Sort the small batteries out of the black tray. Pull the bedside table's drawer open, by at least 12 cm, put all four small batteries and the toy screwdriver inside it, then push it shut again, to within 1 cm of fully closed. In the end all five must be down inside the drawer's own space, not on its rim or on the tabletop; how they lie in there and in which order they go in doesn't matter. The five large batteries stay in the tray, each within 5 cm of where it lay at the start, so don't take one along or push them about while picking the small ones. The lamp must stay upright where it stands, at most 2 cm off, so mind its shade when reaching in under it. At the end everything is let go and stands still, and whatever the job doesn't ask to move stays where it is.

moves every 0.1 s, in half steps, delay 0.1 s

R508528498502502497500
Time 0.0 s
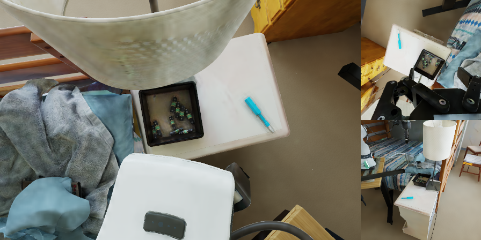C587 R506583229517598510422520441087e556482125

R516558494507506493500
R517556497507506493500
R522568496509508489493
R524574497511508488493
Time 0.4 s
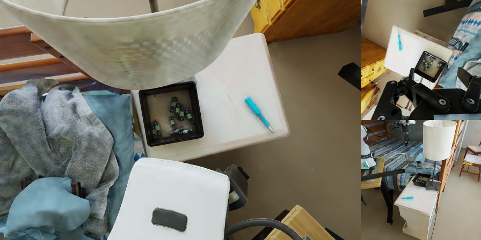C587 R508591227520597511421523443086e555482127

R528582497513510487494
R529590496513510487500
R529594496513510487500
R529594496513510487500
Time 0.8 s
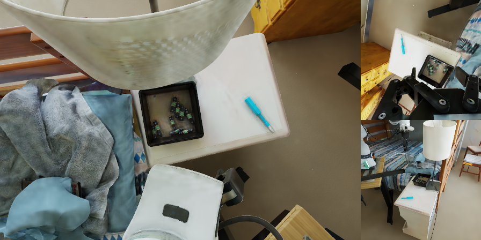C587 R512604226527595515421531447080e552483130

R528594497513510487492
R527592496513510487493
R526592498513510487494
R526592498513510487500
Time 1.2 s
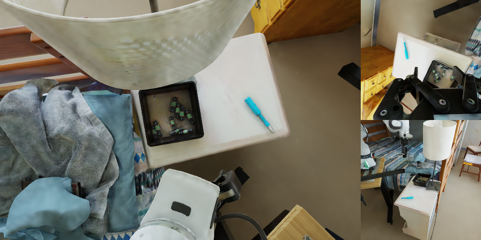C587 R516616225533592519421538452073e549484136

R526594498513510487500
R524596497513510487500
R523596498515510488492
R523598498514510490492
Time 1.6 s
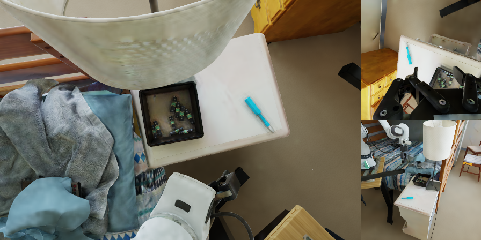C587 R520630223541589523422547458072e543487145

R524598500512510489493
R525598502512510489480
R523596508512510489480
R521598512515510488480
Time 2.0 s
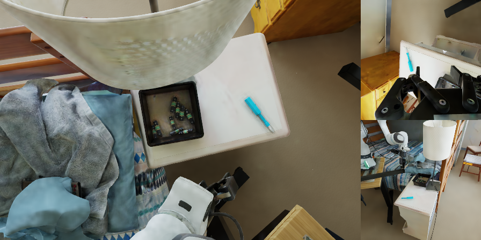C587 R526646220548584525423554466058e536493156

R518600512515510488487
R517602511515508488500
R517602511516508487500
R517602514518504488500
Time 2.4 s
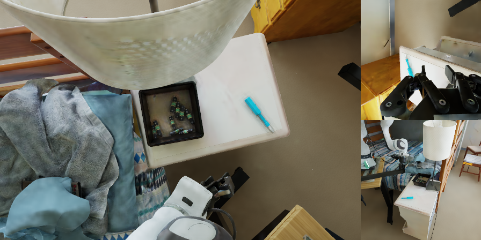C587 R529658219553581526424559472045e529500165

R516602516519502489500
R517600518519500489500
R513602521520498492500
R512602522522494493500
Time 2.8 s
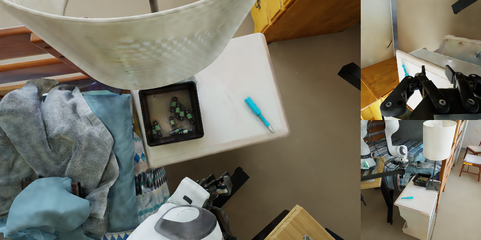C587 R532674218557576531427564478045e519514174

R509602523522492493500
R506604523523488494500
R502604526524486497500
R501604527526482498500
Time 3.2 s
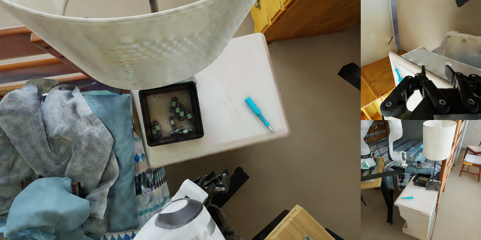C587 R533689218557572539428567480045e511528178

R500604529527480499500
R500598529527480499500
R498588528524482500500
R494574527522484500500
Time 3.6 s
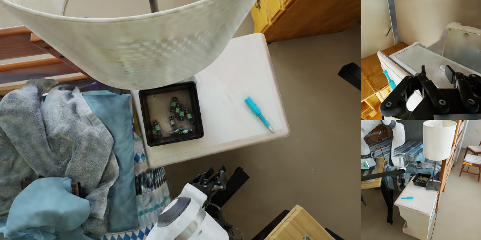C587 R534703219553568551430569481045e504542180

R492550526516488501500
R492538526514490500500
R493530524513490502500
R494528523512490501500
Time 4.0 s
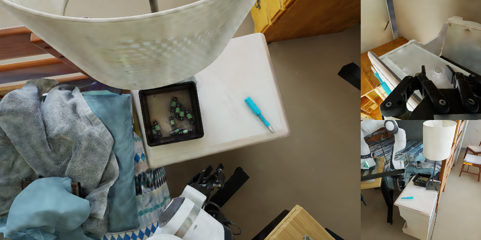C587 R534710220551565556431570482045e500551180

R497526519512490501500
R498524518512490501500
R496522517512492501500
R496520517510492499500
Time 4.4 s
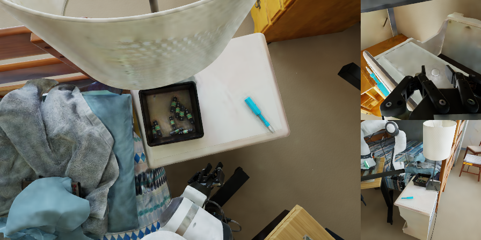C587 R534714220549564559431570482045e499556180

R493520517510492499500
R493514517509492501500
R494510516509492501500
R494504516506494502500
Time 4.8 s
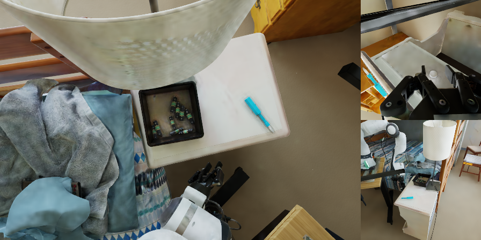C587 R534717221548563561431570482045e498559179

R496500514506494502500
R494498516504496501500
R496498514504496501500
R497498512
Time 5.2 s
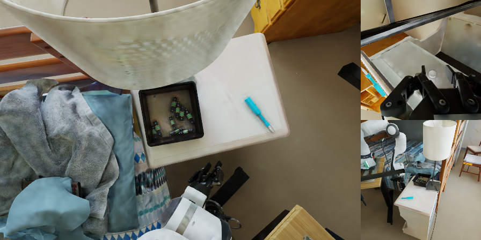C587 R534717222547562562431570482045e498559179

R498500506
hold
hold
hold
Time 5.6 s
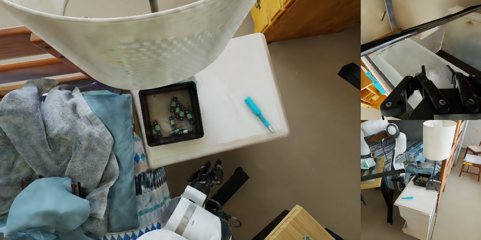C587 R534717222547562563431570482045e498560178

hold
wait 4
R502506518500500500500
R503514536503498499500
R504520548
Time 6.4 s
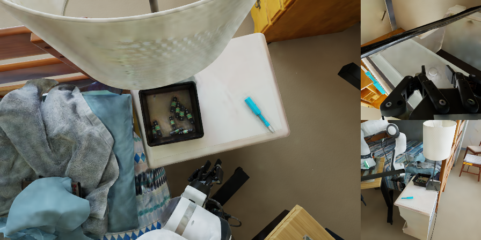C587 R534717224546561564431570483045e498560178

R506526548
R507528543500498500500
R508526532
R508524524
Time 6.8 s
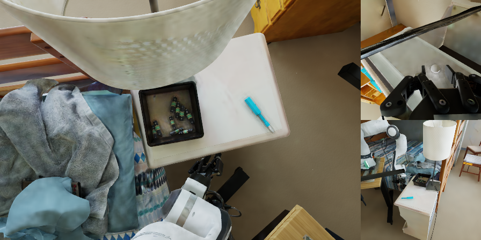C587 R534718231545559567431571484045e498563179

R505522521
R505520518
R505518518
R505518518493500500500
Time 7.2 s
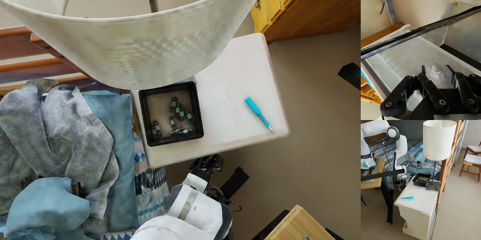C587 R534720235545558568431571485045e499566180

R505518518493500500500
R504518512493500500500
R506516506491500499500
R504514501491500499500
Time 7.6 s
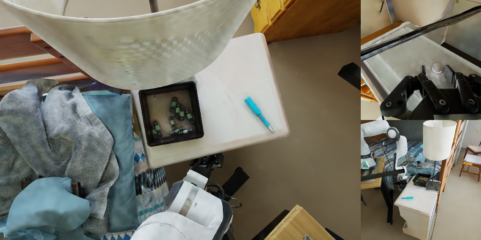C587 R534721237544558569431571485045e500567181

R504512498491500499500
R504512498491500499500
R504510498491500499500
R504508498491502499500
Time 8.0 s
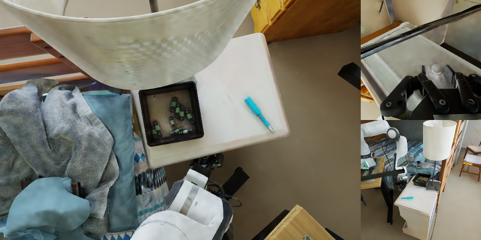C587 R534722237544558568431571484045e501568181

R503506499
hold
hold
R498498496
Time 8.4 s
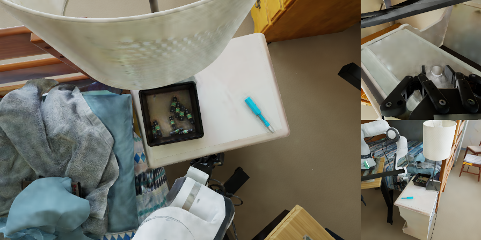C587 R535723237545560566431570482045e502568183

R496498495
R496498495
R498498496
R499496497
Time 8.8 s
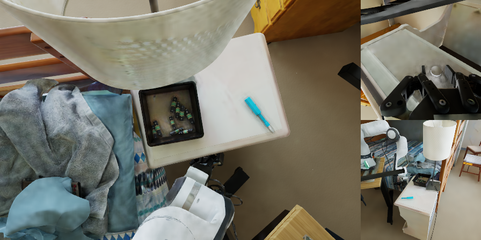C587 R535723237545561566431570482045e502568183

R501496498
R501496498
R501496498
R503496499503500499460
R503496499503500499460
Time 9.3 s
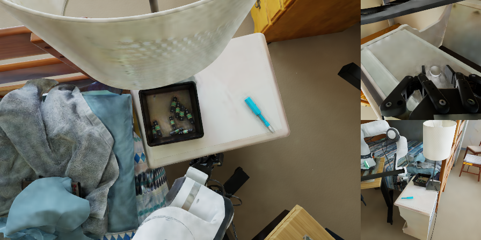C587 R535723237545561566431570482043e502568183

R502496501503500499460
R502496501503500499466
R502496501503500499475
R500496500503500499478
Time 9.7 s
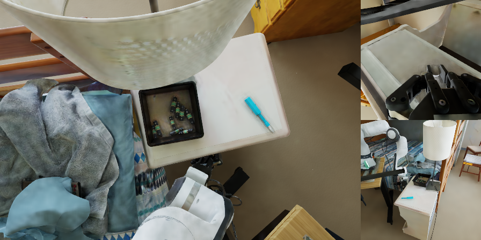C587 R535723237545561566431570482022e502568183

R502496501503500499478
R500496500503500499478
R500496500
R500496500
R502496501
R502496501
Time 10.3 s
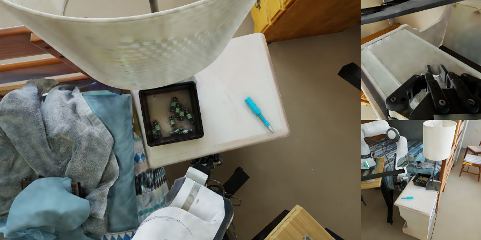C587 R535723237545560566431570482022e502568183

R500496500
R502496501
R502496501
R502496501
R502496501
R502496501
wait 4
R502496501
R501496503
R501496503
R508496474494506501490
R514498447487510501490
R523498419482516502490
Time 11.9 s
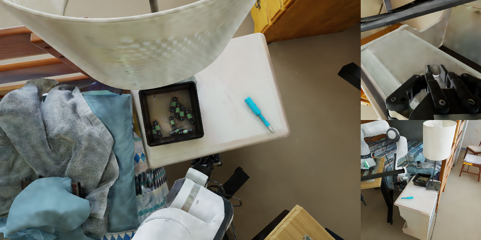C587 R535723236545560566431570483022e502568182

R528498398474518502490
R524498410476516503490
R526498404473518504490
R528498401471520504490
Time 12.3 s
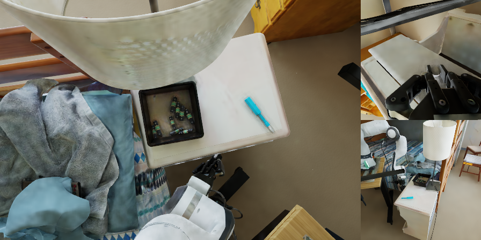C587 R538723225549564560430569483022e501565182

R524498415473518504490
R525498409472518505490
R527498402469518506490
R524498415472516505490
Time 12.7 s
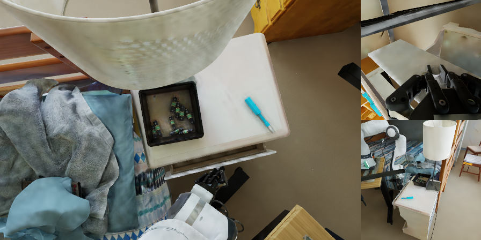C587 R541723213552569550428567483022e502563182

R525498413471518504490
R524498415472518505490
R523498419472516505490
R520498431475514505490
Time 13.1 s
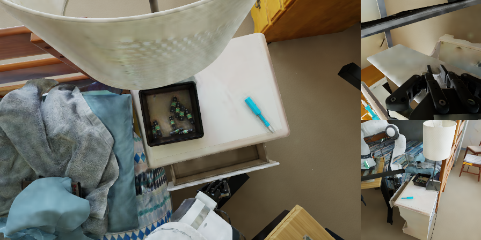C587 R543723204554573542426565483022e503561183

R519498440476512503490
R517498446479512503490
R516498451479510503490
R514498454479508503490
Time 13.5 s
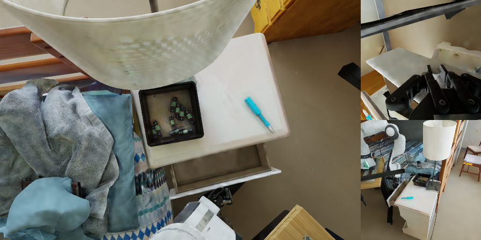C587 R544723198555575536424563483023e504560184

R513498458479508503490
R513498458480508501490
R512498460480508501490
R512498460482508502490
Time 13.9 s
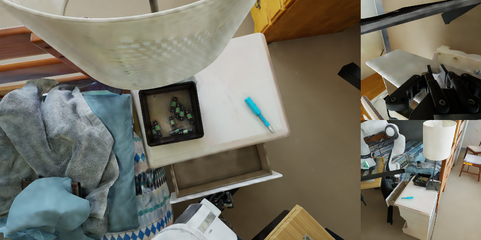C587 R545723194555576533424562483023e505559185

R512498467482506502490
R512498472483506503490
R508498477483504503490
R509498480484504502490
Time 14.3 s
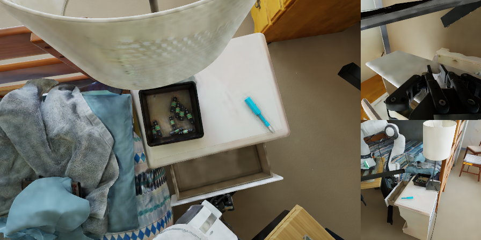C587 R546723192556577531423562483023e505559185

R508498481484504502490
R508498481484504502490
R508498484486502503490
R506498487490500501490
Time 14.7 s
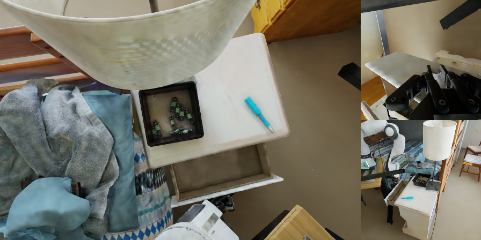C587 R546723191556578528423561483023e507559186

R504498493494498501490
R504498498
R503498502
R504498505
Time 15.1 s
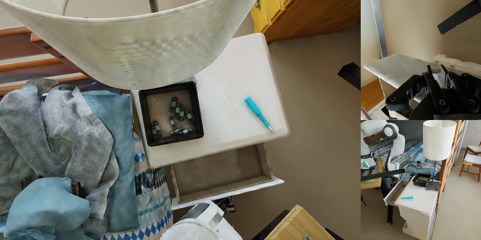C587 R547723189555580524422559482023e509558188

R503498507
R503498507
R503498507
R503498507
R503498507
R503498507
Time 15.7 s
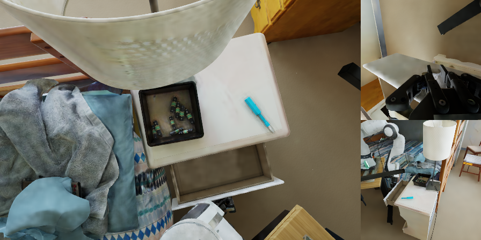C587 R547723189555580524422559480022e509558188

R503498507
R503498507
R503498507502500497514
R503498507504500498514
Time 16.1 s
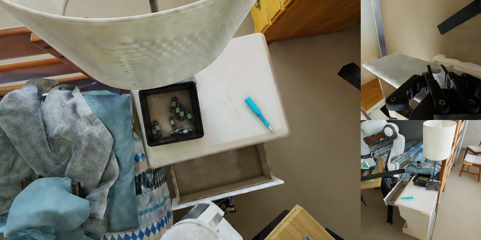C587 R547723189555580524422559480023e509558188

R503498507504500498514
R498500506503500499509
R491506503
R491506503
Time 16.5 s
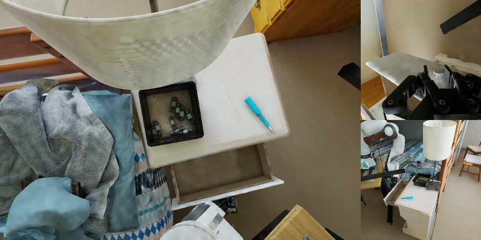C587 R548722189556579525423561479037e508557187

R491506503
R491506503
R491506503
R491506503
R491506503
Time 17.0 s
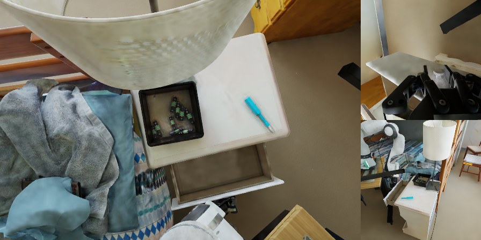C587 R548722189556579526423561480037e508557187

R491506503
R491506503
R492506502
R493506496
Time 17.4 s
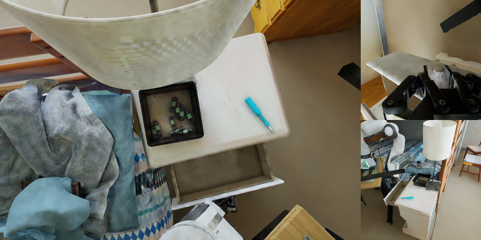C587 R548722191556579526423561481037e508557187

R494506491
R495508489
R495508489
R495508489
R495508489
R497506491
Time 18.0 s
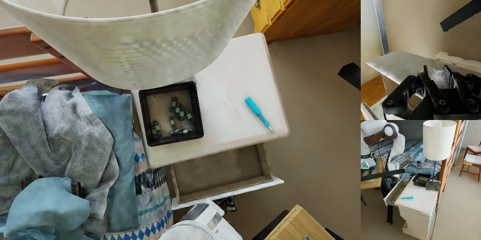C587 R547722191556579527423561481037e508557187

R498506492
R502506494
R502506494
R503504495
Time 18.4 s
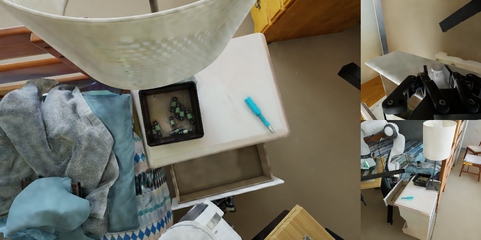C587 R547722190555579526423560481037e508557187

R502504497
hold
hold
hold
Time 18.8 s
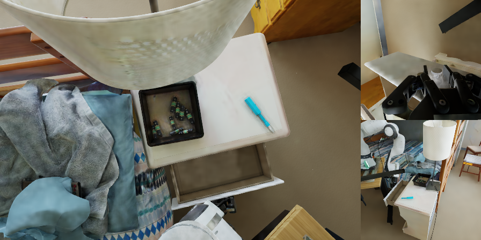C587 R547723190555579526422560481037e508558187

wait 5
R487474491496502499500
R472448484492506497500
R455406474488508497500
R439368469487510498500
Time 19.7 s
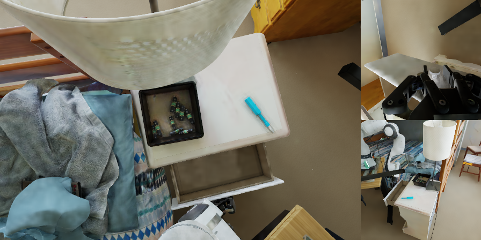C587 R545722188556580522422560481037e509555187

R437336482487506508500
R459362489492504509500
R471354500493502514500
R489354519489500519500
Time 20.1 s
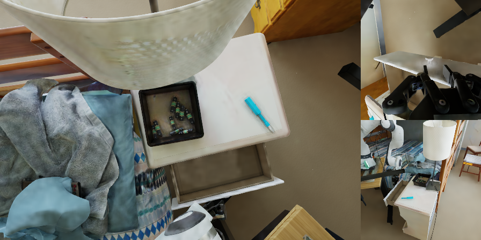C587 R534705187553583516419556480037e513537185

R498346539489496524500
R522350571489490524483
R545356591490484522483
R556380586493484517485
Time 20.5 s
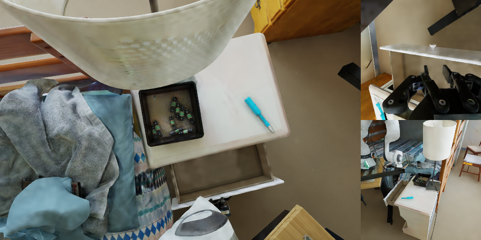C587 R533690196544589512414545475030e523521183

R555402573496484514494
R548420561495484511500
R531442536496486507500
R529452539496488507500
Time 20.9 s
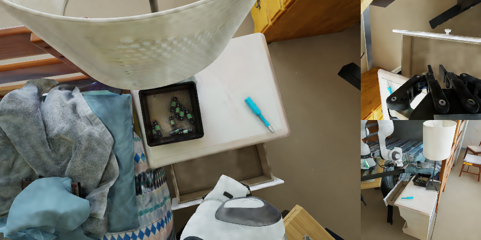C587 R541677210535593512413537467020e537510180

R532456546496488507500
R537456559496486509500
R533462551498488506500
R536468558497488508500
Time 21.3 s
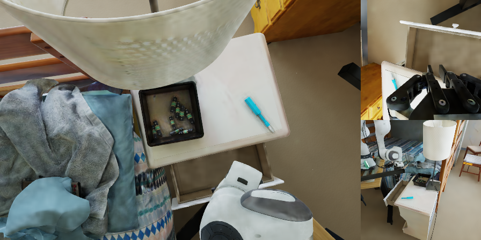C587 R547672220530595512414532460020e544507179

R535474562497488508500
R535478574496486509500
R529484558497488508500
R528494559497488508500
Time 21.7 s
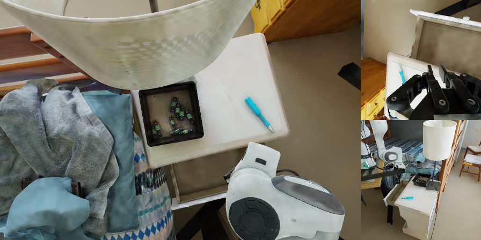C587 R552669229525596512415528455020e549506179

R525506563496488507500
R526514573494486508500
R519518558494488508500
R521524562494488508500
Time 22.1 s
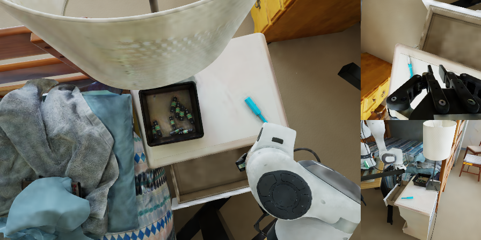C587 R558669240520597511417523450020e557509181

R520526564494488508500
R519526566494488508500
R518526560496488507500
R509522540495492504500
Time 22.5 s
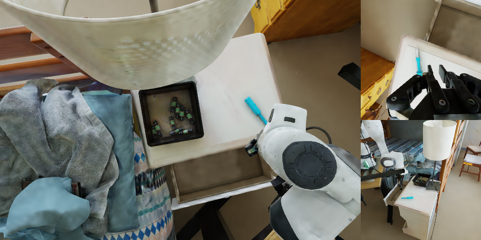C587 R563671250515598511419519445020e564513185

R506520531493494503500
R502516526494494501500
R503514524493494500500
R503512521494496498500
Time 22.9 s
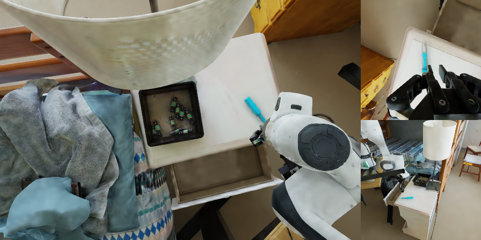C587 R565673255512599511420516442020e569517187

R503512517494496498500
R501510513494496498500
R501510513494496498500
R501510513493498500500
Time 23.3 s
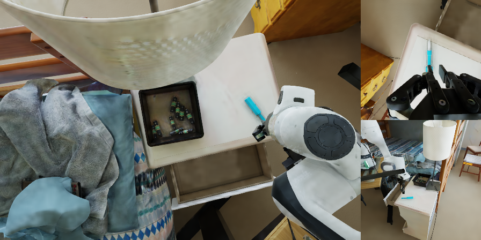C587 R566674258511599511421515441020e571518188

R501508510494498498500
R498508503494498498500
R494506498494498498500
R492504494494500498500
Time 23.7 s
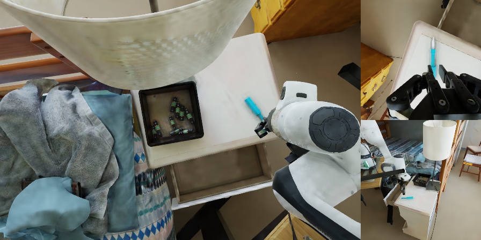C587 R567674260510599511421514440020e573520188

R492504494495500497500
R493502493495500497500
R492502494
R495502497
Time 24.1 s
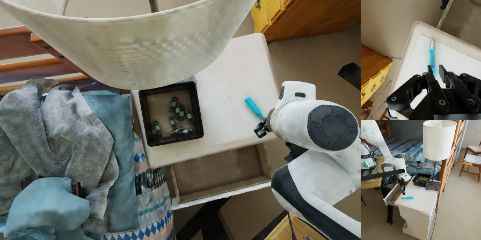C587 R567675260510599510422514439020e573520188

hold
hold
hold
hold
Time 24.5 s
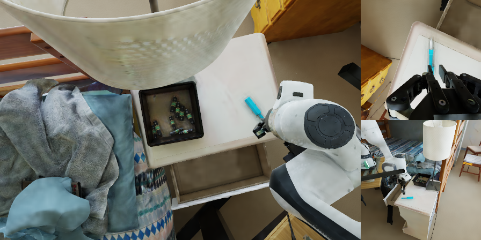C587 R566675260510599509422513439020e573521189

R502522504
R504540508
R504542508
R505546511501504498500
R507544512
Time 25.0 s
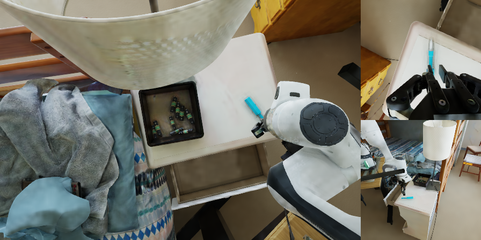C587 R567679260510599507422513439020e573523190

R505540513
R505532513
R504528512
R504524512506502502500
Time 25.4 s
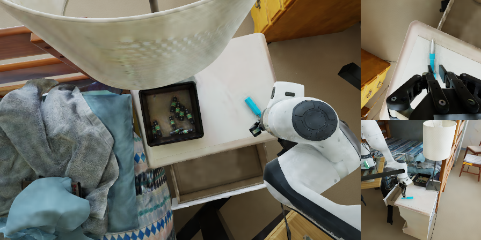C587 R567685260511599506421513440020e572528193

R505522511506502502500
R505522511506502502500
R503522509506502502500
R503518509506500502500
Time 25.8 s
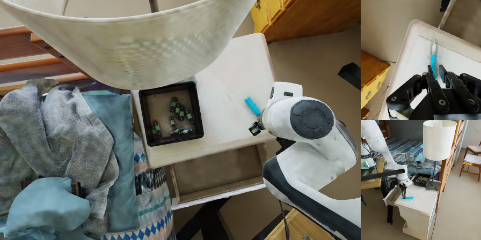C587 R568688260511599506421512440020e573530194

R502512508
R502506508
R502502508506500499480
R502500508506500499480
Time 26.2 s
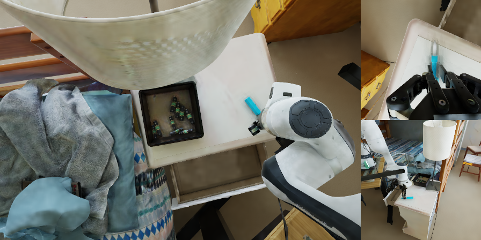C587 R568690261511599506421512440019e573532195

R501500506504500501482
R501502503504500501488
R502502501503500499488
R501502498500500500488
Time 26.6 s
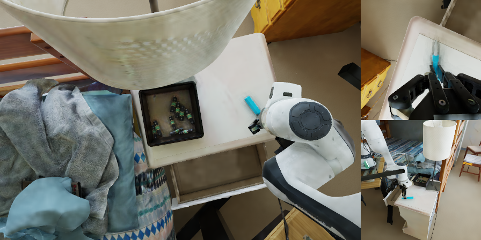C587 R568690262511599509421514440012e572532195

hold
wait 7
R496472495
R494442491
R481430468498494499490
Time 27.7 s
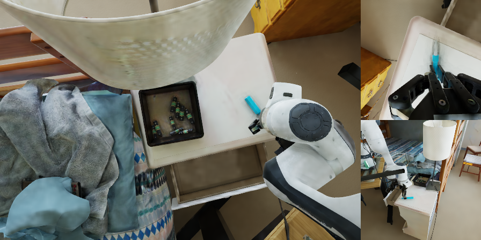C587 R567689262511599509421514440012e572531194

R472424441497488498490
R468426416495484497490
R463440401493480496490
R459450396493478496490
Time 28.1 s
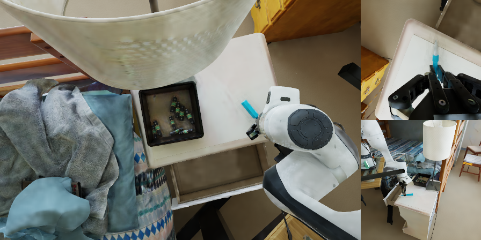C587 R564684257510599508424513436012e570526192

R459460396495476497490
R471466421499484497490
R473468422499484497490
R471468421499482497490
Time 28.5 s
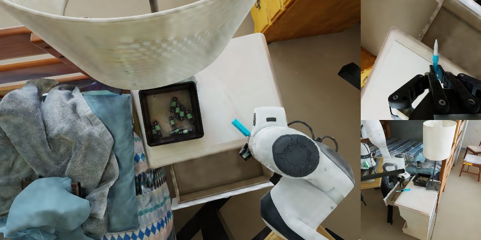C587 R557682244511599505432511427012e566520189

R465468412498480499490
R470468429500486500490
R470466427500484500490
R469466424501482498490
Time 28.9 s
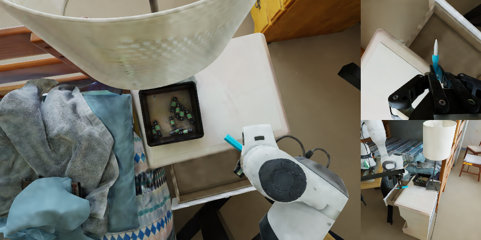C587 R553681233512599504440510421012e560517188

R464466413499480497490
R469468431500486500490
R465474431500486500490
R464482428500484500490
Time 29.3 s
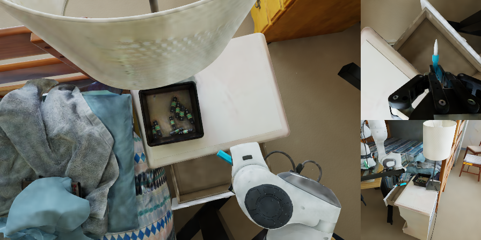C587 R548681222514599503448510415012e554515187

R463488419497482501490
R466518439499488502490
R474544463501494503490
R485558483
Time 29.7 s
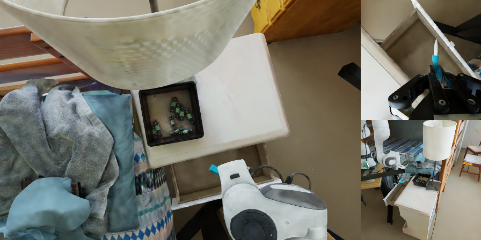C587 R543683211515599504457510410012e546517187

R490578501
R490592508
R487586508498502506490
R486590510498502506490
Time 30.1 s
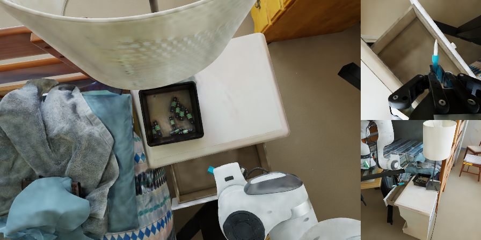C587 R543692211515599504458510410012e543525192

R488594511
R489582512
R489586512
R489586512
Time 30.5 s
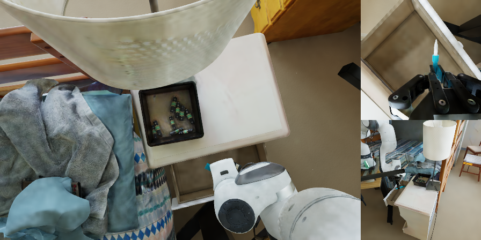C587 R543705212515599504458510410012e545537198

R488582511
R488574511
R489562509
R489550509
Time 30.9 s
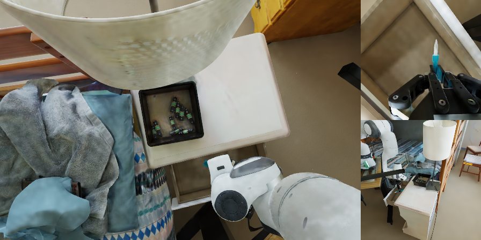C587 R542717213515599503458509410012e548548201

R490538508
R491530506
R492524504
R492520504
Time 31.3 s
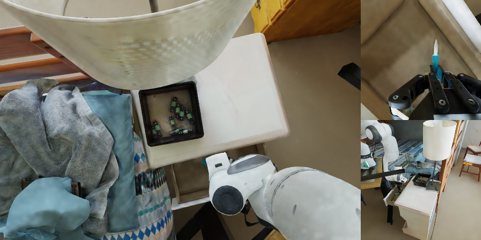C587 R542723214515599503458509410012e548554202

R492518504
R492518504
R493516503
R494510501501502503514
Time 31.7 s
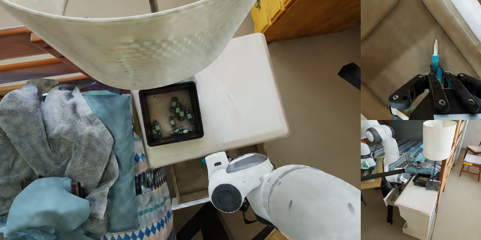C587 R542726214514599504458509410012e548557202

R494504501499502502513
R494500501501502503513
R494498501501502503506
R494498501
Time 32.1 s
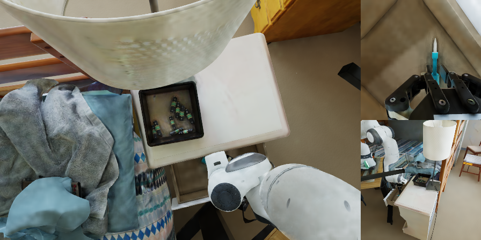C587 R541727215514599504458510410025e549558203

R496498499
hold
hold
hold
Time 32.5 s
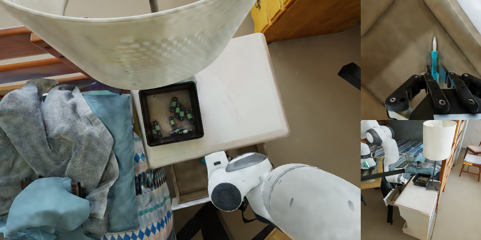C587 R541727215513599504457509410025e549558203

hold
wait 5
R501468498
R502438497
R502394494
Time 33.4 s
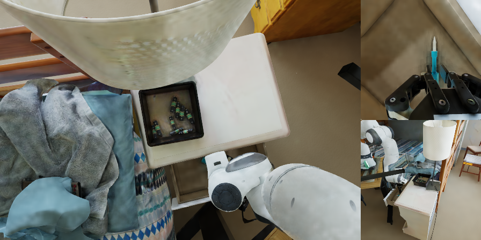C587 R541726215513599504457509410025e550557202

R502354489
R493328488501508503494
R496360485499508502494
R490356483501514503495
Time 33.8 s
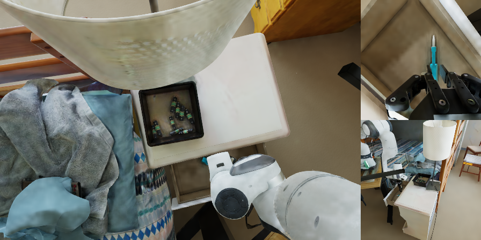C587 R540712216512599505455510411021e550544200

R481352482503522507500
R471340483503530509500
R462330492507538512500
R458324498509540511500
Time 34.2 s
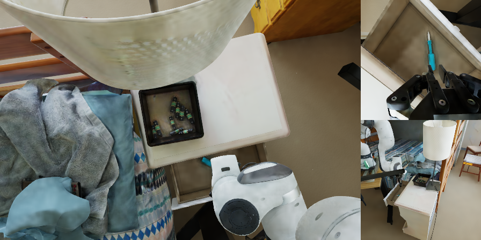C587 R535691216508600506441510420019e550525192

R445332514511542512500
R436344527513542513500
R434376537510538514500
R439406544509532511500
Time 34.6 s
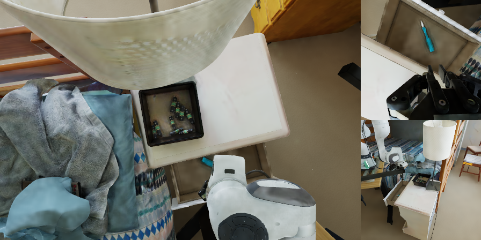C587 R525670222502599511423509437019e549509181

R449430548508528510500
R470456533504520505500
R469468542504518505500
R465474556504520505500
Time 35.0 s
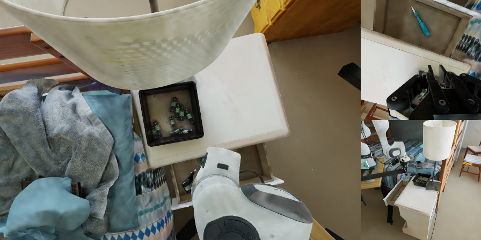C587 R517663228499599515415507448019e549504176

R454476572506522506500
R461482561505516503500
R458486563504518505500
R453492567506522506500
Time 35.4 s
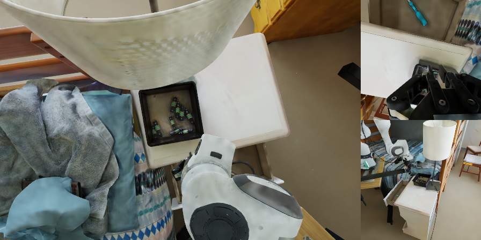C587 R511659235498598518411506455019e548504176

R441494576504526508500
R452498561504520505500
R446500562503522507500
R447500561503522507500
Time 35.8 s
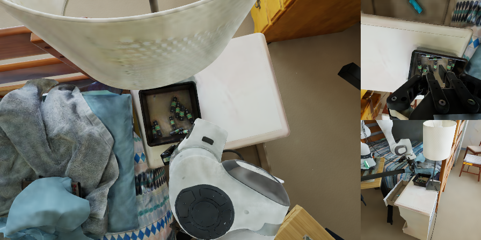C587 R504657245496598521406504465019e547506178

R448498564504522505500
R453498560502520504500
R462502546502516504500
R469506539501514503500
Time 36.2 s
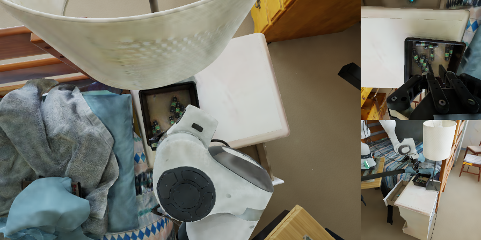C587 R498655253495597524403502474019e544508180

R475510534501512503500
R477510530502510501500
R478510529500510500500
R481510528500510500500
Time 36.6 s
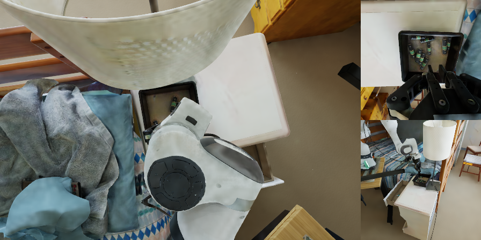C587 R495656256494597525403500477019e543510181

R484510528500508500500
R484508528500508500500
R486508524500508500500
R489508519500506500500
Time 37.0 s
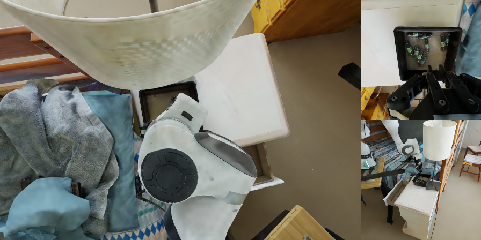C587 R493656258494597525402500480019e542511182

R493506514
R495506511
R498504511
R498504511
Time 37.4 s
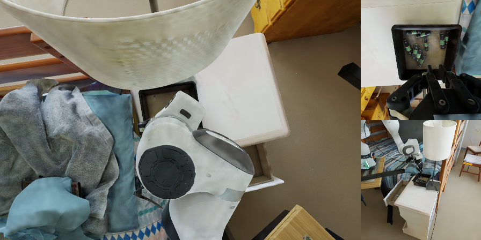C587 R492657259494597525402499482019e541512183

R499504509
R498504506
R501502503
hold
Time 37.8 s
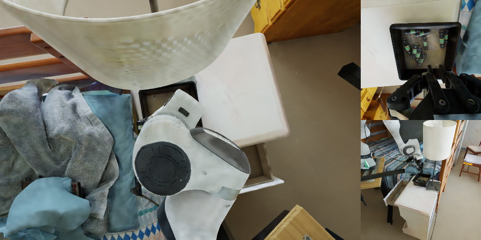C587 R491657260495597525401499484019e540513183

R503500502
hold
hold
hold
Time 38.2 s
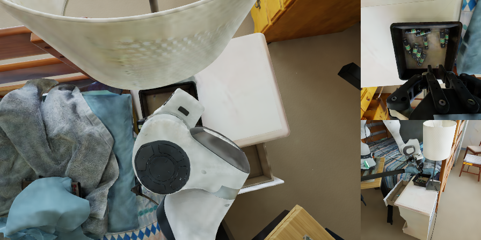C587 R492657260495597526402500483019e540513183

hold
hold
R503512495496496499500
R508526491491490496500
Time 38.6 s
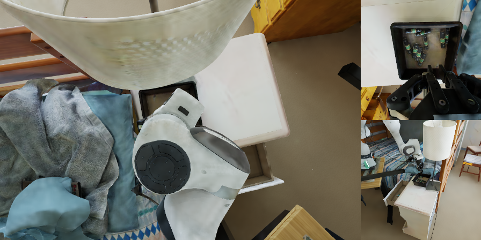C587 R492658260496597525402500482019e540513184

R509536489486486496500
R507540490485484497500
R504538493487484498500
R503532495488486499500
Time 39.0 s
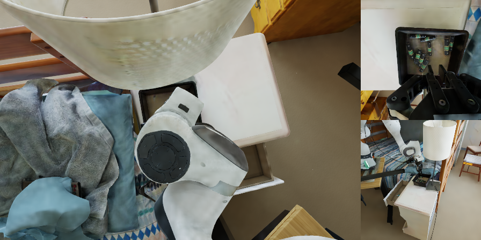C587 R494662259498598519403502475019e542515185

R497520498493492500500
R497514498494494501500
R495512497494494501500
R498512496493492500500
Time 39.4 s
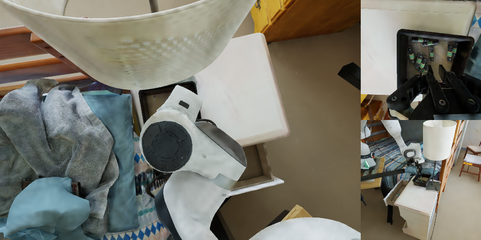C587 R495666258498599515405503470019e543518188

R499514497493492500500
R499514497493492500500
R498510499494496501500
R494506501
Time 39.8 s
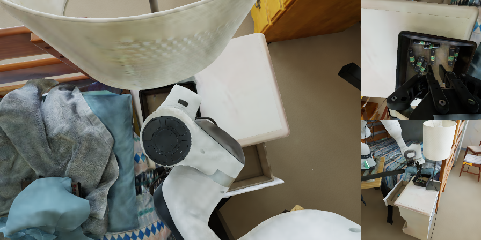C587 R496669257499599512406503466019e544520189

R494500501
R493498500
R494496501
R494496501
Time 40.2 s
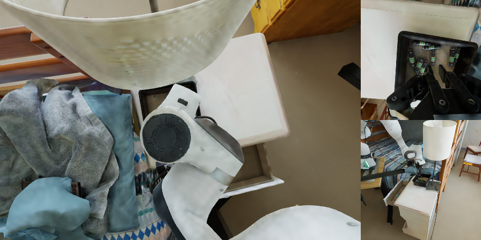C587 R496669257499599511406503466019e544521190

R496496502
hold
hold
hold
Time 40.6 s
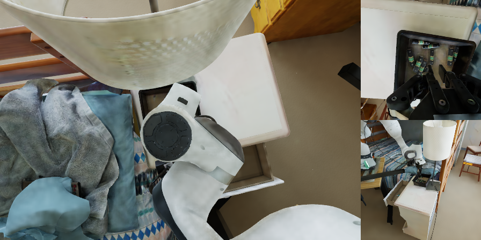C587 R495669257498599511406502466019e545521190

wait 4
R503516492
R506532484
R508546481
R508550484
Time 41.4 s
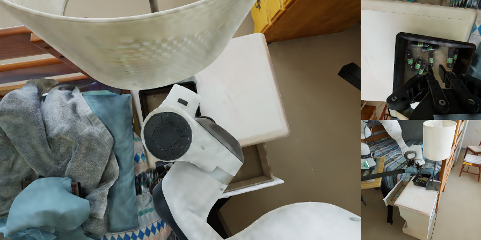C587 R495671256498600509406501466019e545522191

R507544490
R503536499506498502500
R498528506507498500500
R498524511509500501500
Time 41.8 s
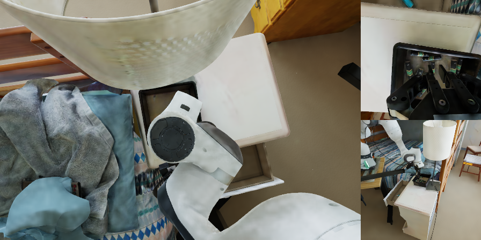C587 R497678253498600507406501466019e545526193

R497516512509500501500
R497516512507500500500
R498518511507500500500
R498520511507500500500
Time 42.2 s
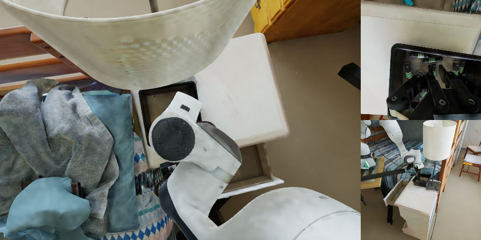C587 R496680253498600508406500465019e544528194

R498516511507500500500
R498512511507500500500
R498506511507500500500
R499504509507500500500
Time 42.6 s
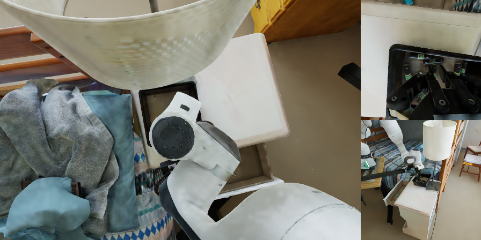C587 R496682253498600507406500465019e544529194

R499502509507500500500
R499502509507500500500
R498502506507502500500
hold
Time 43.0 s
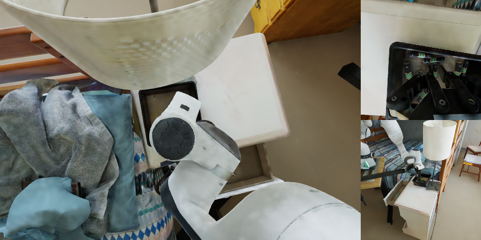C587 R496682254498599510406501465019e543529194

hold
hold
hold
hold
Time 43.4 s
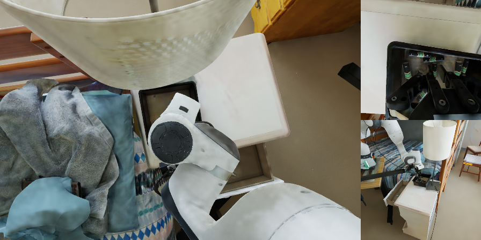C587 R496682255498599511406502465019e541529194

hold
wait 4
R501498498500500500481
R501498498500500500481
R501498498500500500483
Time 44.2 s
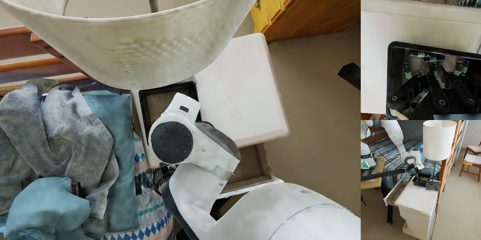C587 R496682255498599511406502466013e542529194

R501498498500500500491
R501498498500500500491
R501498498500500500491
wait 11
R502470497
R502442494
R504402486
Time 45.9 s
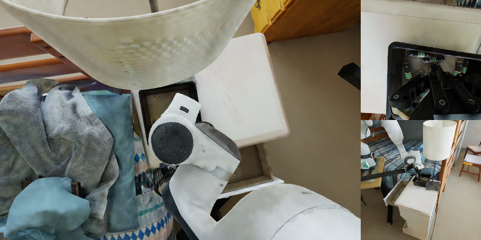C587 R496681255498599512406502465009e542527193

R507372476
R520394446494500498491
R533426419492500497491
R540460397491498496491
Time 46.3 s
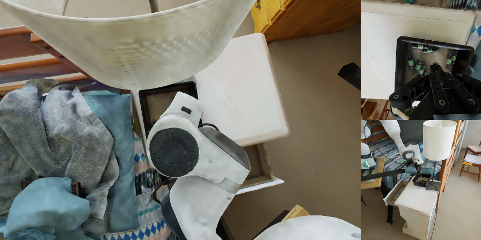C587 R497667253497599514406501466009e545518188

R540484390489498498491
R535492394493500500491
R538496400
R539502406
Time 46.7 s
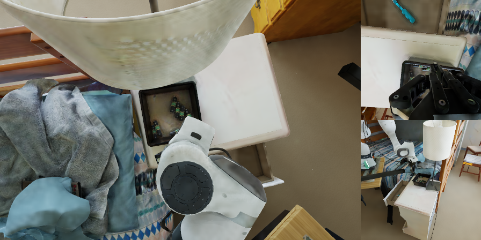C587 R502665237498600509406501465009e546510182

R537508409498500499491
R532512413
R526530426
R521548437499500497491
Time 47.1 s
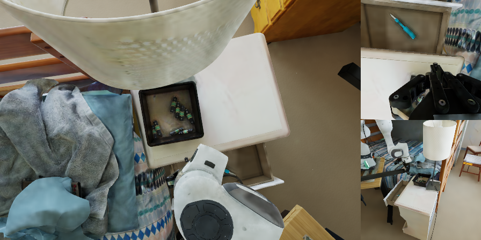C587 R509668223497600508406500466009e544507179

R517562446
R507582464
R502600479497498498491
R499612490e398606540
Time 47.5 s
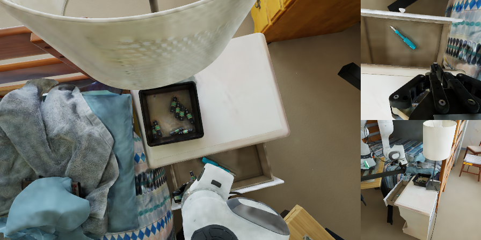C587 R512674213497600507406500467009e534511179

R498622503
R498626513
R496630517
R494632520
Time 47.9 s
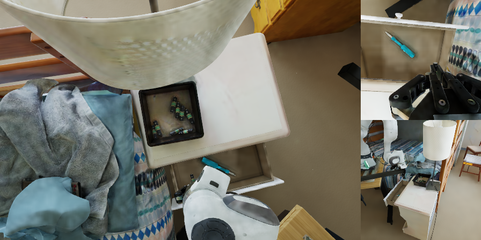C587 R513689209497600505406499466009e521525183

R494632520e441638530
R494632520501498498491e455636528
R494632520
R492626519
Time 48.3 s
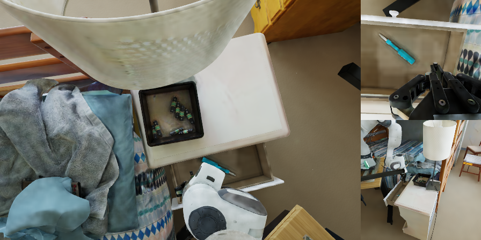C587 R513702210498600504406500467009e514538186

R491616518
R490604515
R487580513
R485570512
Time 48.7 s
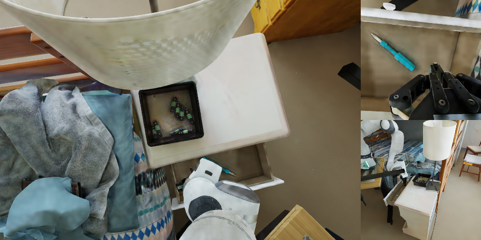C587 R514716211499600504406500465009e512551189

R484562509
R484558509
R486554507
R487552505
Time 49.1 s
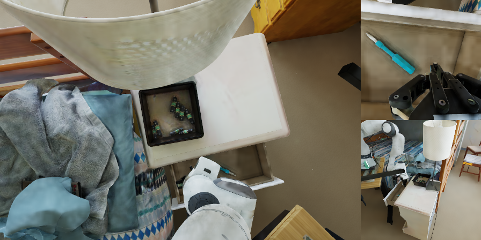C587 R514720211499600504406500465009e511557189

R487550505
R488550504
R488550504
R488544504
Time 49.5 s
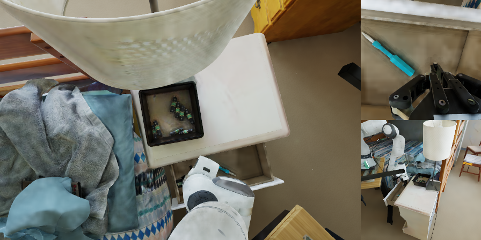C587 R514723211499600504406500465009e511560189

R486538503502500501514
R486532503502500501510
R488530504502502501510e505522503
R489528502e505520503
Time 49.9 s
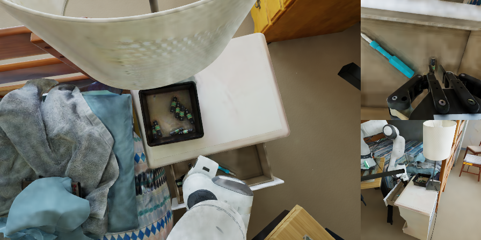C587 R513725212498600505406500466019e511562189

R490528501
R496524495
R502518501
R504510505
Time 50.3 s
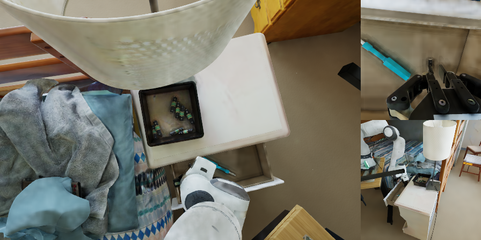C587 R512727211498600505406500466019e511563189

R503504507
R502498504
hold
R498496499
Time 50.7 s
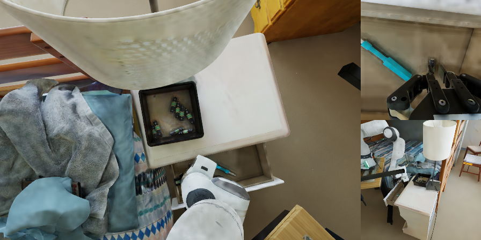C587 R512729212498600505406500465019e512565190

R499496497
R498496499
R500494500
R500494500
R500494500
R500494500
R501496498
R501496498
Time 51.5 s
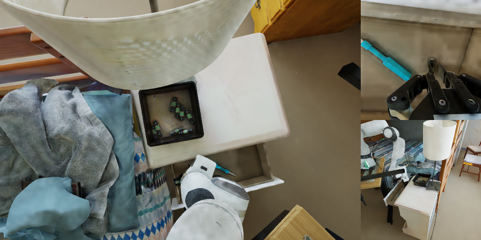C587 R512729212498600505406500465019e512564190

R502496497
R502498497
R502498497
R502498497
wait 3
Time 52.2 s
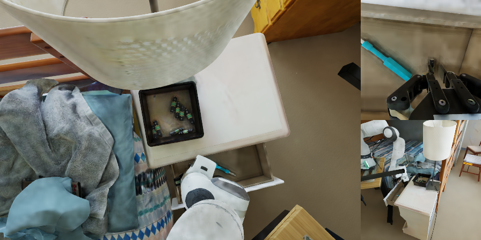C587 R512728212498600505406500466019e512564190

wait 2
R500474500
R502446501
R502406501
R503374502
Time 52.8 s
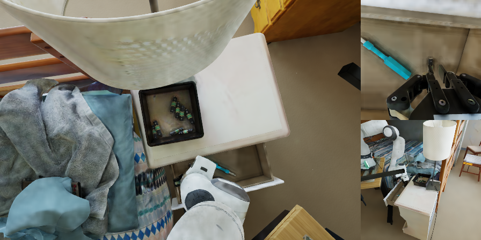C587 R512725212498600505406500466019e512560190

R504352501
R506340499
R506336499499496497513
R504334501501496498513
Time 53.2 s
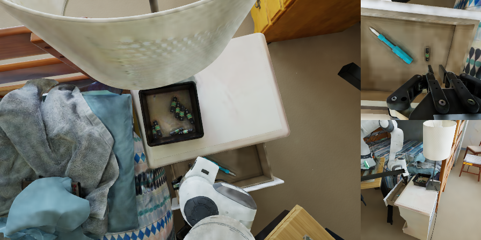C587 R510704213498600506406501465020e515540187

R505336503502498501533
R506338506502498501524
R498342521502498501521
R493346536503498502515
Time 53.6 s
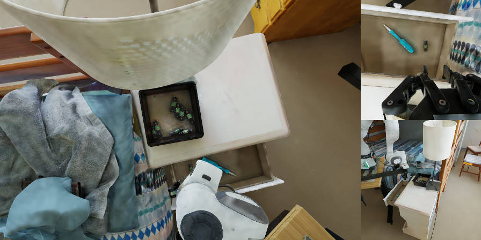C587 R510685214499600507406502465042e523521182

R484366571503496502507
R481386596506496502500
R478426608e564472490
R471460611
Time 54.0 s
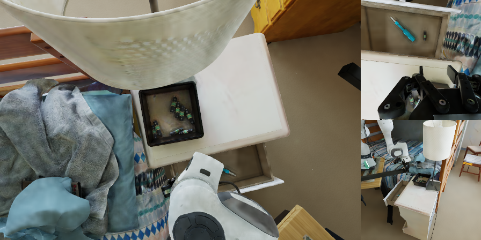C587 R507666222499600508407502464053e540506177

R465486606
R460504606502498504500
R461514604
R467522599
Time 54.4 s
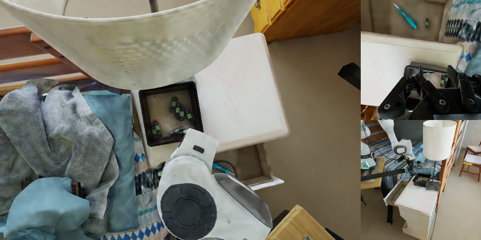C587 R503660236500599510407504462053e543505177

R471526589
R477524574
R481530560
R485534548
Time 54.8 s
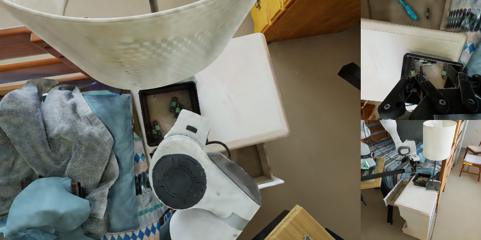C587 R500662243500599510408503462053e543509180

R488536543
R490536539
R490534539
R492532540
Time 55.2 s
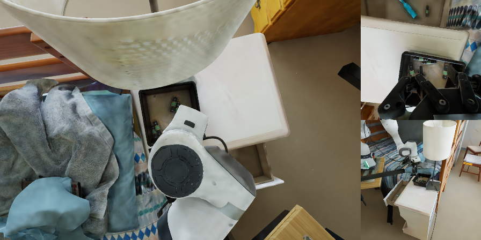C587 R499665245499600509407503462053e543512183

R492532540505500503500
R494528542
R495524540505500503500
R493518539506500502500
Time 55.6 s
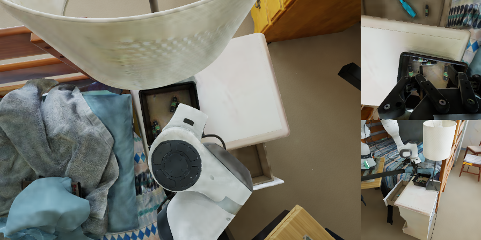C587 R499668245499600508407502463053e542514185

R494514537506500502500
R495514535506500502500
R497512534506500502500
R497512529505500503500
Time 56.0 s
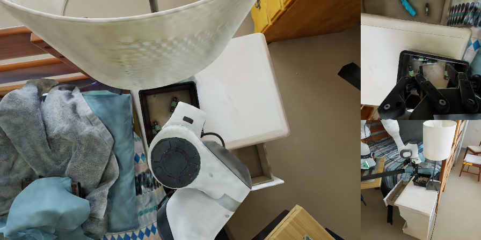C587 R499668247499600509407502463053e542515185

R495510521
R497508512
R497504505
hold
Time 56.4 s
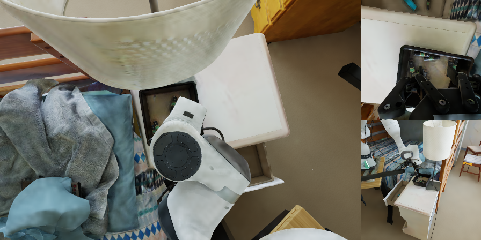C587 R498670250498599511407502462053e542517187

R499496497
R501494498
R502494497
R502494497
R502494497
R502494497
R502494497
R502494497
R503512499
R503530499
R503544502
R501554503
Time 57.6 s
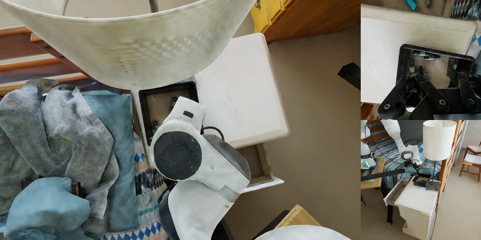C587 R499671250498599511407502462053e542518188

R496558507
R492554509
R489546512
R491540513
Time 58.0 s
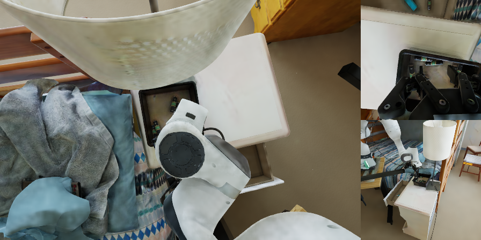C587 R499677250497599510407501462053e541522190

R491538513
R494536513
R492538512
R493532510
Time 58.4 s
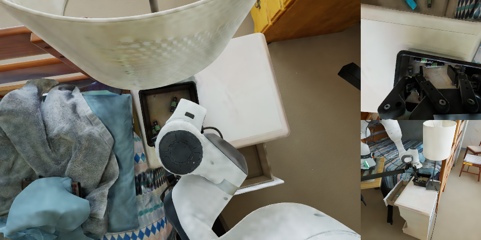C587 R499679250497599510407501462053e540524191

R493528510
R493522510
R494518508
R494518508
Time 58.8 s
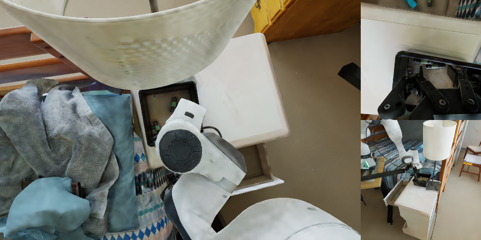C587 R499681251497599510407501462053e539526192

R496518507
R494516506
R495512504
R498506503
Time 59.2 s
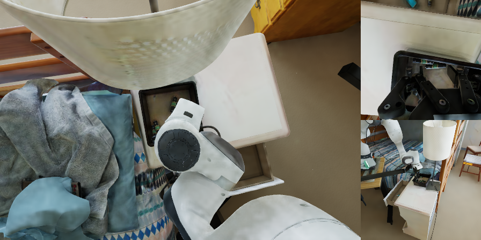C587 R498683251498599511407502463053e539527192

hold
hold
hold
hold
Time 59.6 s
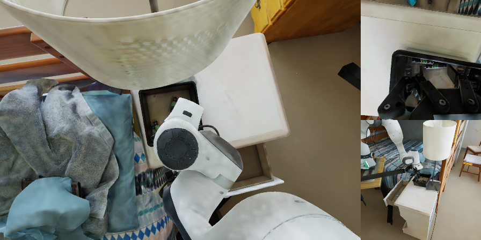C587 R498683252498599511407502463053e538528193

hold
R501498498
R501498498
R501498498
R501498498
R501498498
R501498498500498500460
R501498498500498500460
R501498498500498500460
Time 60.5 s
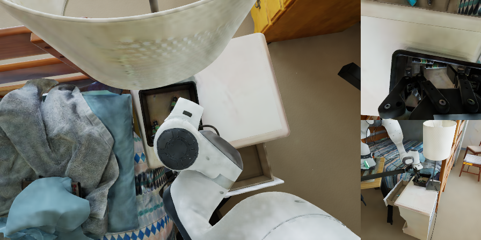C587 R498683252498599511407502462043e538528193

R501498498500500500460
R501498498500500500460
R501498498500500500460
hold
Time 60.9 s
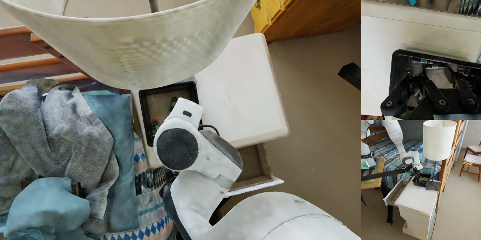C587 R498683252498599511407502462043e538528192

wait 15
R501472496
R501444491
R503404485
R505372479496500499490
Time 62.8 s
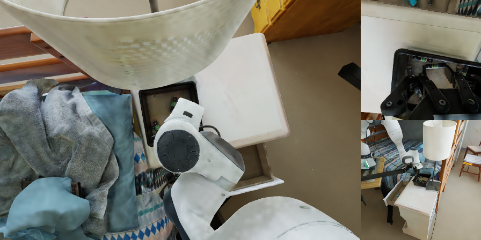C587 R498678252497599512407502462043e540523190

R521390451492500497490
R535420427491500496490
R545454408491498496490
R548480397489498498490
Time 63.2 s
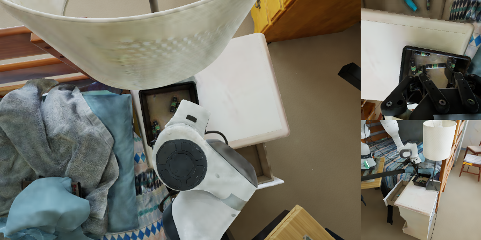C587 R501666247498599512407502463043e543513184

R544492399491498499490
R542494405493498500490
R543502411494498501490
R544508416496498499490
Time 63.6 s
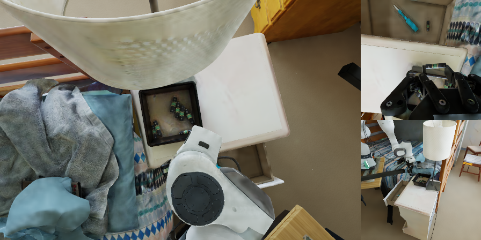C587 R508665230499600506407501462043e545507179

R542514420496500499490
R534532431
R526548440496500499490
R520562448
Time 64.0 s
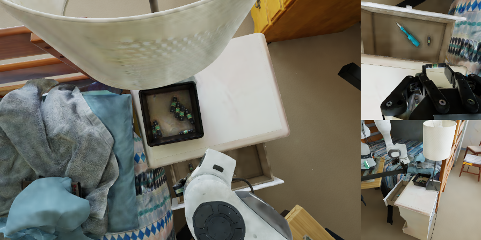C587 R515669218499600503408501462043e545506178

R509582465496500499490e440560542
R502600479
R497612491494500498490
R493620503
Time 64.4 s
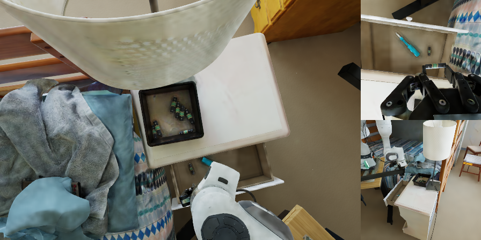C587 R518677210500600500408500462043e539511181

R491624513
R492628519497502498490
R491630518
R489632519
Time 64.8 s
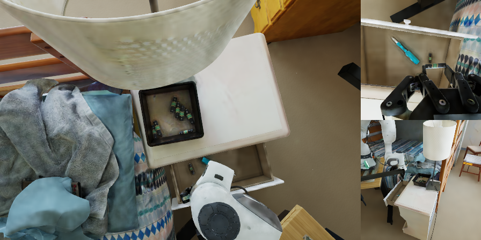C587 R519693208501600497408499461043e532525189

R489632519
R489632517
R489626517
R489616517
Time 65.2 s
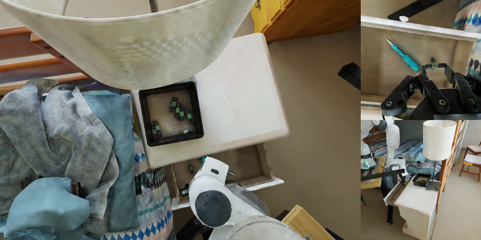C587 R519706208501600496408499462043e528538193

R491602518
R491578518
R491566518
R490558515
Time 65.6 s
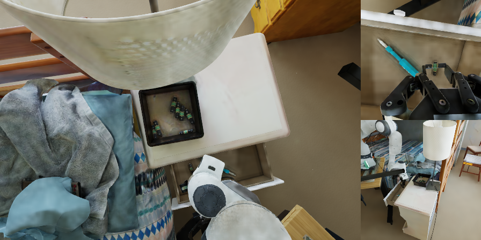C587 R518717209501600496408499461043e525549195

R490554515
R489552512
R491550511
R492548509
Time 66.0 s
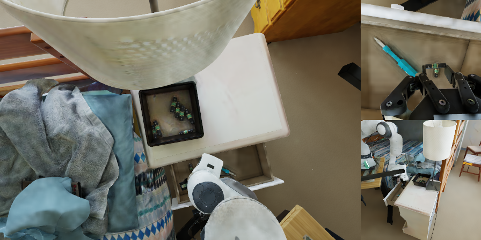C587 R518721209501600496408499461043e524553196

R492548509
R492548509
R492542509
R490536508502502501514
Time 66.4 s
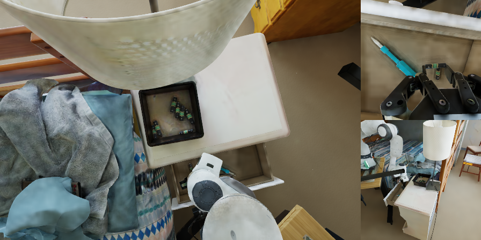C587 R518724210501600496408500461043e524556196

R490530508502502501506
R490526508502502501506
R491526506
R491524506
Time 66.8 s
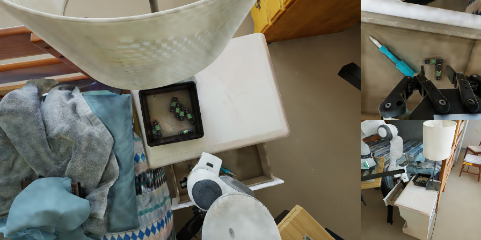C587 R518725210501600496408500461048e524558196

R491524503
R492518502
R493510500
R494504498
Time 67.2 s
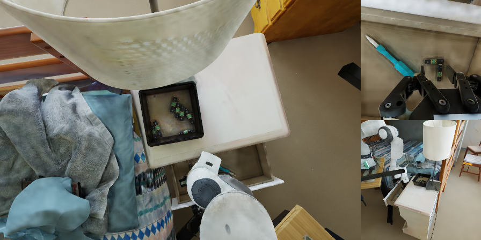C587 R518728211501600497408500462048e524560196

hold
R500496500
R502494501
R503494499
R503494499
R503494499
R503494499
R503494499
R503494499
R503494499
R503494499
R503496499
R502496497
R502498497
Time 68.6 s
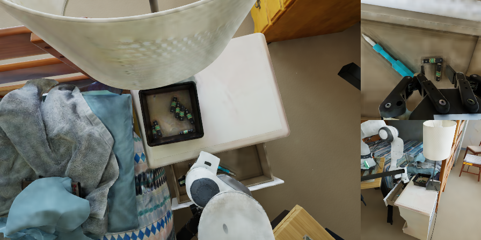C587 R517728211500600497408499462048e523561196

R502498497
hold
hold
hold
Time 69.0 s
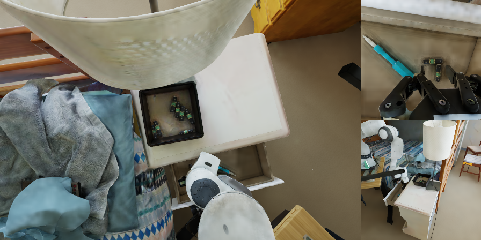C587 R517728210500600497407499462048e523560196

hold
R502474501
R502448501
R502406501
R503374499
R503352499499500497500
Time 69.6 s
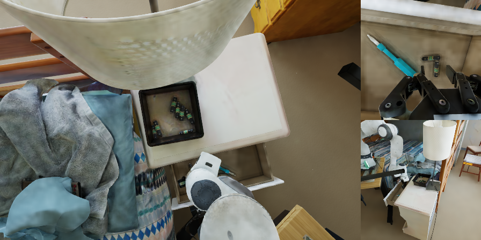C587 R516720211499600498407499463048e524551195

R507342497499500497500
R505338496501504496500
R503336495503506495500
R501338496503510495500
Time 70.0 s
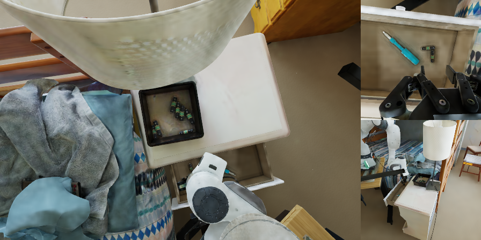C587 R516701213500600500406500465048e527534191

R498340496506512494500
R492344512506514494500e550358411
R489348527509516494500
R479370556509518494500
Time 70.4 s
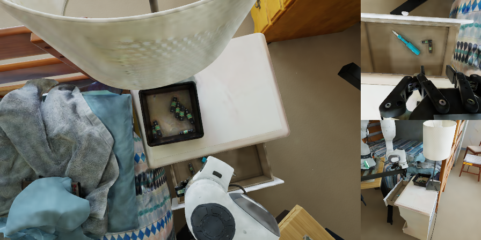C587 R515677216502600504404503472048e533513180

R474390581509518494500
R471428594508516496500
R469460600508512496500
R466486600505510496500
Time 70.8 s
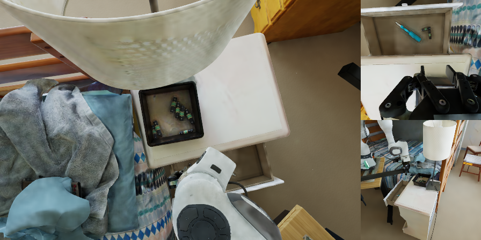C587 R512663226504600509402506480048e538503173

R465506599503508495500
R462516595502508497500
R465526588502506497500
R468528577501506498500
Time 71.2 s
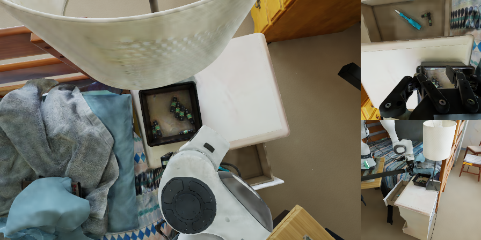C587 R509660238506599512402508484048e537504174

R474528560
R479534546
R484538535
R485540529
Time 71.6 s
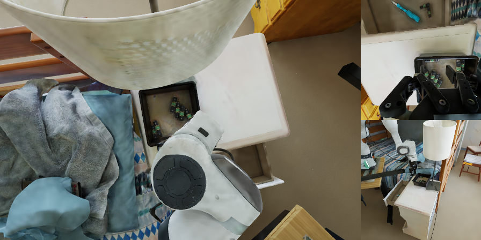C587 R506663245506599512401508486048e536508177

R488540525501502498500
R488538525
R489536527
R488534528
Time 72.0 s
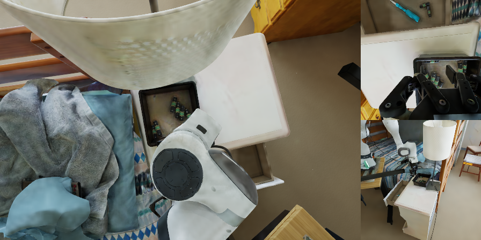C587 R506666245507599511401508486048e535511180

R487530530
R487526527
R488522525
R486518524
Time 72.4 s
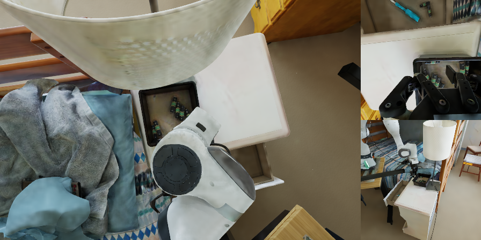C587 R506668246507599511401509486048e534512181

R487516523
R487514523
R489514519
R492512512
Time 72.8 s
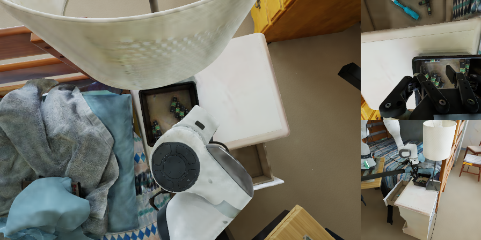C587 R506669248507599512401509487048e534513182

R496508507
R499502504
hold
R503496499
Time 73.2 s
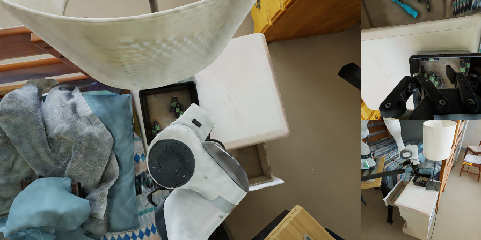C587 R504671249507599513401509487048e532515183

R504496498
R502496497
R502496497
R502496497
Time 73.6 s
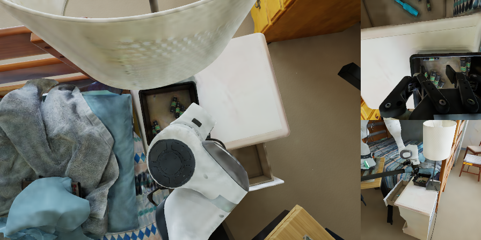C587 R505671249507599513401509487048e532516183

R502496497
R502496497
R502496497
R503510499
R503522499
R504532501
R502532501
R501534503
R497532508
R498532511
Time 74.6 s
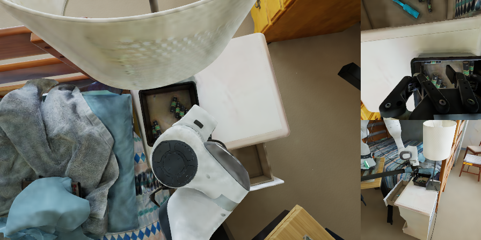C587 R506674248507599512401509487048e532517184

R497532512
R496534514
R496534514
R494528513
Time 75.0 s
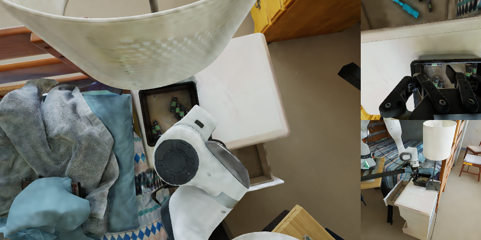C587 R506676249507599512401509487048e531519185

R495522511
R493516510
R493514510
R494512508
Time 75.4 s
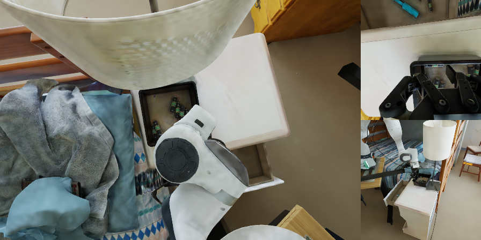C587 R506678249507599512401509487048e531521186

R494512508
R496512507
R497510505
R498506503
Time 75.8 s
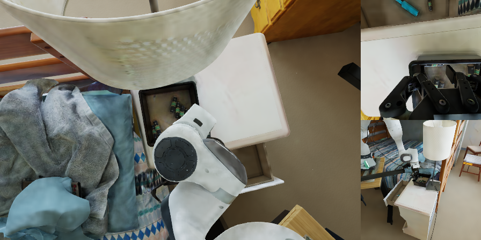C587 R506679250507599513401509487048e530522186

hold
hold
hold
hold
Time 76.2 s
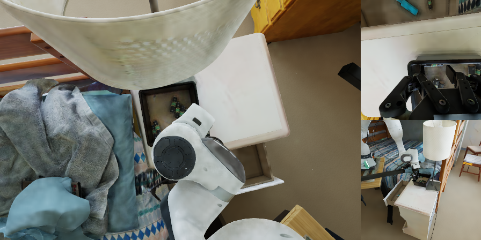C587 R505680250507599513401509487048e530523187

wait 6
R501502498
R501508498
R501510498
R503516499
R502522501
R502522501
R501518503
R499514504
R497510505
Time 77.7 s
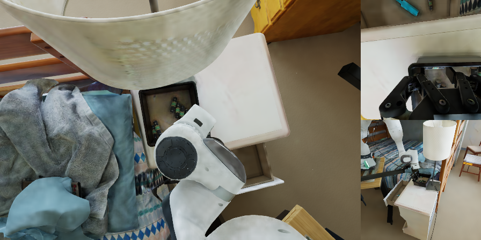C587 R506681250507599513401509487048e530524188

R497508505
R498508503
R498506503
R501504503
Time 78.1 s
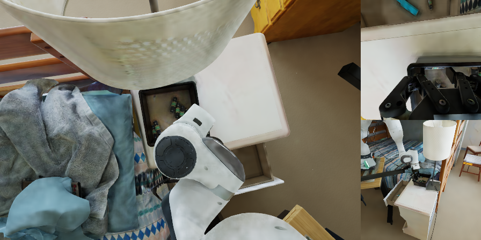C587 R506682250507599513401509487048e529525188

hold
hold
hold
hold
R499498497500500500460
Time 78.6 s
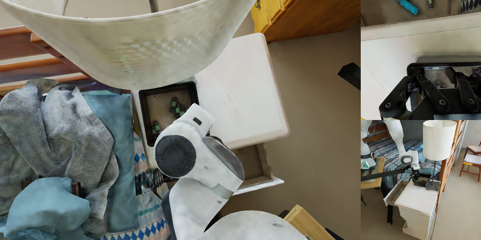C587 R506683251507599513401509487048e529525188

R499498497500500500460
R501498498500500500460
R501498498498500499460
R501498498498500499460
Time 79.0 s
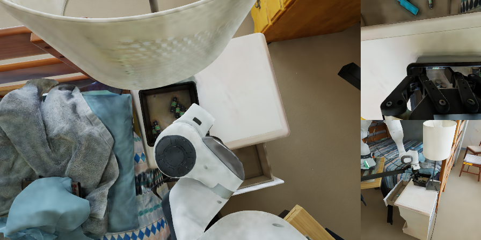C587 R506683251507599513401509487042e529525188

R501498498498500499460
hold
hold
hold
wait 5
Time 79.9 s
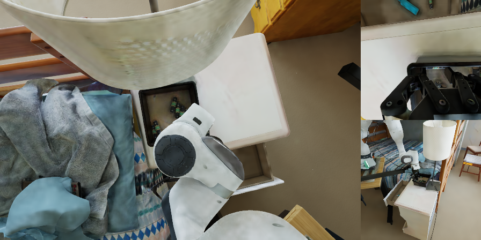C587 R506683251508599513401509487042e529525188

hold
hold
hold
hold
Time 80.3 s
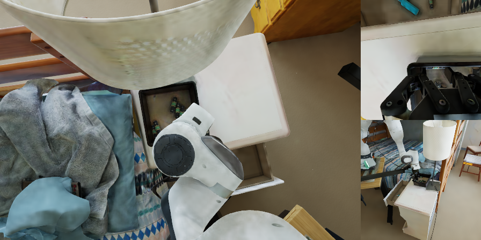C587 R506683251508599512401510487042e529524188

R496470495
R494442491
R495402482
R499370473497500501490
R524390446
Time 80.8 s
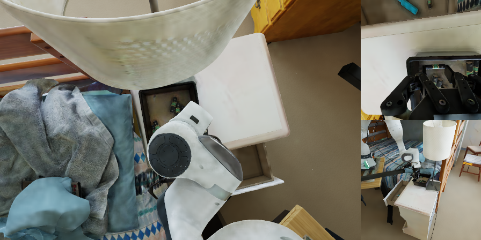C587 R504676251508599513401510487042e531520186

R544420424494500501490
R561456406493498503490
R568482399492498502490
R566492402493498503490
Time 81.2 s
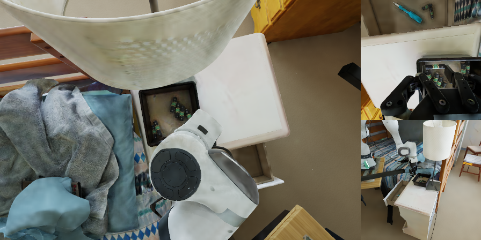C587 R509665243510599510401511488042e536509178

R563494410497498505490
R547494437501496506490
R546498442501496506490
R547504440
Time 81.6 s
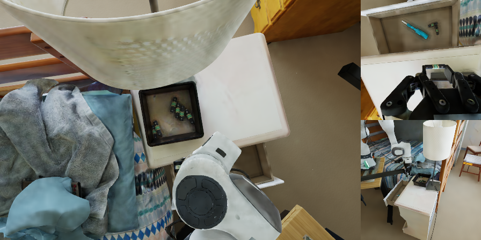C587 R519665229510599506401511488042e539505175

R553510432499498504490
R540506447
R532522452
R527536456502498504490
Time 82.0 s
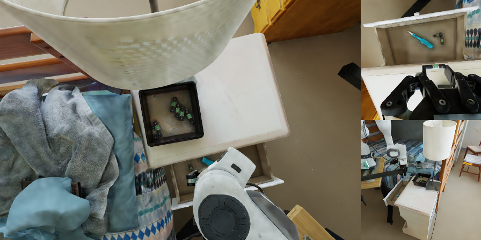C587 R525668221510599503401510487042e539504175

R530554452501498503490
R522578460498500503490
R512596472
R507606483499502502490
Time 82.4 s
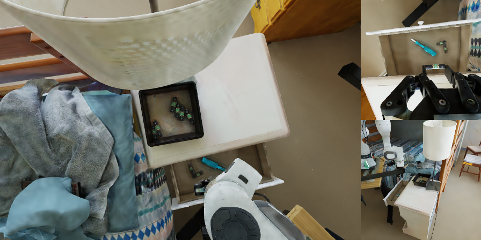C587 R530674214510600501402510485042e537508177

R501584498
R497588508
R497592512503502502490
R498602513
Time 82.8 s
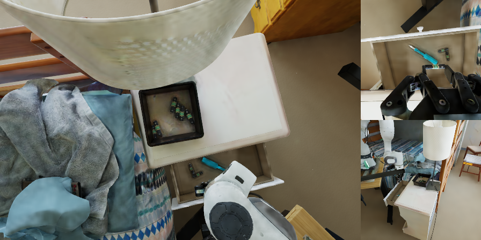C587 R531686211510599499402510485042e531518184

R499582512
R501588513503502502490
R500594514
R497604515
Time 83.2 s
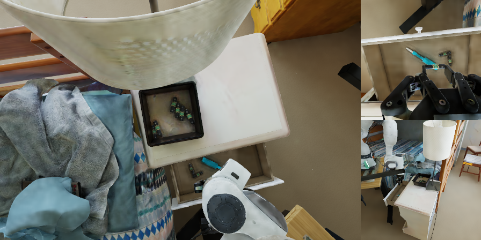C587 R531697210510599497402510485042e528529189

R496584514
R494590513
R496590514506502502490
R496590514506504502490
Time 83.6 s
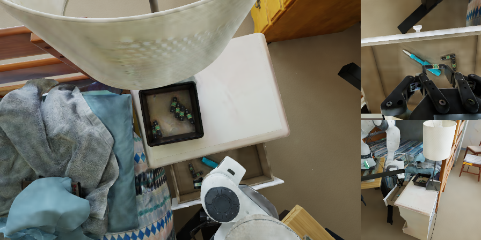C587 R532708210510599497402510484042e525540193

R496584514505504503490
R494564513505504503490
R492556512505502503490
R492548512507504504490
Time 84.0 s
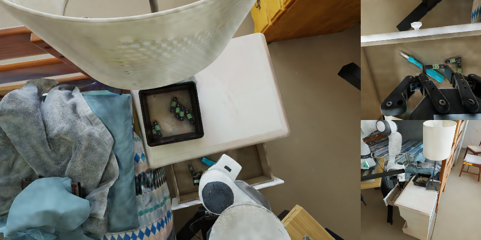C587 R532719211511599497402510484042e523550195

R493544510507504504490
R494542508505504503490
R494538506505504503490
R493536507505504503490
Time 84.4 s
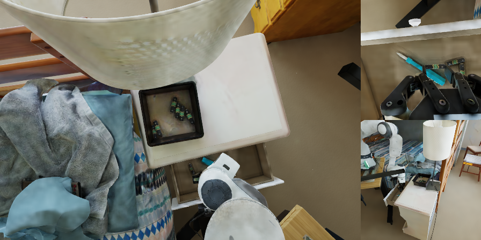C587 R532722211511599497402510484042e523554195

R493534507505504503490
R496534507505504503490
R496528507505504503490
R497524505505504503514
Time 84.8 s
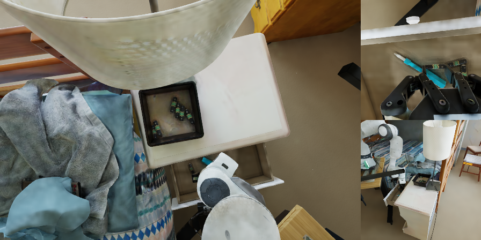C587 R532726211511599497402511484042e523557196

R494518506505504503510
R494514506505504503510
R494512506505504503505
R495512504505504503500
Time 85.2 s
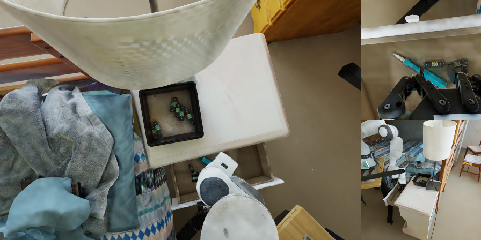C587 R532727211511599497402510485053e522559196

R496512502505502503500
R499508502
R503504502
R507500504
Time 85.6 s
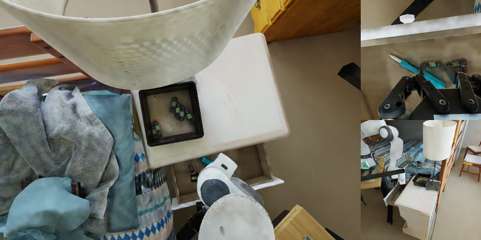C587 R530728211509600499401509486052e522561195

R506498506
R504496505
R502496501
hold
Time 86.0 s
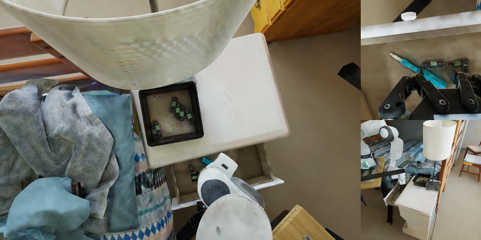C587 R531728212509600499401509486052e521561195

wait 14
R500468500
R500440500
R500396500
R500362500
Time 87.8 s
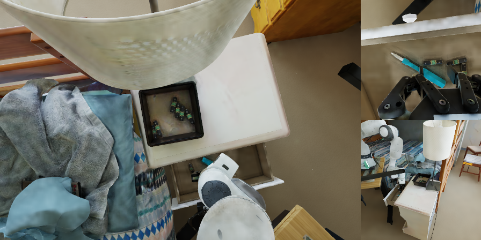C587 R531723212509600500401509487052e521555194

R495340497499498502494
R492330494499496502494
R487328491501496503487
R482328491501496506492
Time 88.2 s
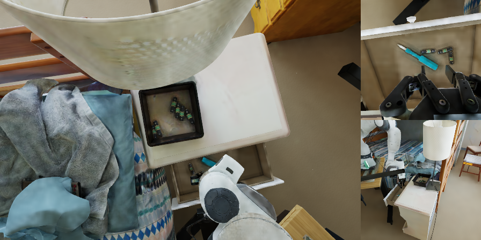C587 R528705214506600502401507487046e523538191

R477332494503494507475
R473334497503494507482
R460346516503494509484
R451354534505494511493
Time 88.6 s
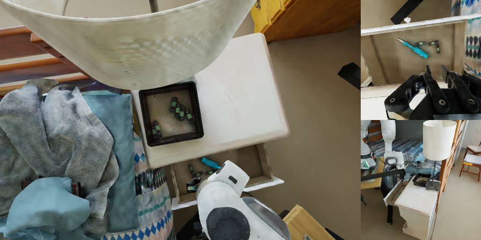C587 R522683214502600505401502487023e530517183

R449386555506492509500
R455416566506492506500
R455442571506492506500
R469470556503492502500
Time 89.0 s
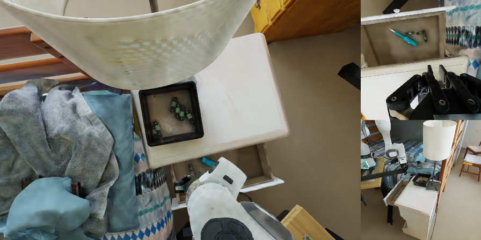C587 R511665221494599509401496486020e541504175

R465486566503494502500
R460496574502494501500
R448500588502494504500
R459506576501494503500
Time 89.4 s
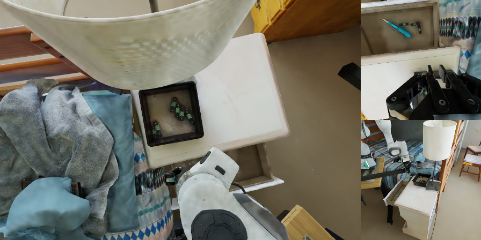C587 R506662227492599511401494485020e543503175

R456512579502496504500
R454516582501496506500
R445516593501496506500
R455516578499496504500
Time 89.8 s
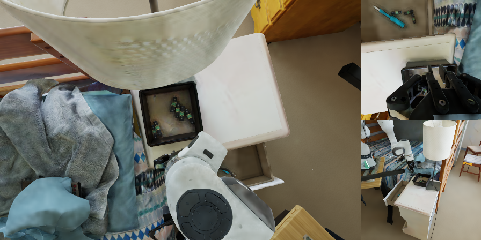C587 R499661236490599514402492484020e543506177

R453518581499494504500
R454518580501494506500e495546540
R455518581501496506500e493548539
R459518576
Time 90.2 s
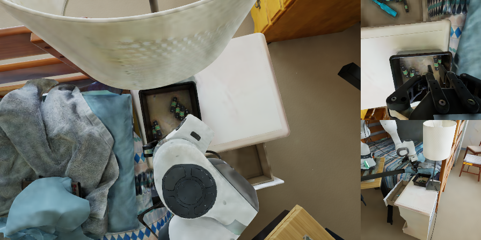C587 R492661245487598515402489483020e542510181

R467516560
R472524549500496500500
R478530540
R481534535
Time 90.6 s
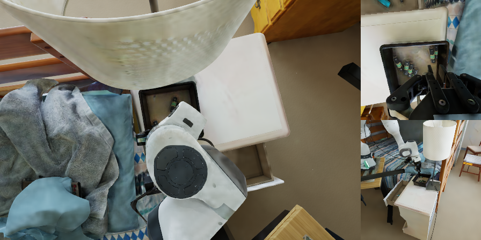C587 R488662251485598516402488483020e541514184

R485534536
R490532537
R493530536
R494528537500496500500
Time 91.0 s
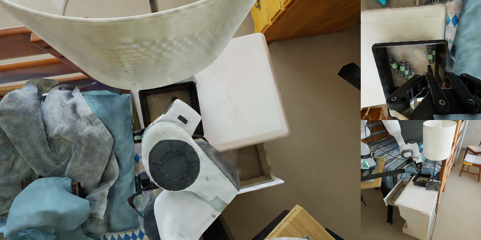C587 R486665252485598516402487483020e540517186

R495526535
R497522534
R499516531
R498514528
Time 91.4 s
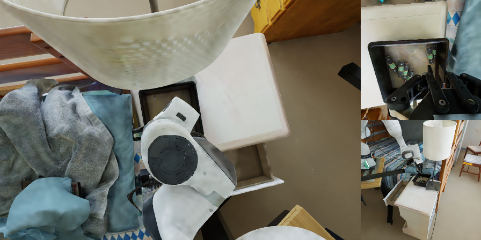C587 R485667253484598515402487482020e539519187

R499510526
R500510524
R500510524
R501510520
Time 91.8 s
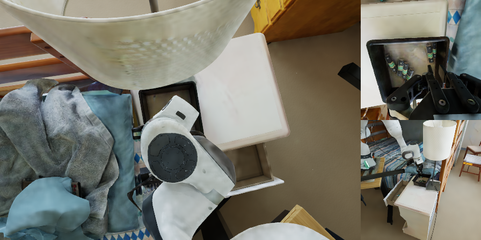C587 R484668255484597516403487481020e539520188

R503510514
R503506507
R503502502
hold
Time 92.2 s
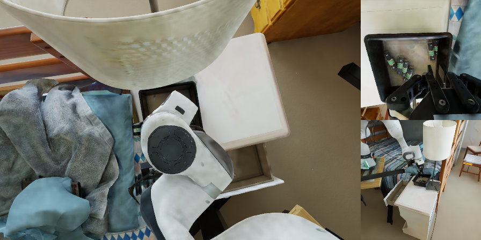C587 R484669257484598515403487481020e539521189

R503496499
R501496498
R501496498
R499496497
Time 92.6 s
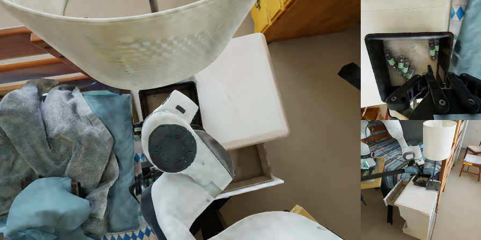C587 R485669257484598515403487481020e539522190

R499496497
R499496497
R499496497
R499496497
R497514501
R494530501
R492546504
R489560509
R488560514
R486554517
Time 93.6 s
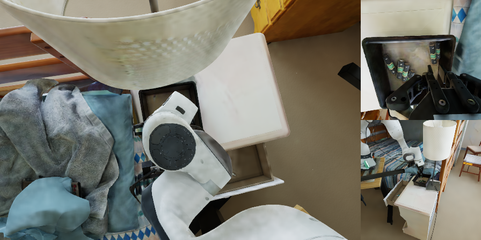C587 R485673256484598514403487481020e539524191

R488546518
R488540518
R492532516507500500500
R496524514507500500500
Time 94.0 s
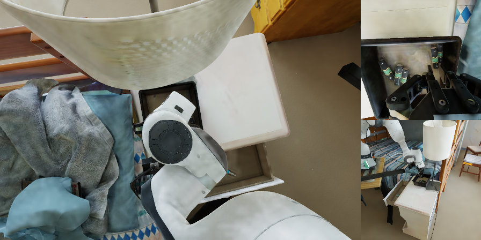C587 R484679257485598513403487482020e538529193

R501518513507500500500
R507512512
R513510513
R518510512
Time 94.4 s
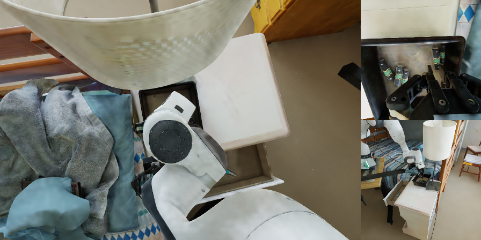C587 R484680257485598513403488481020e537530193

R521512512
R525512510
R523508508
R521504505
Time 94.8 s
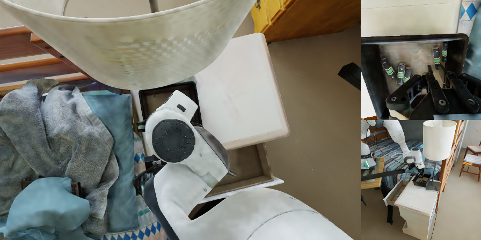C587 R486679258485598514402488482020e538530193

R519494501
R517484497
R507472493499498504500
R496462488498496511500
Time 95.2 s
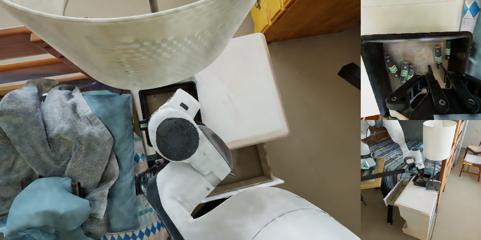C587 R487679259485598515402488482020e539529193

R484468484493496514500
R480478484491496518500
R480488484490496515500
R480498487491498513500
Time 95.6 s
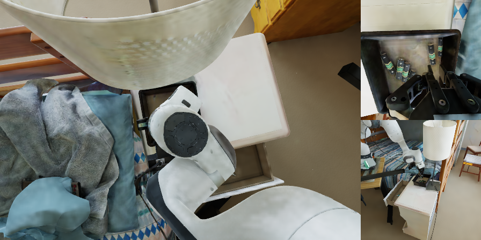C587 R485674259478597512404481481020e545528194

R482510488493498510480
R482520491496498507480
R483526493498500506482
R482528498499500504491
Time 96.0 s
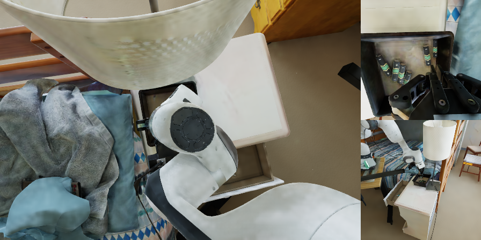C587 R483674257474596508405476481004e550529195

R484524502
R486520507
R487514508
R487512508
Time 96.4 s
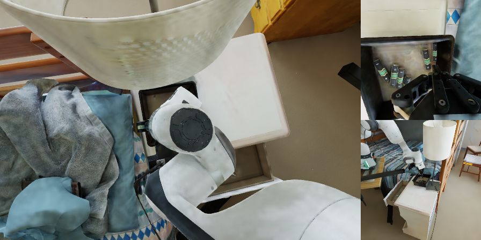C587 R482676256474596507405475481000e550531196

R488510507
R488510507
R489510505
R491508506
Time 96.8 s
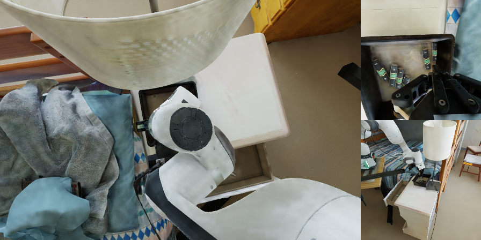C587 R482677257473596507405475481000e550532196

R495506504
R498502503
hold
R503498502
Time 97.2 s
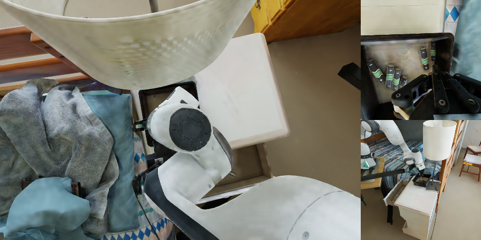C587 R480678257472596508405474481000e549533197

R504498501
R506498499
R506500499
R506498499
R503498499
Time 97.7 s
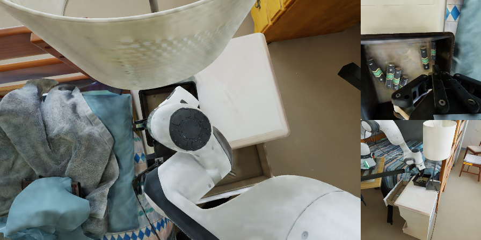C587 R481678257472596508405474481000e549533197

R503498499
R501496498
R509480497503500492520
R515462496507502486520
R522446493512504479518
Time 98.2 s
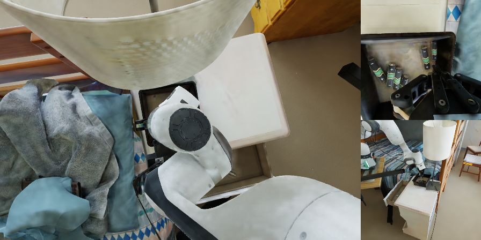C587 R481677258474596509405476479010e546531195

R526432486514506476509
R521444480508506481500
R519460479503506488500
R519480479500506493500
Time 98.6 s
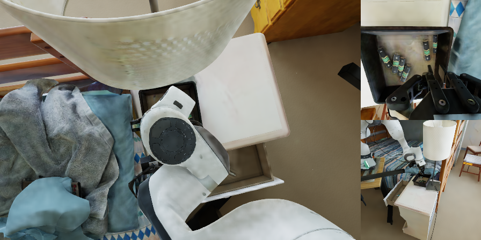C587 R482670259482597516403486478020e539525191

R523496480498506496500
R521502480497504498500
R515502481
R510500485
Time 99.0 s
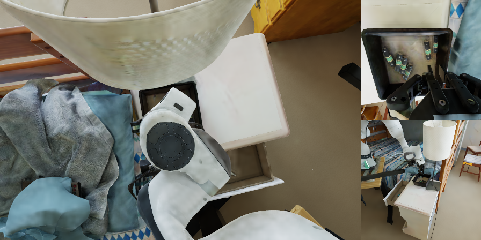C587 R484669258484597516403487480020e539522189

R506496492
R504496498
hold
hold
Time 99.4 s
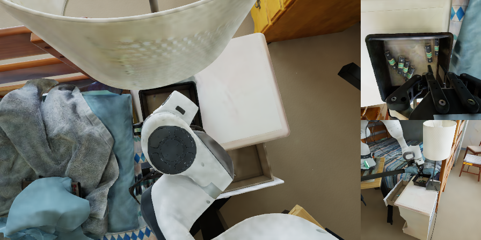C587 R485669257485598516403488481020e539521189

R496500499
R494500498
R494502498
hold
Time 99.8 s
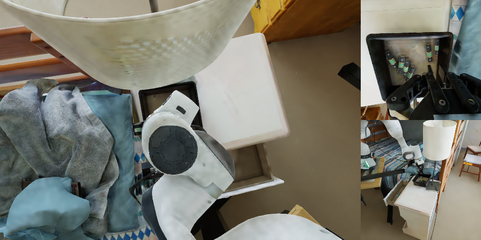C587 R485668257484597516403487481020e539521189

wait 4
R499520502
R495538504
R493552507
R490562515
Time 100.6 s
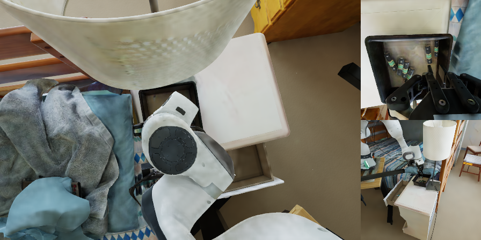C587 R485671255484598514403487481020e539523190

R487558523
R487552527
R487544527
R487540527506500499500
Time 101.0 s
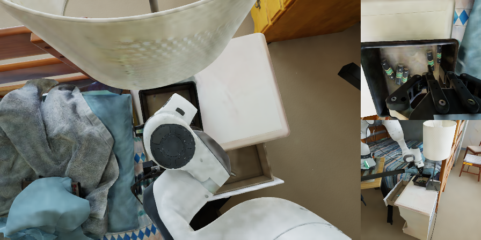C587 R484677255484598513403487481020e539527192

R490530525506500499500
R494522523506500499500
R501516520507500500500
R508512520507500500500
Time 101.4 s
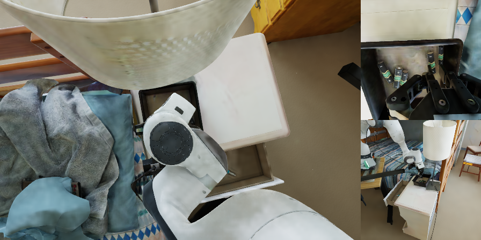C587 R484680256484598513403487481020e538530193

R513510521506500499500
R517510518
R516508516
R518508517
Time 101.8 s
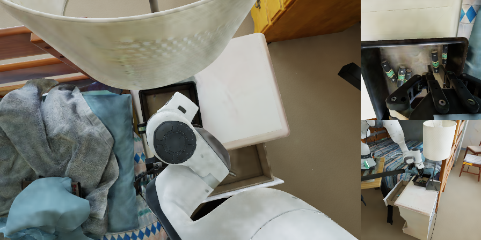C587 R486680257485598513403487482020e538530193

R515504513
R514502512
R512490508
R512480503
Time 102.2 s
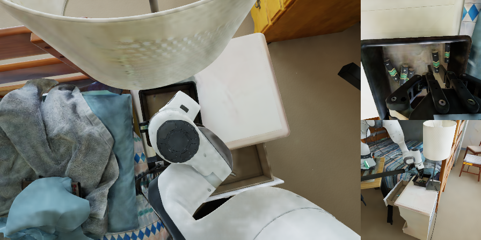C587 R487680258485598514402487482020e539530194

R504468501501498506500
R493460496499496509500
R480466494494494516500
R478476493492492516500
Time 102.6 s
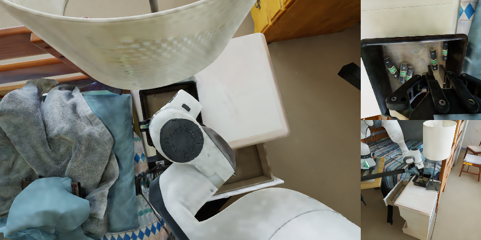C587 R486677258482597514403484483020e542529194

R480488494491492513500
R483498496492494512500
R483512496494496508480
R483522496496496507480
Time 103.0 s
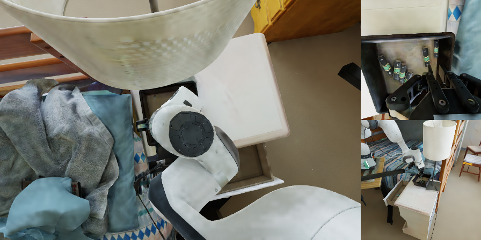C587 R484673257475596510405477482018e549528195

R484528499497496505482
R483528503497496505491
R484524509
R487520513
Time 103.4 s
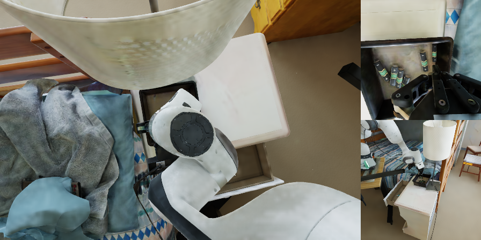C587 R482675256474596508405475481000e550530195

R489516512
R491512513
R492510512
R492510512
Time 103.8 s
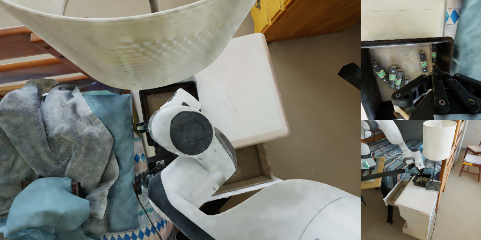C587 R482676256473596508405475481000e550531196

R493510510
R494510508
R496508507
R498506503
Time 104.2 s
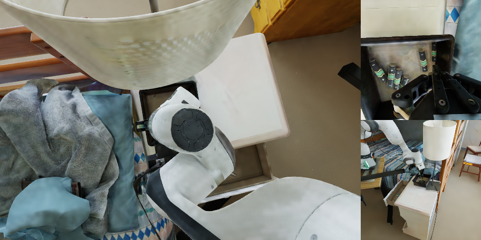C587 R481677257472596508405474481000e550532196

R499502502
hold
hold
hold
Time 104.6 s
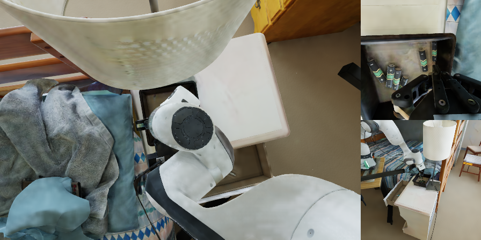C587 R481678257472596507406473480000e550534197

hold
R498504499
R497510501
R496512502
R495518504
R496522507
R496522507
R498518506
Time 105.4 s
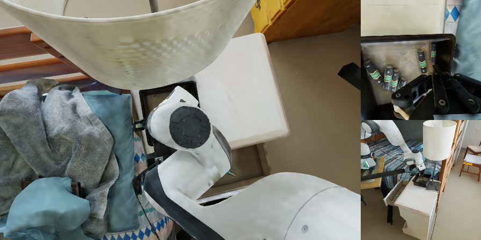C587 R480679257471596507406473480000e550535197

R501514506
R503510507
R504508505
R502506504
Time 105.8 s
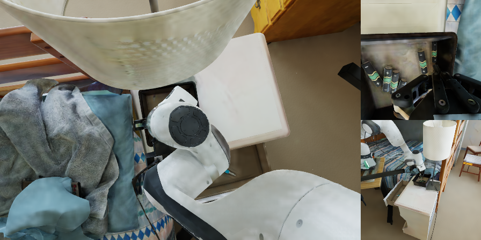C587 R480681258471596507406473480000e549536198

R501504503
hold
hold
hold
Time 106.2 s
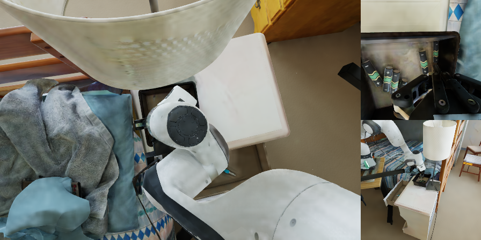C587 R480681258472596507406474480000e548536198

R502500497
R500502493
R500502493
R500500493
R499498494
R501498496
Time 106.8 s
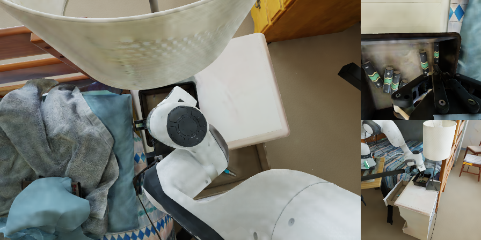C587 R480682258472596507405474480000e548537198

R501498496
R499498497
R499498494
R499498494
R499498494
R501498496
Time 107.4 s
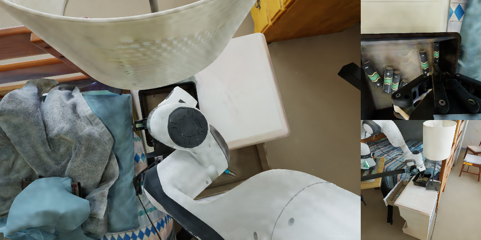C587 R480682258472596508406474480000e548537198

R501498496
R499496497
R501496498
R500496500
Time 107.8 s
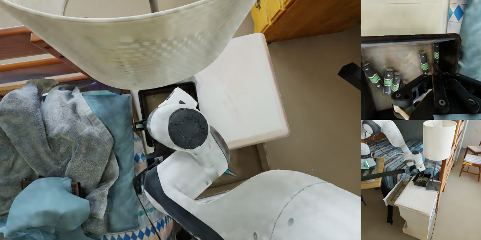C587 R480682257472596508406474481000e548537198

R500496500
R502496497
R504496493
R506498492
R508498491
R513498492501494498500
R516496491504488498500
R519496493507478497500
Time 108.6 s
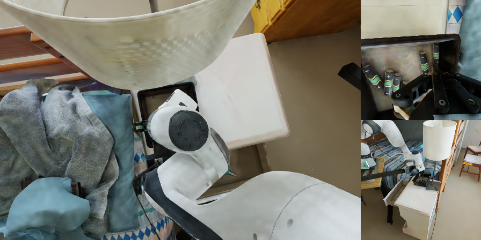C587 R480682256471595508406473480000e548536198

R523496494509470497500
R526496498511466495500
R528496502509466497500
R529496507508472496500
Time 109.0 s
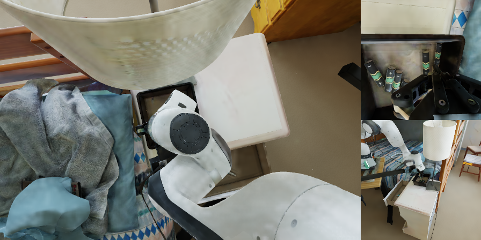C587 R481682256472596508408475470000e549536198

R528496509507478497500
R523496508504484498500
R518496505501486498500
R513496502500490500500
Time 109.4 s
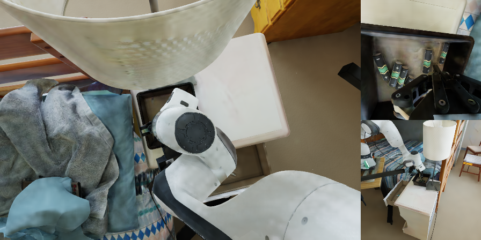C587 R483682257472596509410477463000e551536198

R512496501500490500500
R509496501500490500500
R507496500500490500500
R506498499498494499500
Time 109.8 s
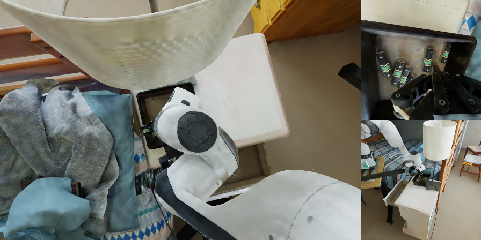C587 R484682257472596509411477461000e552536198

R506500499
hold
hold
hold
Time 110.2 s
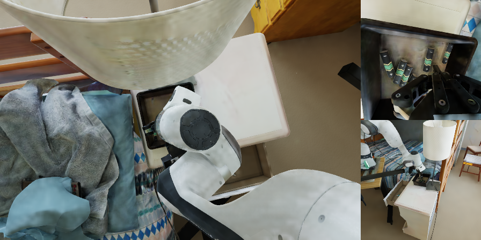C587 R485681257472596507412478459000e553536198

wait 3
R504482498500504500500
R507462493500510500500
R507450486497524498514
R507444478494536498514
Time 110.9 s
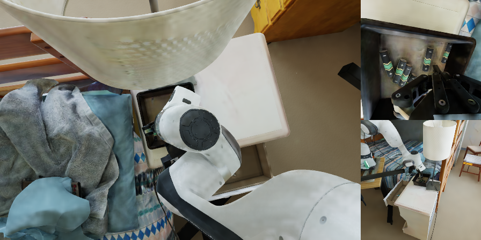C587 R485680257472596508411477460001e553535198

R506444470491546496512
R501446467491550496500
R501452469492550494500
R503456473494546494500
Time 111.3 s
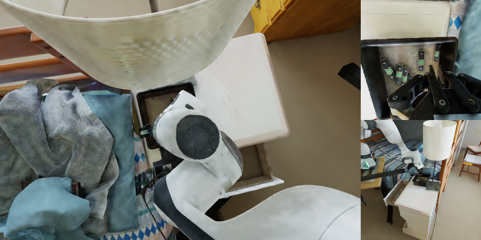C587 R485674253474596508405476478014e551528195

R508466484497534493500
R510476492501524496500
R511484498501516498500
R512490501501512498500
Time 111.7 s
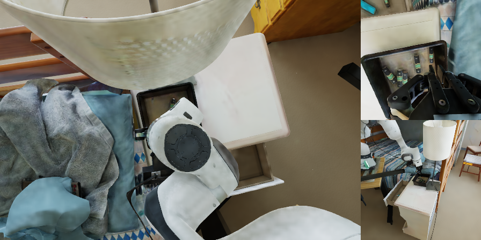C587 R484671250477597508403478490014e547523191

R509492501503512499500
R508492503503510499500
R503490502503508499500
R500492500
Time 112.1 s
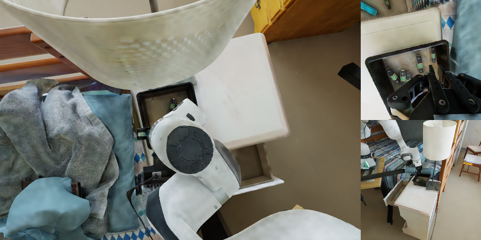C587 R485670250478597509403479494014e546522191

R498494499
hold
hold
hold
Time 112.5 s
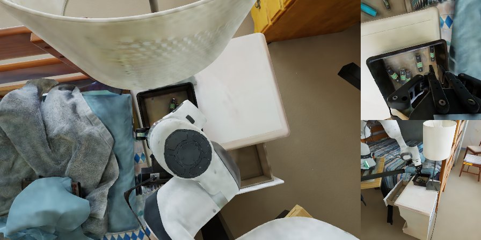C587 R485669250479597510402479495014e545520190

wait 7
R496510502500492500500
R493516503500486500500
R491528503500482500500
R488534504500480500500
R486536507500480500500
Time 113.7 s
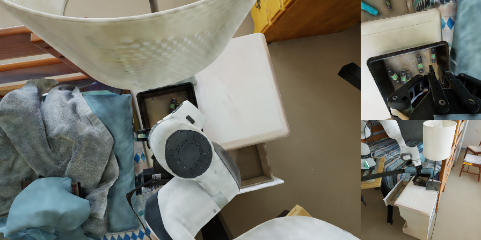C587 R486670250479597510402479492014e545521190

R485534512500484500500
R486532514500488500500
R486530514500492500500
R487530513501492498500
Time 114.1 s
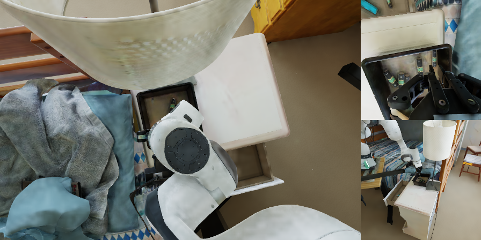C587 R485674249478597508403479488014e545524192

R487528513501492498500
R489524512501492498500
R494520513501492498500
R498516513503494499500
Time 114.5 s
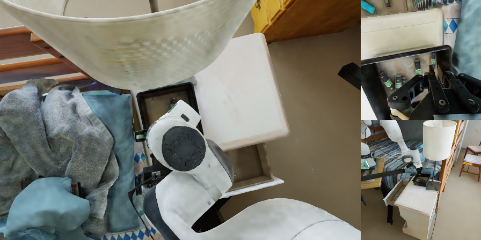C587 R483677249478597508403479488014e544527193

R498512513504494498500
R499510512504494498500
R498510513504494498500
R498508511
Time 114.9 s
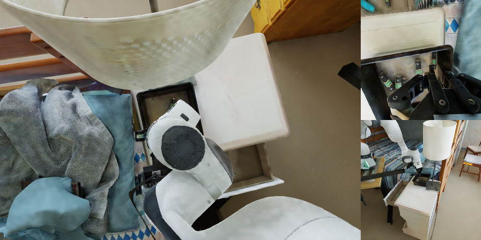C587 R483677250478597508403480486014e544527193

R497508508
R499504504
hold
hold
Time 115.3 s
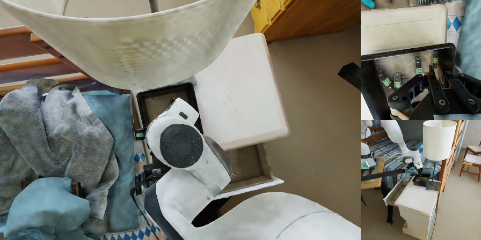C587 R483678251479597508403480485014e543529194

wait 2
R498504499
R498510499
R498512499
R496516499
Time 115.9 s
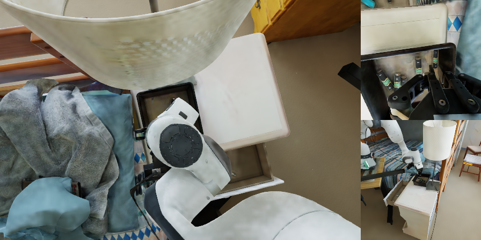C587 R483679251479597508403480484014e543529194

R494518501
R496516502
R496512502
R498506503
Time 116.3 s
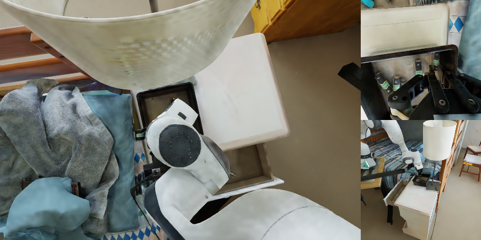C587 R483681251479597508403480484014e542531195

R498504503
hold
hold
R500502500499500502486
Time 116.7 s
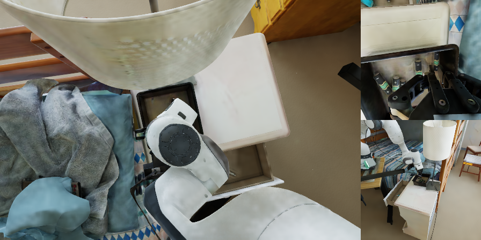C587 R482681251479597508403480484014e542531195

R500500500499500502486
R500500500499500502488
R500500500499500502492
R500500500499500502492
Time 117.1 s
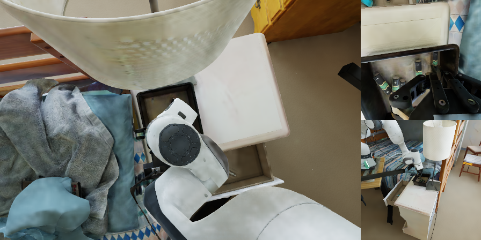C587 R482682251479597509403480484008e542531195

R500500500499500502492
hold
hold
hold
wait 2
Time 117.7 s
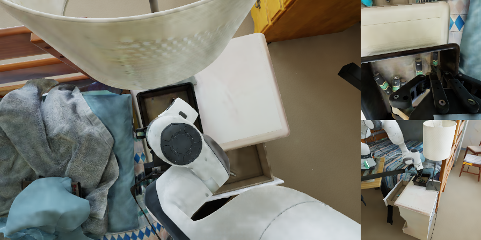C587 R483682252478597508403479485008e543532195

hold
hold
hold
hold
hold
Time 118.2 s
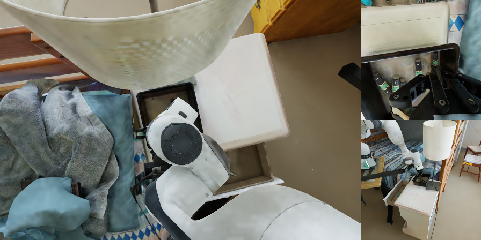C587 R482682251478597508403479484008e543531195

hold
R505472496
R512446493
R525406488498500496492
R543370479498500492492
R566386453496500488492
R582412428496500485492
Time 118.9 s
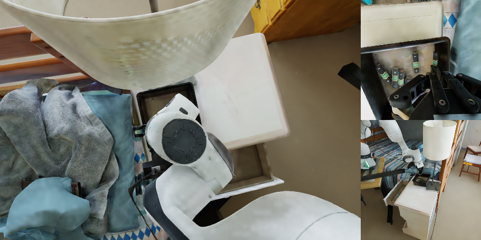C587 R483673253477597508404478484008e547526193

R591446407494502484492
R591470400494502484492
R593480401496502485492
R595482409498502484492
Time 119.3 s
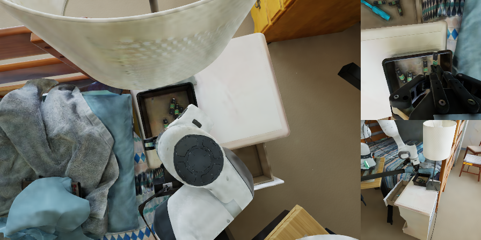C587 R494667241483598505403484484008e550515186

R593480415500504486492
R590478416502504487492
R586476418502506487492
R582482418502506487492
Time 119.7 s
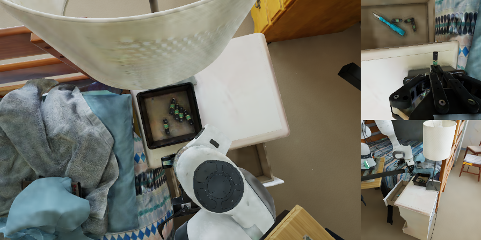C587 R506668230489599502402489483008e550510182

R579488418502508487492
R575494420502508487492
R565514428502508487492
R557530437502508487492
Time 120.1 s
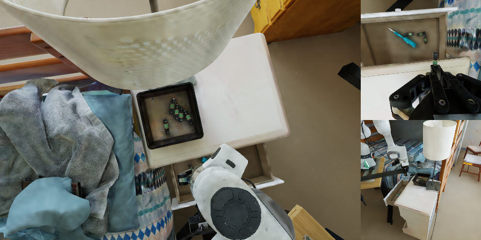C587 R516670221494600501402494483008e548508180

R547542445502508487492
R531562458501508488492
R519578472501508491492
R512588482501508491492
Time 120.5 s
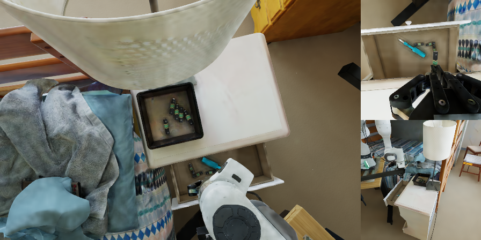C587 R523679212501600500401501483008e538512182

R509596494501508491492
R506600502502508489492
R504602508502508489492
R504602512504508491492
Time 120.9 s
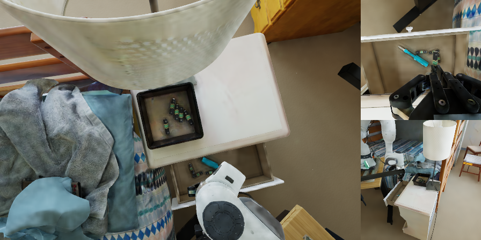C587 R524693208506600497402505482008e529524187

R503602514504508493492
R503602517506510494492
R505602518507510497492
R504596519507508497492
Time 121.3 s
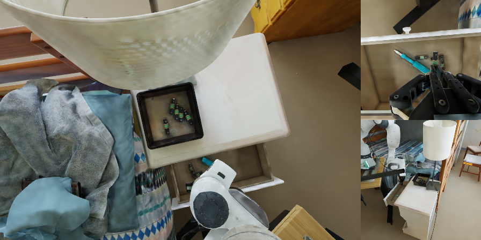C587 R524706208508600496402508482008e523537191

R504586519508508498492
R503572521508508498492
R503546521508508498492
R503534521508508498492
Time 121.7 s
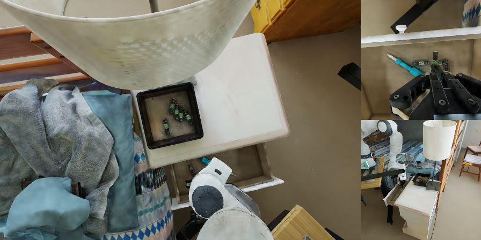C587 R524720207509600496402508482008e520551194

R503526521508508498492
R503522521507508497492
R502518518507510497492
R502516518507510497492
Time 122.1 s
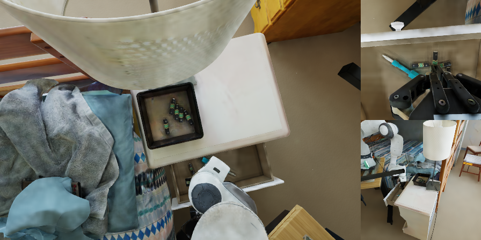C587 R524724208509600496402508482008e520556194

R502516516507510497492
R502516516506508499492
R500516514506508499492
R500510514506508499492
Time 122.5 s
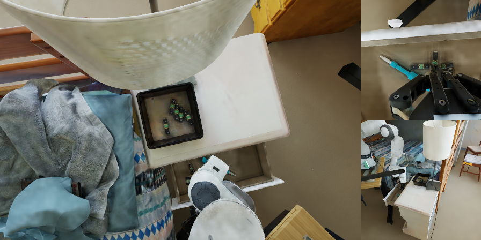C587 R524727208509600497402508482008e519559194

R500504514506510499514
R500498514506510499512
R498494513506510499512
R499492512506510499500
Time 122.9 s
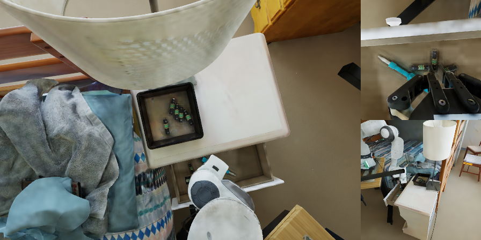C587 R525729209509600497402508482018e519561194

R499492512506510499500
R501492510506506499500
R503492507
R505494503
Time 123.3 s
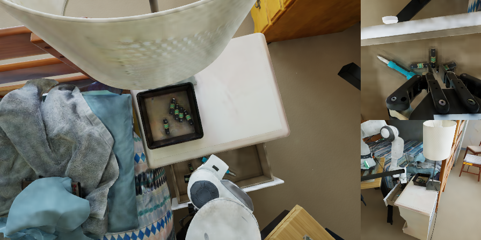C587 R524729210509600498401508486020e519561194

R506494499
R505496496
R505496496
R504498498
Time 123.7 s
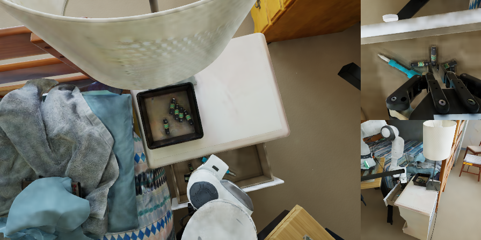C587 R524728210510600499401509486020e517560193

hold
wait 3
R498472499
R498444499
R500402500499500502480
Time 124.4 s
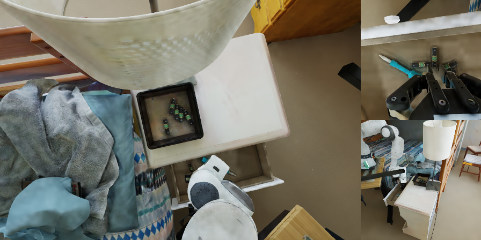C587 R524727210509600499401509487020e517557193

R500368500500500500480
R504344498498498499482
R507332493497496498492
R511342488495494497500
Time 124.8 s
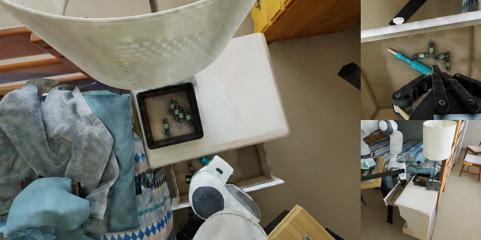C587 R524713212508600501401508489000e519546191

R513356485495494497500
R513400485495494497500
R516438487495494497500
R517468490494492498500
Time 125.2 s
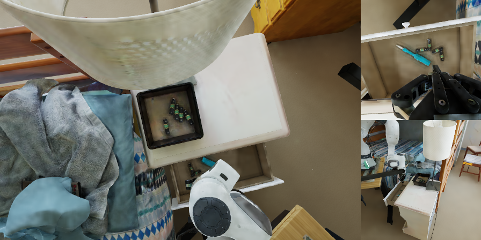C587 R523694211508600501401508490000e523528186

R514486493494492498500
R514492497495492497500
R506494502497494498500
R499494502
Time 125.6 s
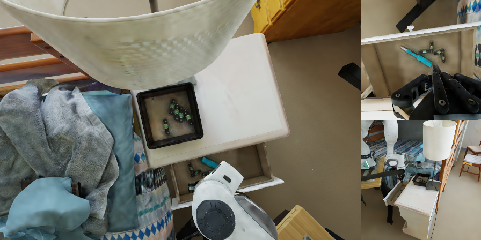C587 R525693210509600500401509488000e524525186

R494496501
R494498501
hold
hold
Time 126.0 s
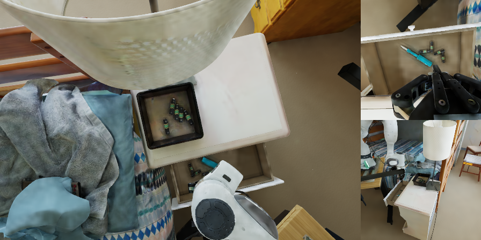C587 R525692210509600499401509486000e525524186

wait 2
R499504494e501502503
R496508481495500497500e499504502
R495514461491504492500e494506501
R492520440487504487500e487510498
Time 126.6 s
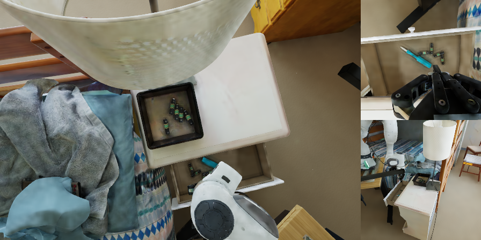C587 R525693207511599497402510484000e525524186

R491524417485504483500e479512498
R496528406485504476500e475516498
R506528398488502471500e469520496
R518528399493500467500e465524495
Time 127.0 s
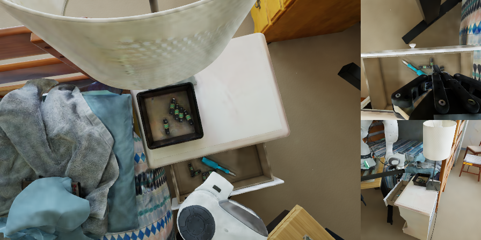C587 R525694194522597488404519481000e524524185

R525526409500498464500e460528495
R532526423507496461500e456530494
R533522440516492462500e452532492
R530520462523490465500e452532492
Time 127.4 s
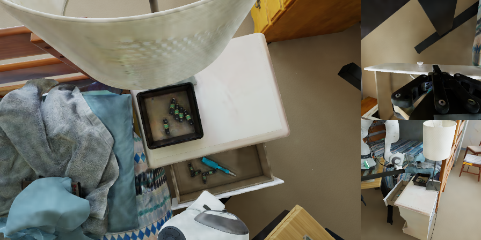C587 R531696182541591490410537476000e521525185

R522520481529490471500e453532490
R515520496532490478500e455534492
R507520504532490485500e458532494
R500522507531492490500e461532493
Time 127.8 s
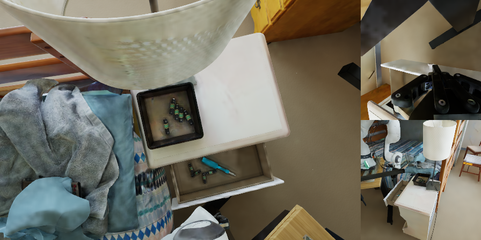C587 R535695181552585504418551476000e518527184

R497522505525494495500e466530494
R494522498518496498500e469528496
R494522491510500499500e473526497
R493522486
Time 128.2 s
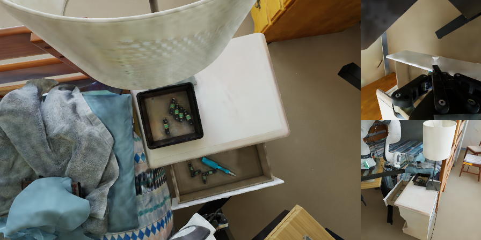C587 R535695184554582517421557478000e516528183

R495522482
R496522481
R495522479
R496520481
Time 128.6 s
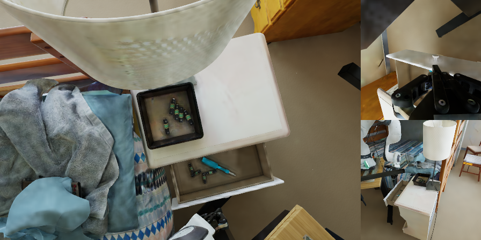C587 R535696184555582518421557480000e515529183

R496516488
R499508494
hold
hold
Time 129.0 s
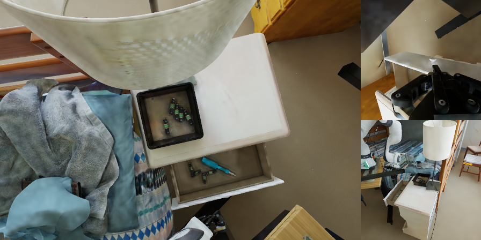C587 R534698182555582518421558480000e513531183

R502496504
hold
hold
R498496499
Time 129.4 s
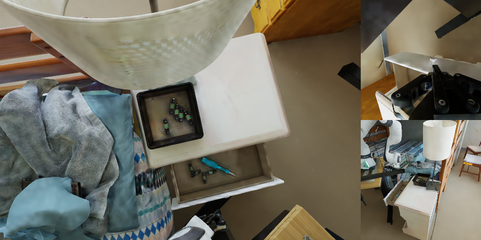C587 R535698182555582518421558481000e513531183

R498496499
R500496500
R500496500
R500494500
R500524500506494499500
R501554503510490499500
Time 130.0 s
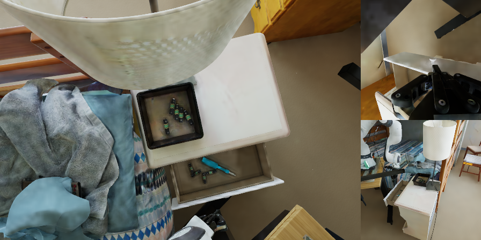C587 R534699182554582518420557480000e512532183

R502556501510492499500
R503580499516492498500
R502596501518490498500
R501612506521488497500
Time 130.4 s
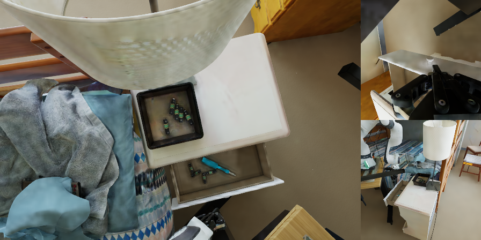C587 R534704182552582523421557479000e509537183

R502594504518490498500
R498590518520490499500
R495584533523486501500
R489564555525486502500
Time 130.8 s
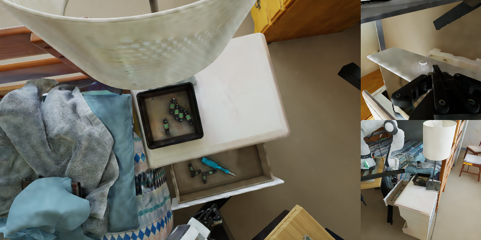C587 R534715183551580533422559478000e503549182

R485546565525486502500
R481530579524488504500
R477520591524486504500
R472516606525486505500
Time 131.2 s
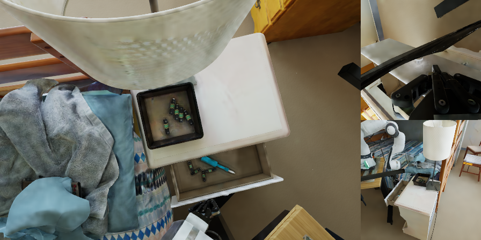C587 R532720193547577544423560478000e500556181

R469514614527484506500
R468512616527484506500
R467512613527484506500
R469512611527484506500
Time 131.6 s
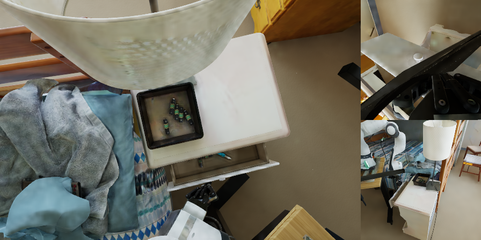C587 R529720208541573554423560478000e500557181

R467512610527484506500
R467512606527484506500
R470514595525486505500
R474514581523488506500
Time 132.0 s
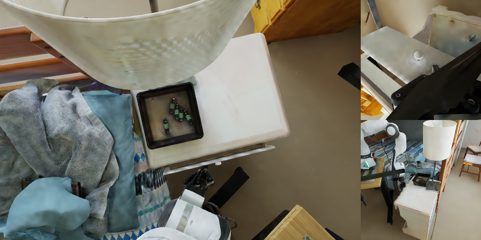C587 R525720220536569563423560478000e500559181

R476514568518490505500
R479514556517492504500
R482514548512494503500
R485514540512496503500
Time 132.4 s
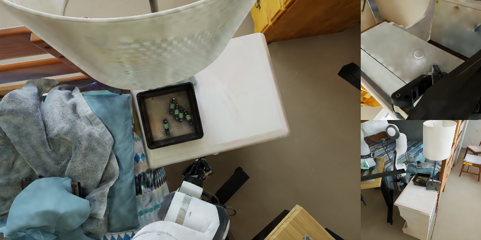C587 R523720230533565568423561479000e500561181

R486514532511496502500
R488514528508496503500
R488514528508496503500
R488514528506498502500
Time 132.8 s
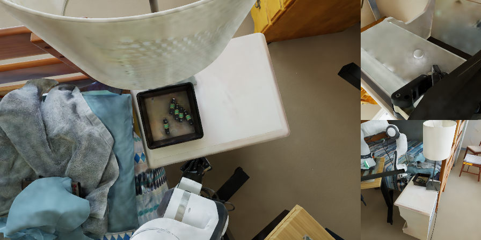C587 R522720233532564570423561479000e501562181

R487514530506498502500
R490516525
R492516519
R497516512
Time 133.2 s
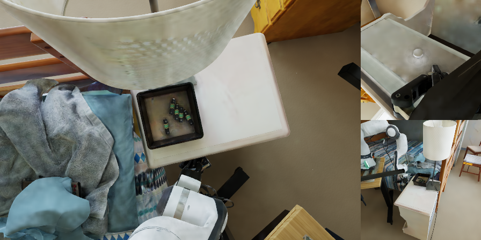C587 R521720235531564571423560480000e501563181

R497516512
R497516512
R497516512
R497516512
R497512512
R497508512
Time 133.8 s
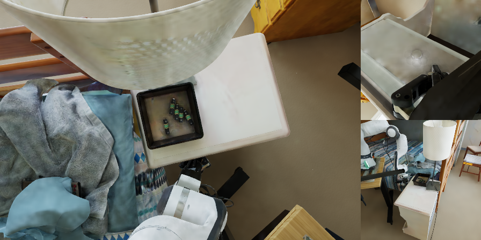C587 R521721235531564571423560479000e501564181

R497504512
R495502511
R495502511
R495500511
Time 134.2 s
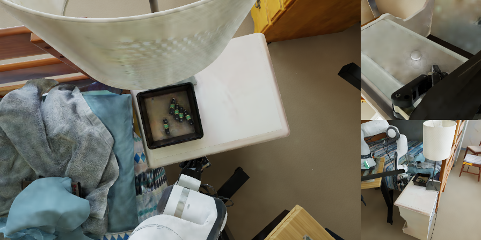C587 R521722235531564571423561479000e501564181

R495500511
R495500511
R495500511
R495498511
R495498511
R495498511
R502492487500502500514
R508484460496506499505
R518472437489510498540
R527464420485514497534
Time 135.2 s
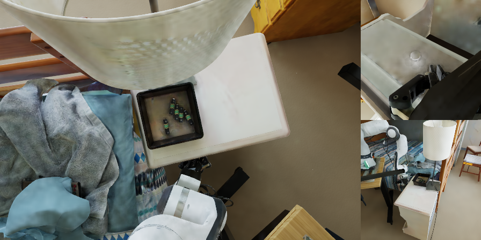C587 R521722235531564571423560479009e501564181

R533456409482518495537
R534456407479518495528
R526462421482514495519
R532454416476518493540
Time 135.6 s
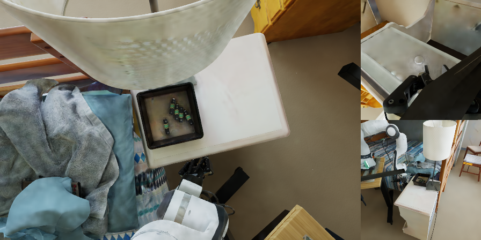C587 R523719229534566567423560480037e501560181

R542446405470522492540
R535452415474520492540
R529458432480514494537
R521470444485510497529
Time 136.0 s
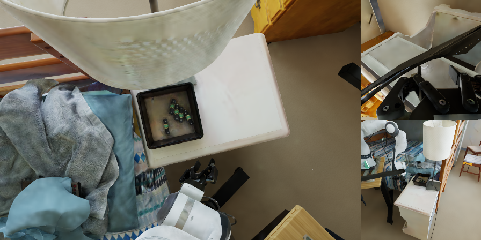C587 R526715223540570560423561480063e501554181

R517480449487508498520
R516486451488508497512
R515486452488508497500
R512486460489506498500
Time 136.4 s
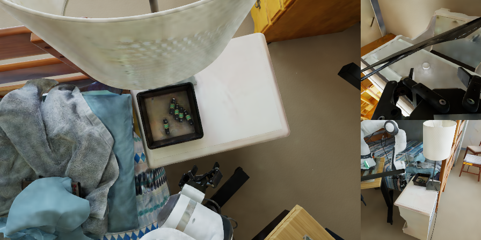C587 R527714220541571557423561480087e502552182

R508488474494504498500
R506490487
R503496495
hold
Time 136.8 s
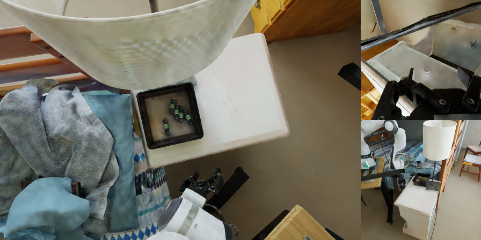C587 R529712216543573553423561480087e503549182

R499504502
R499506502
R499506502
R498506503
R498506503
R499506504
R499506504
R499506504
R501506503
R501506503
R502504501
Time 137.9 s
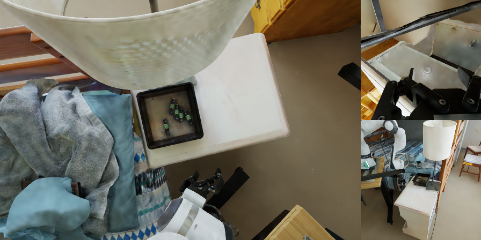C587 R528712216543573553423561480087e503549182

hold
hold
hold
hold
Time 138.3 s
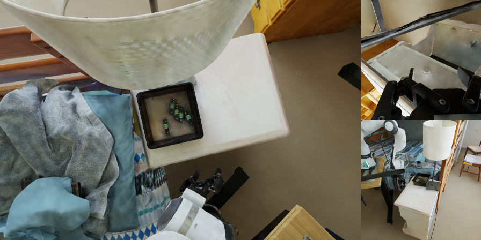C587 R528712216543573553423561480087e503549182

hold
hold
hold
hold
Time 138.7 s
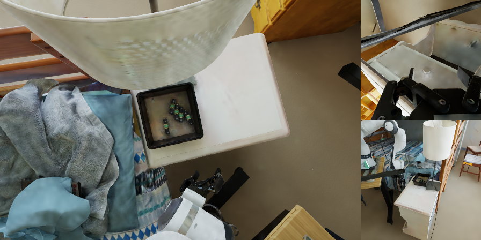C587 R528712216543573553423561480087e503549182

done
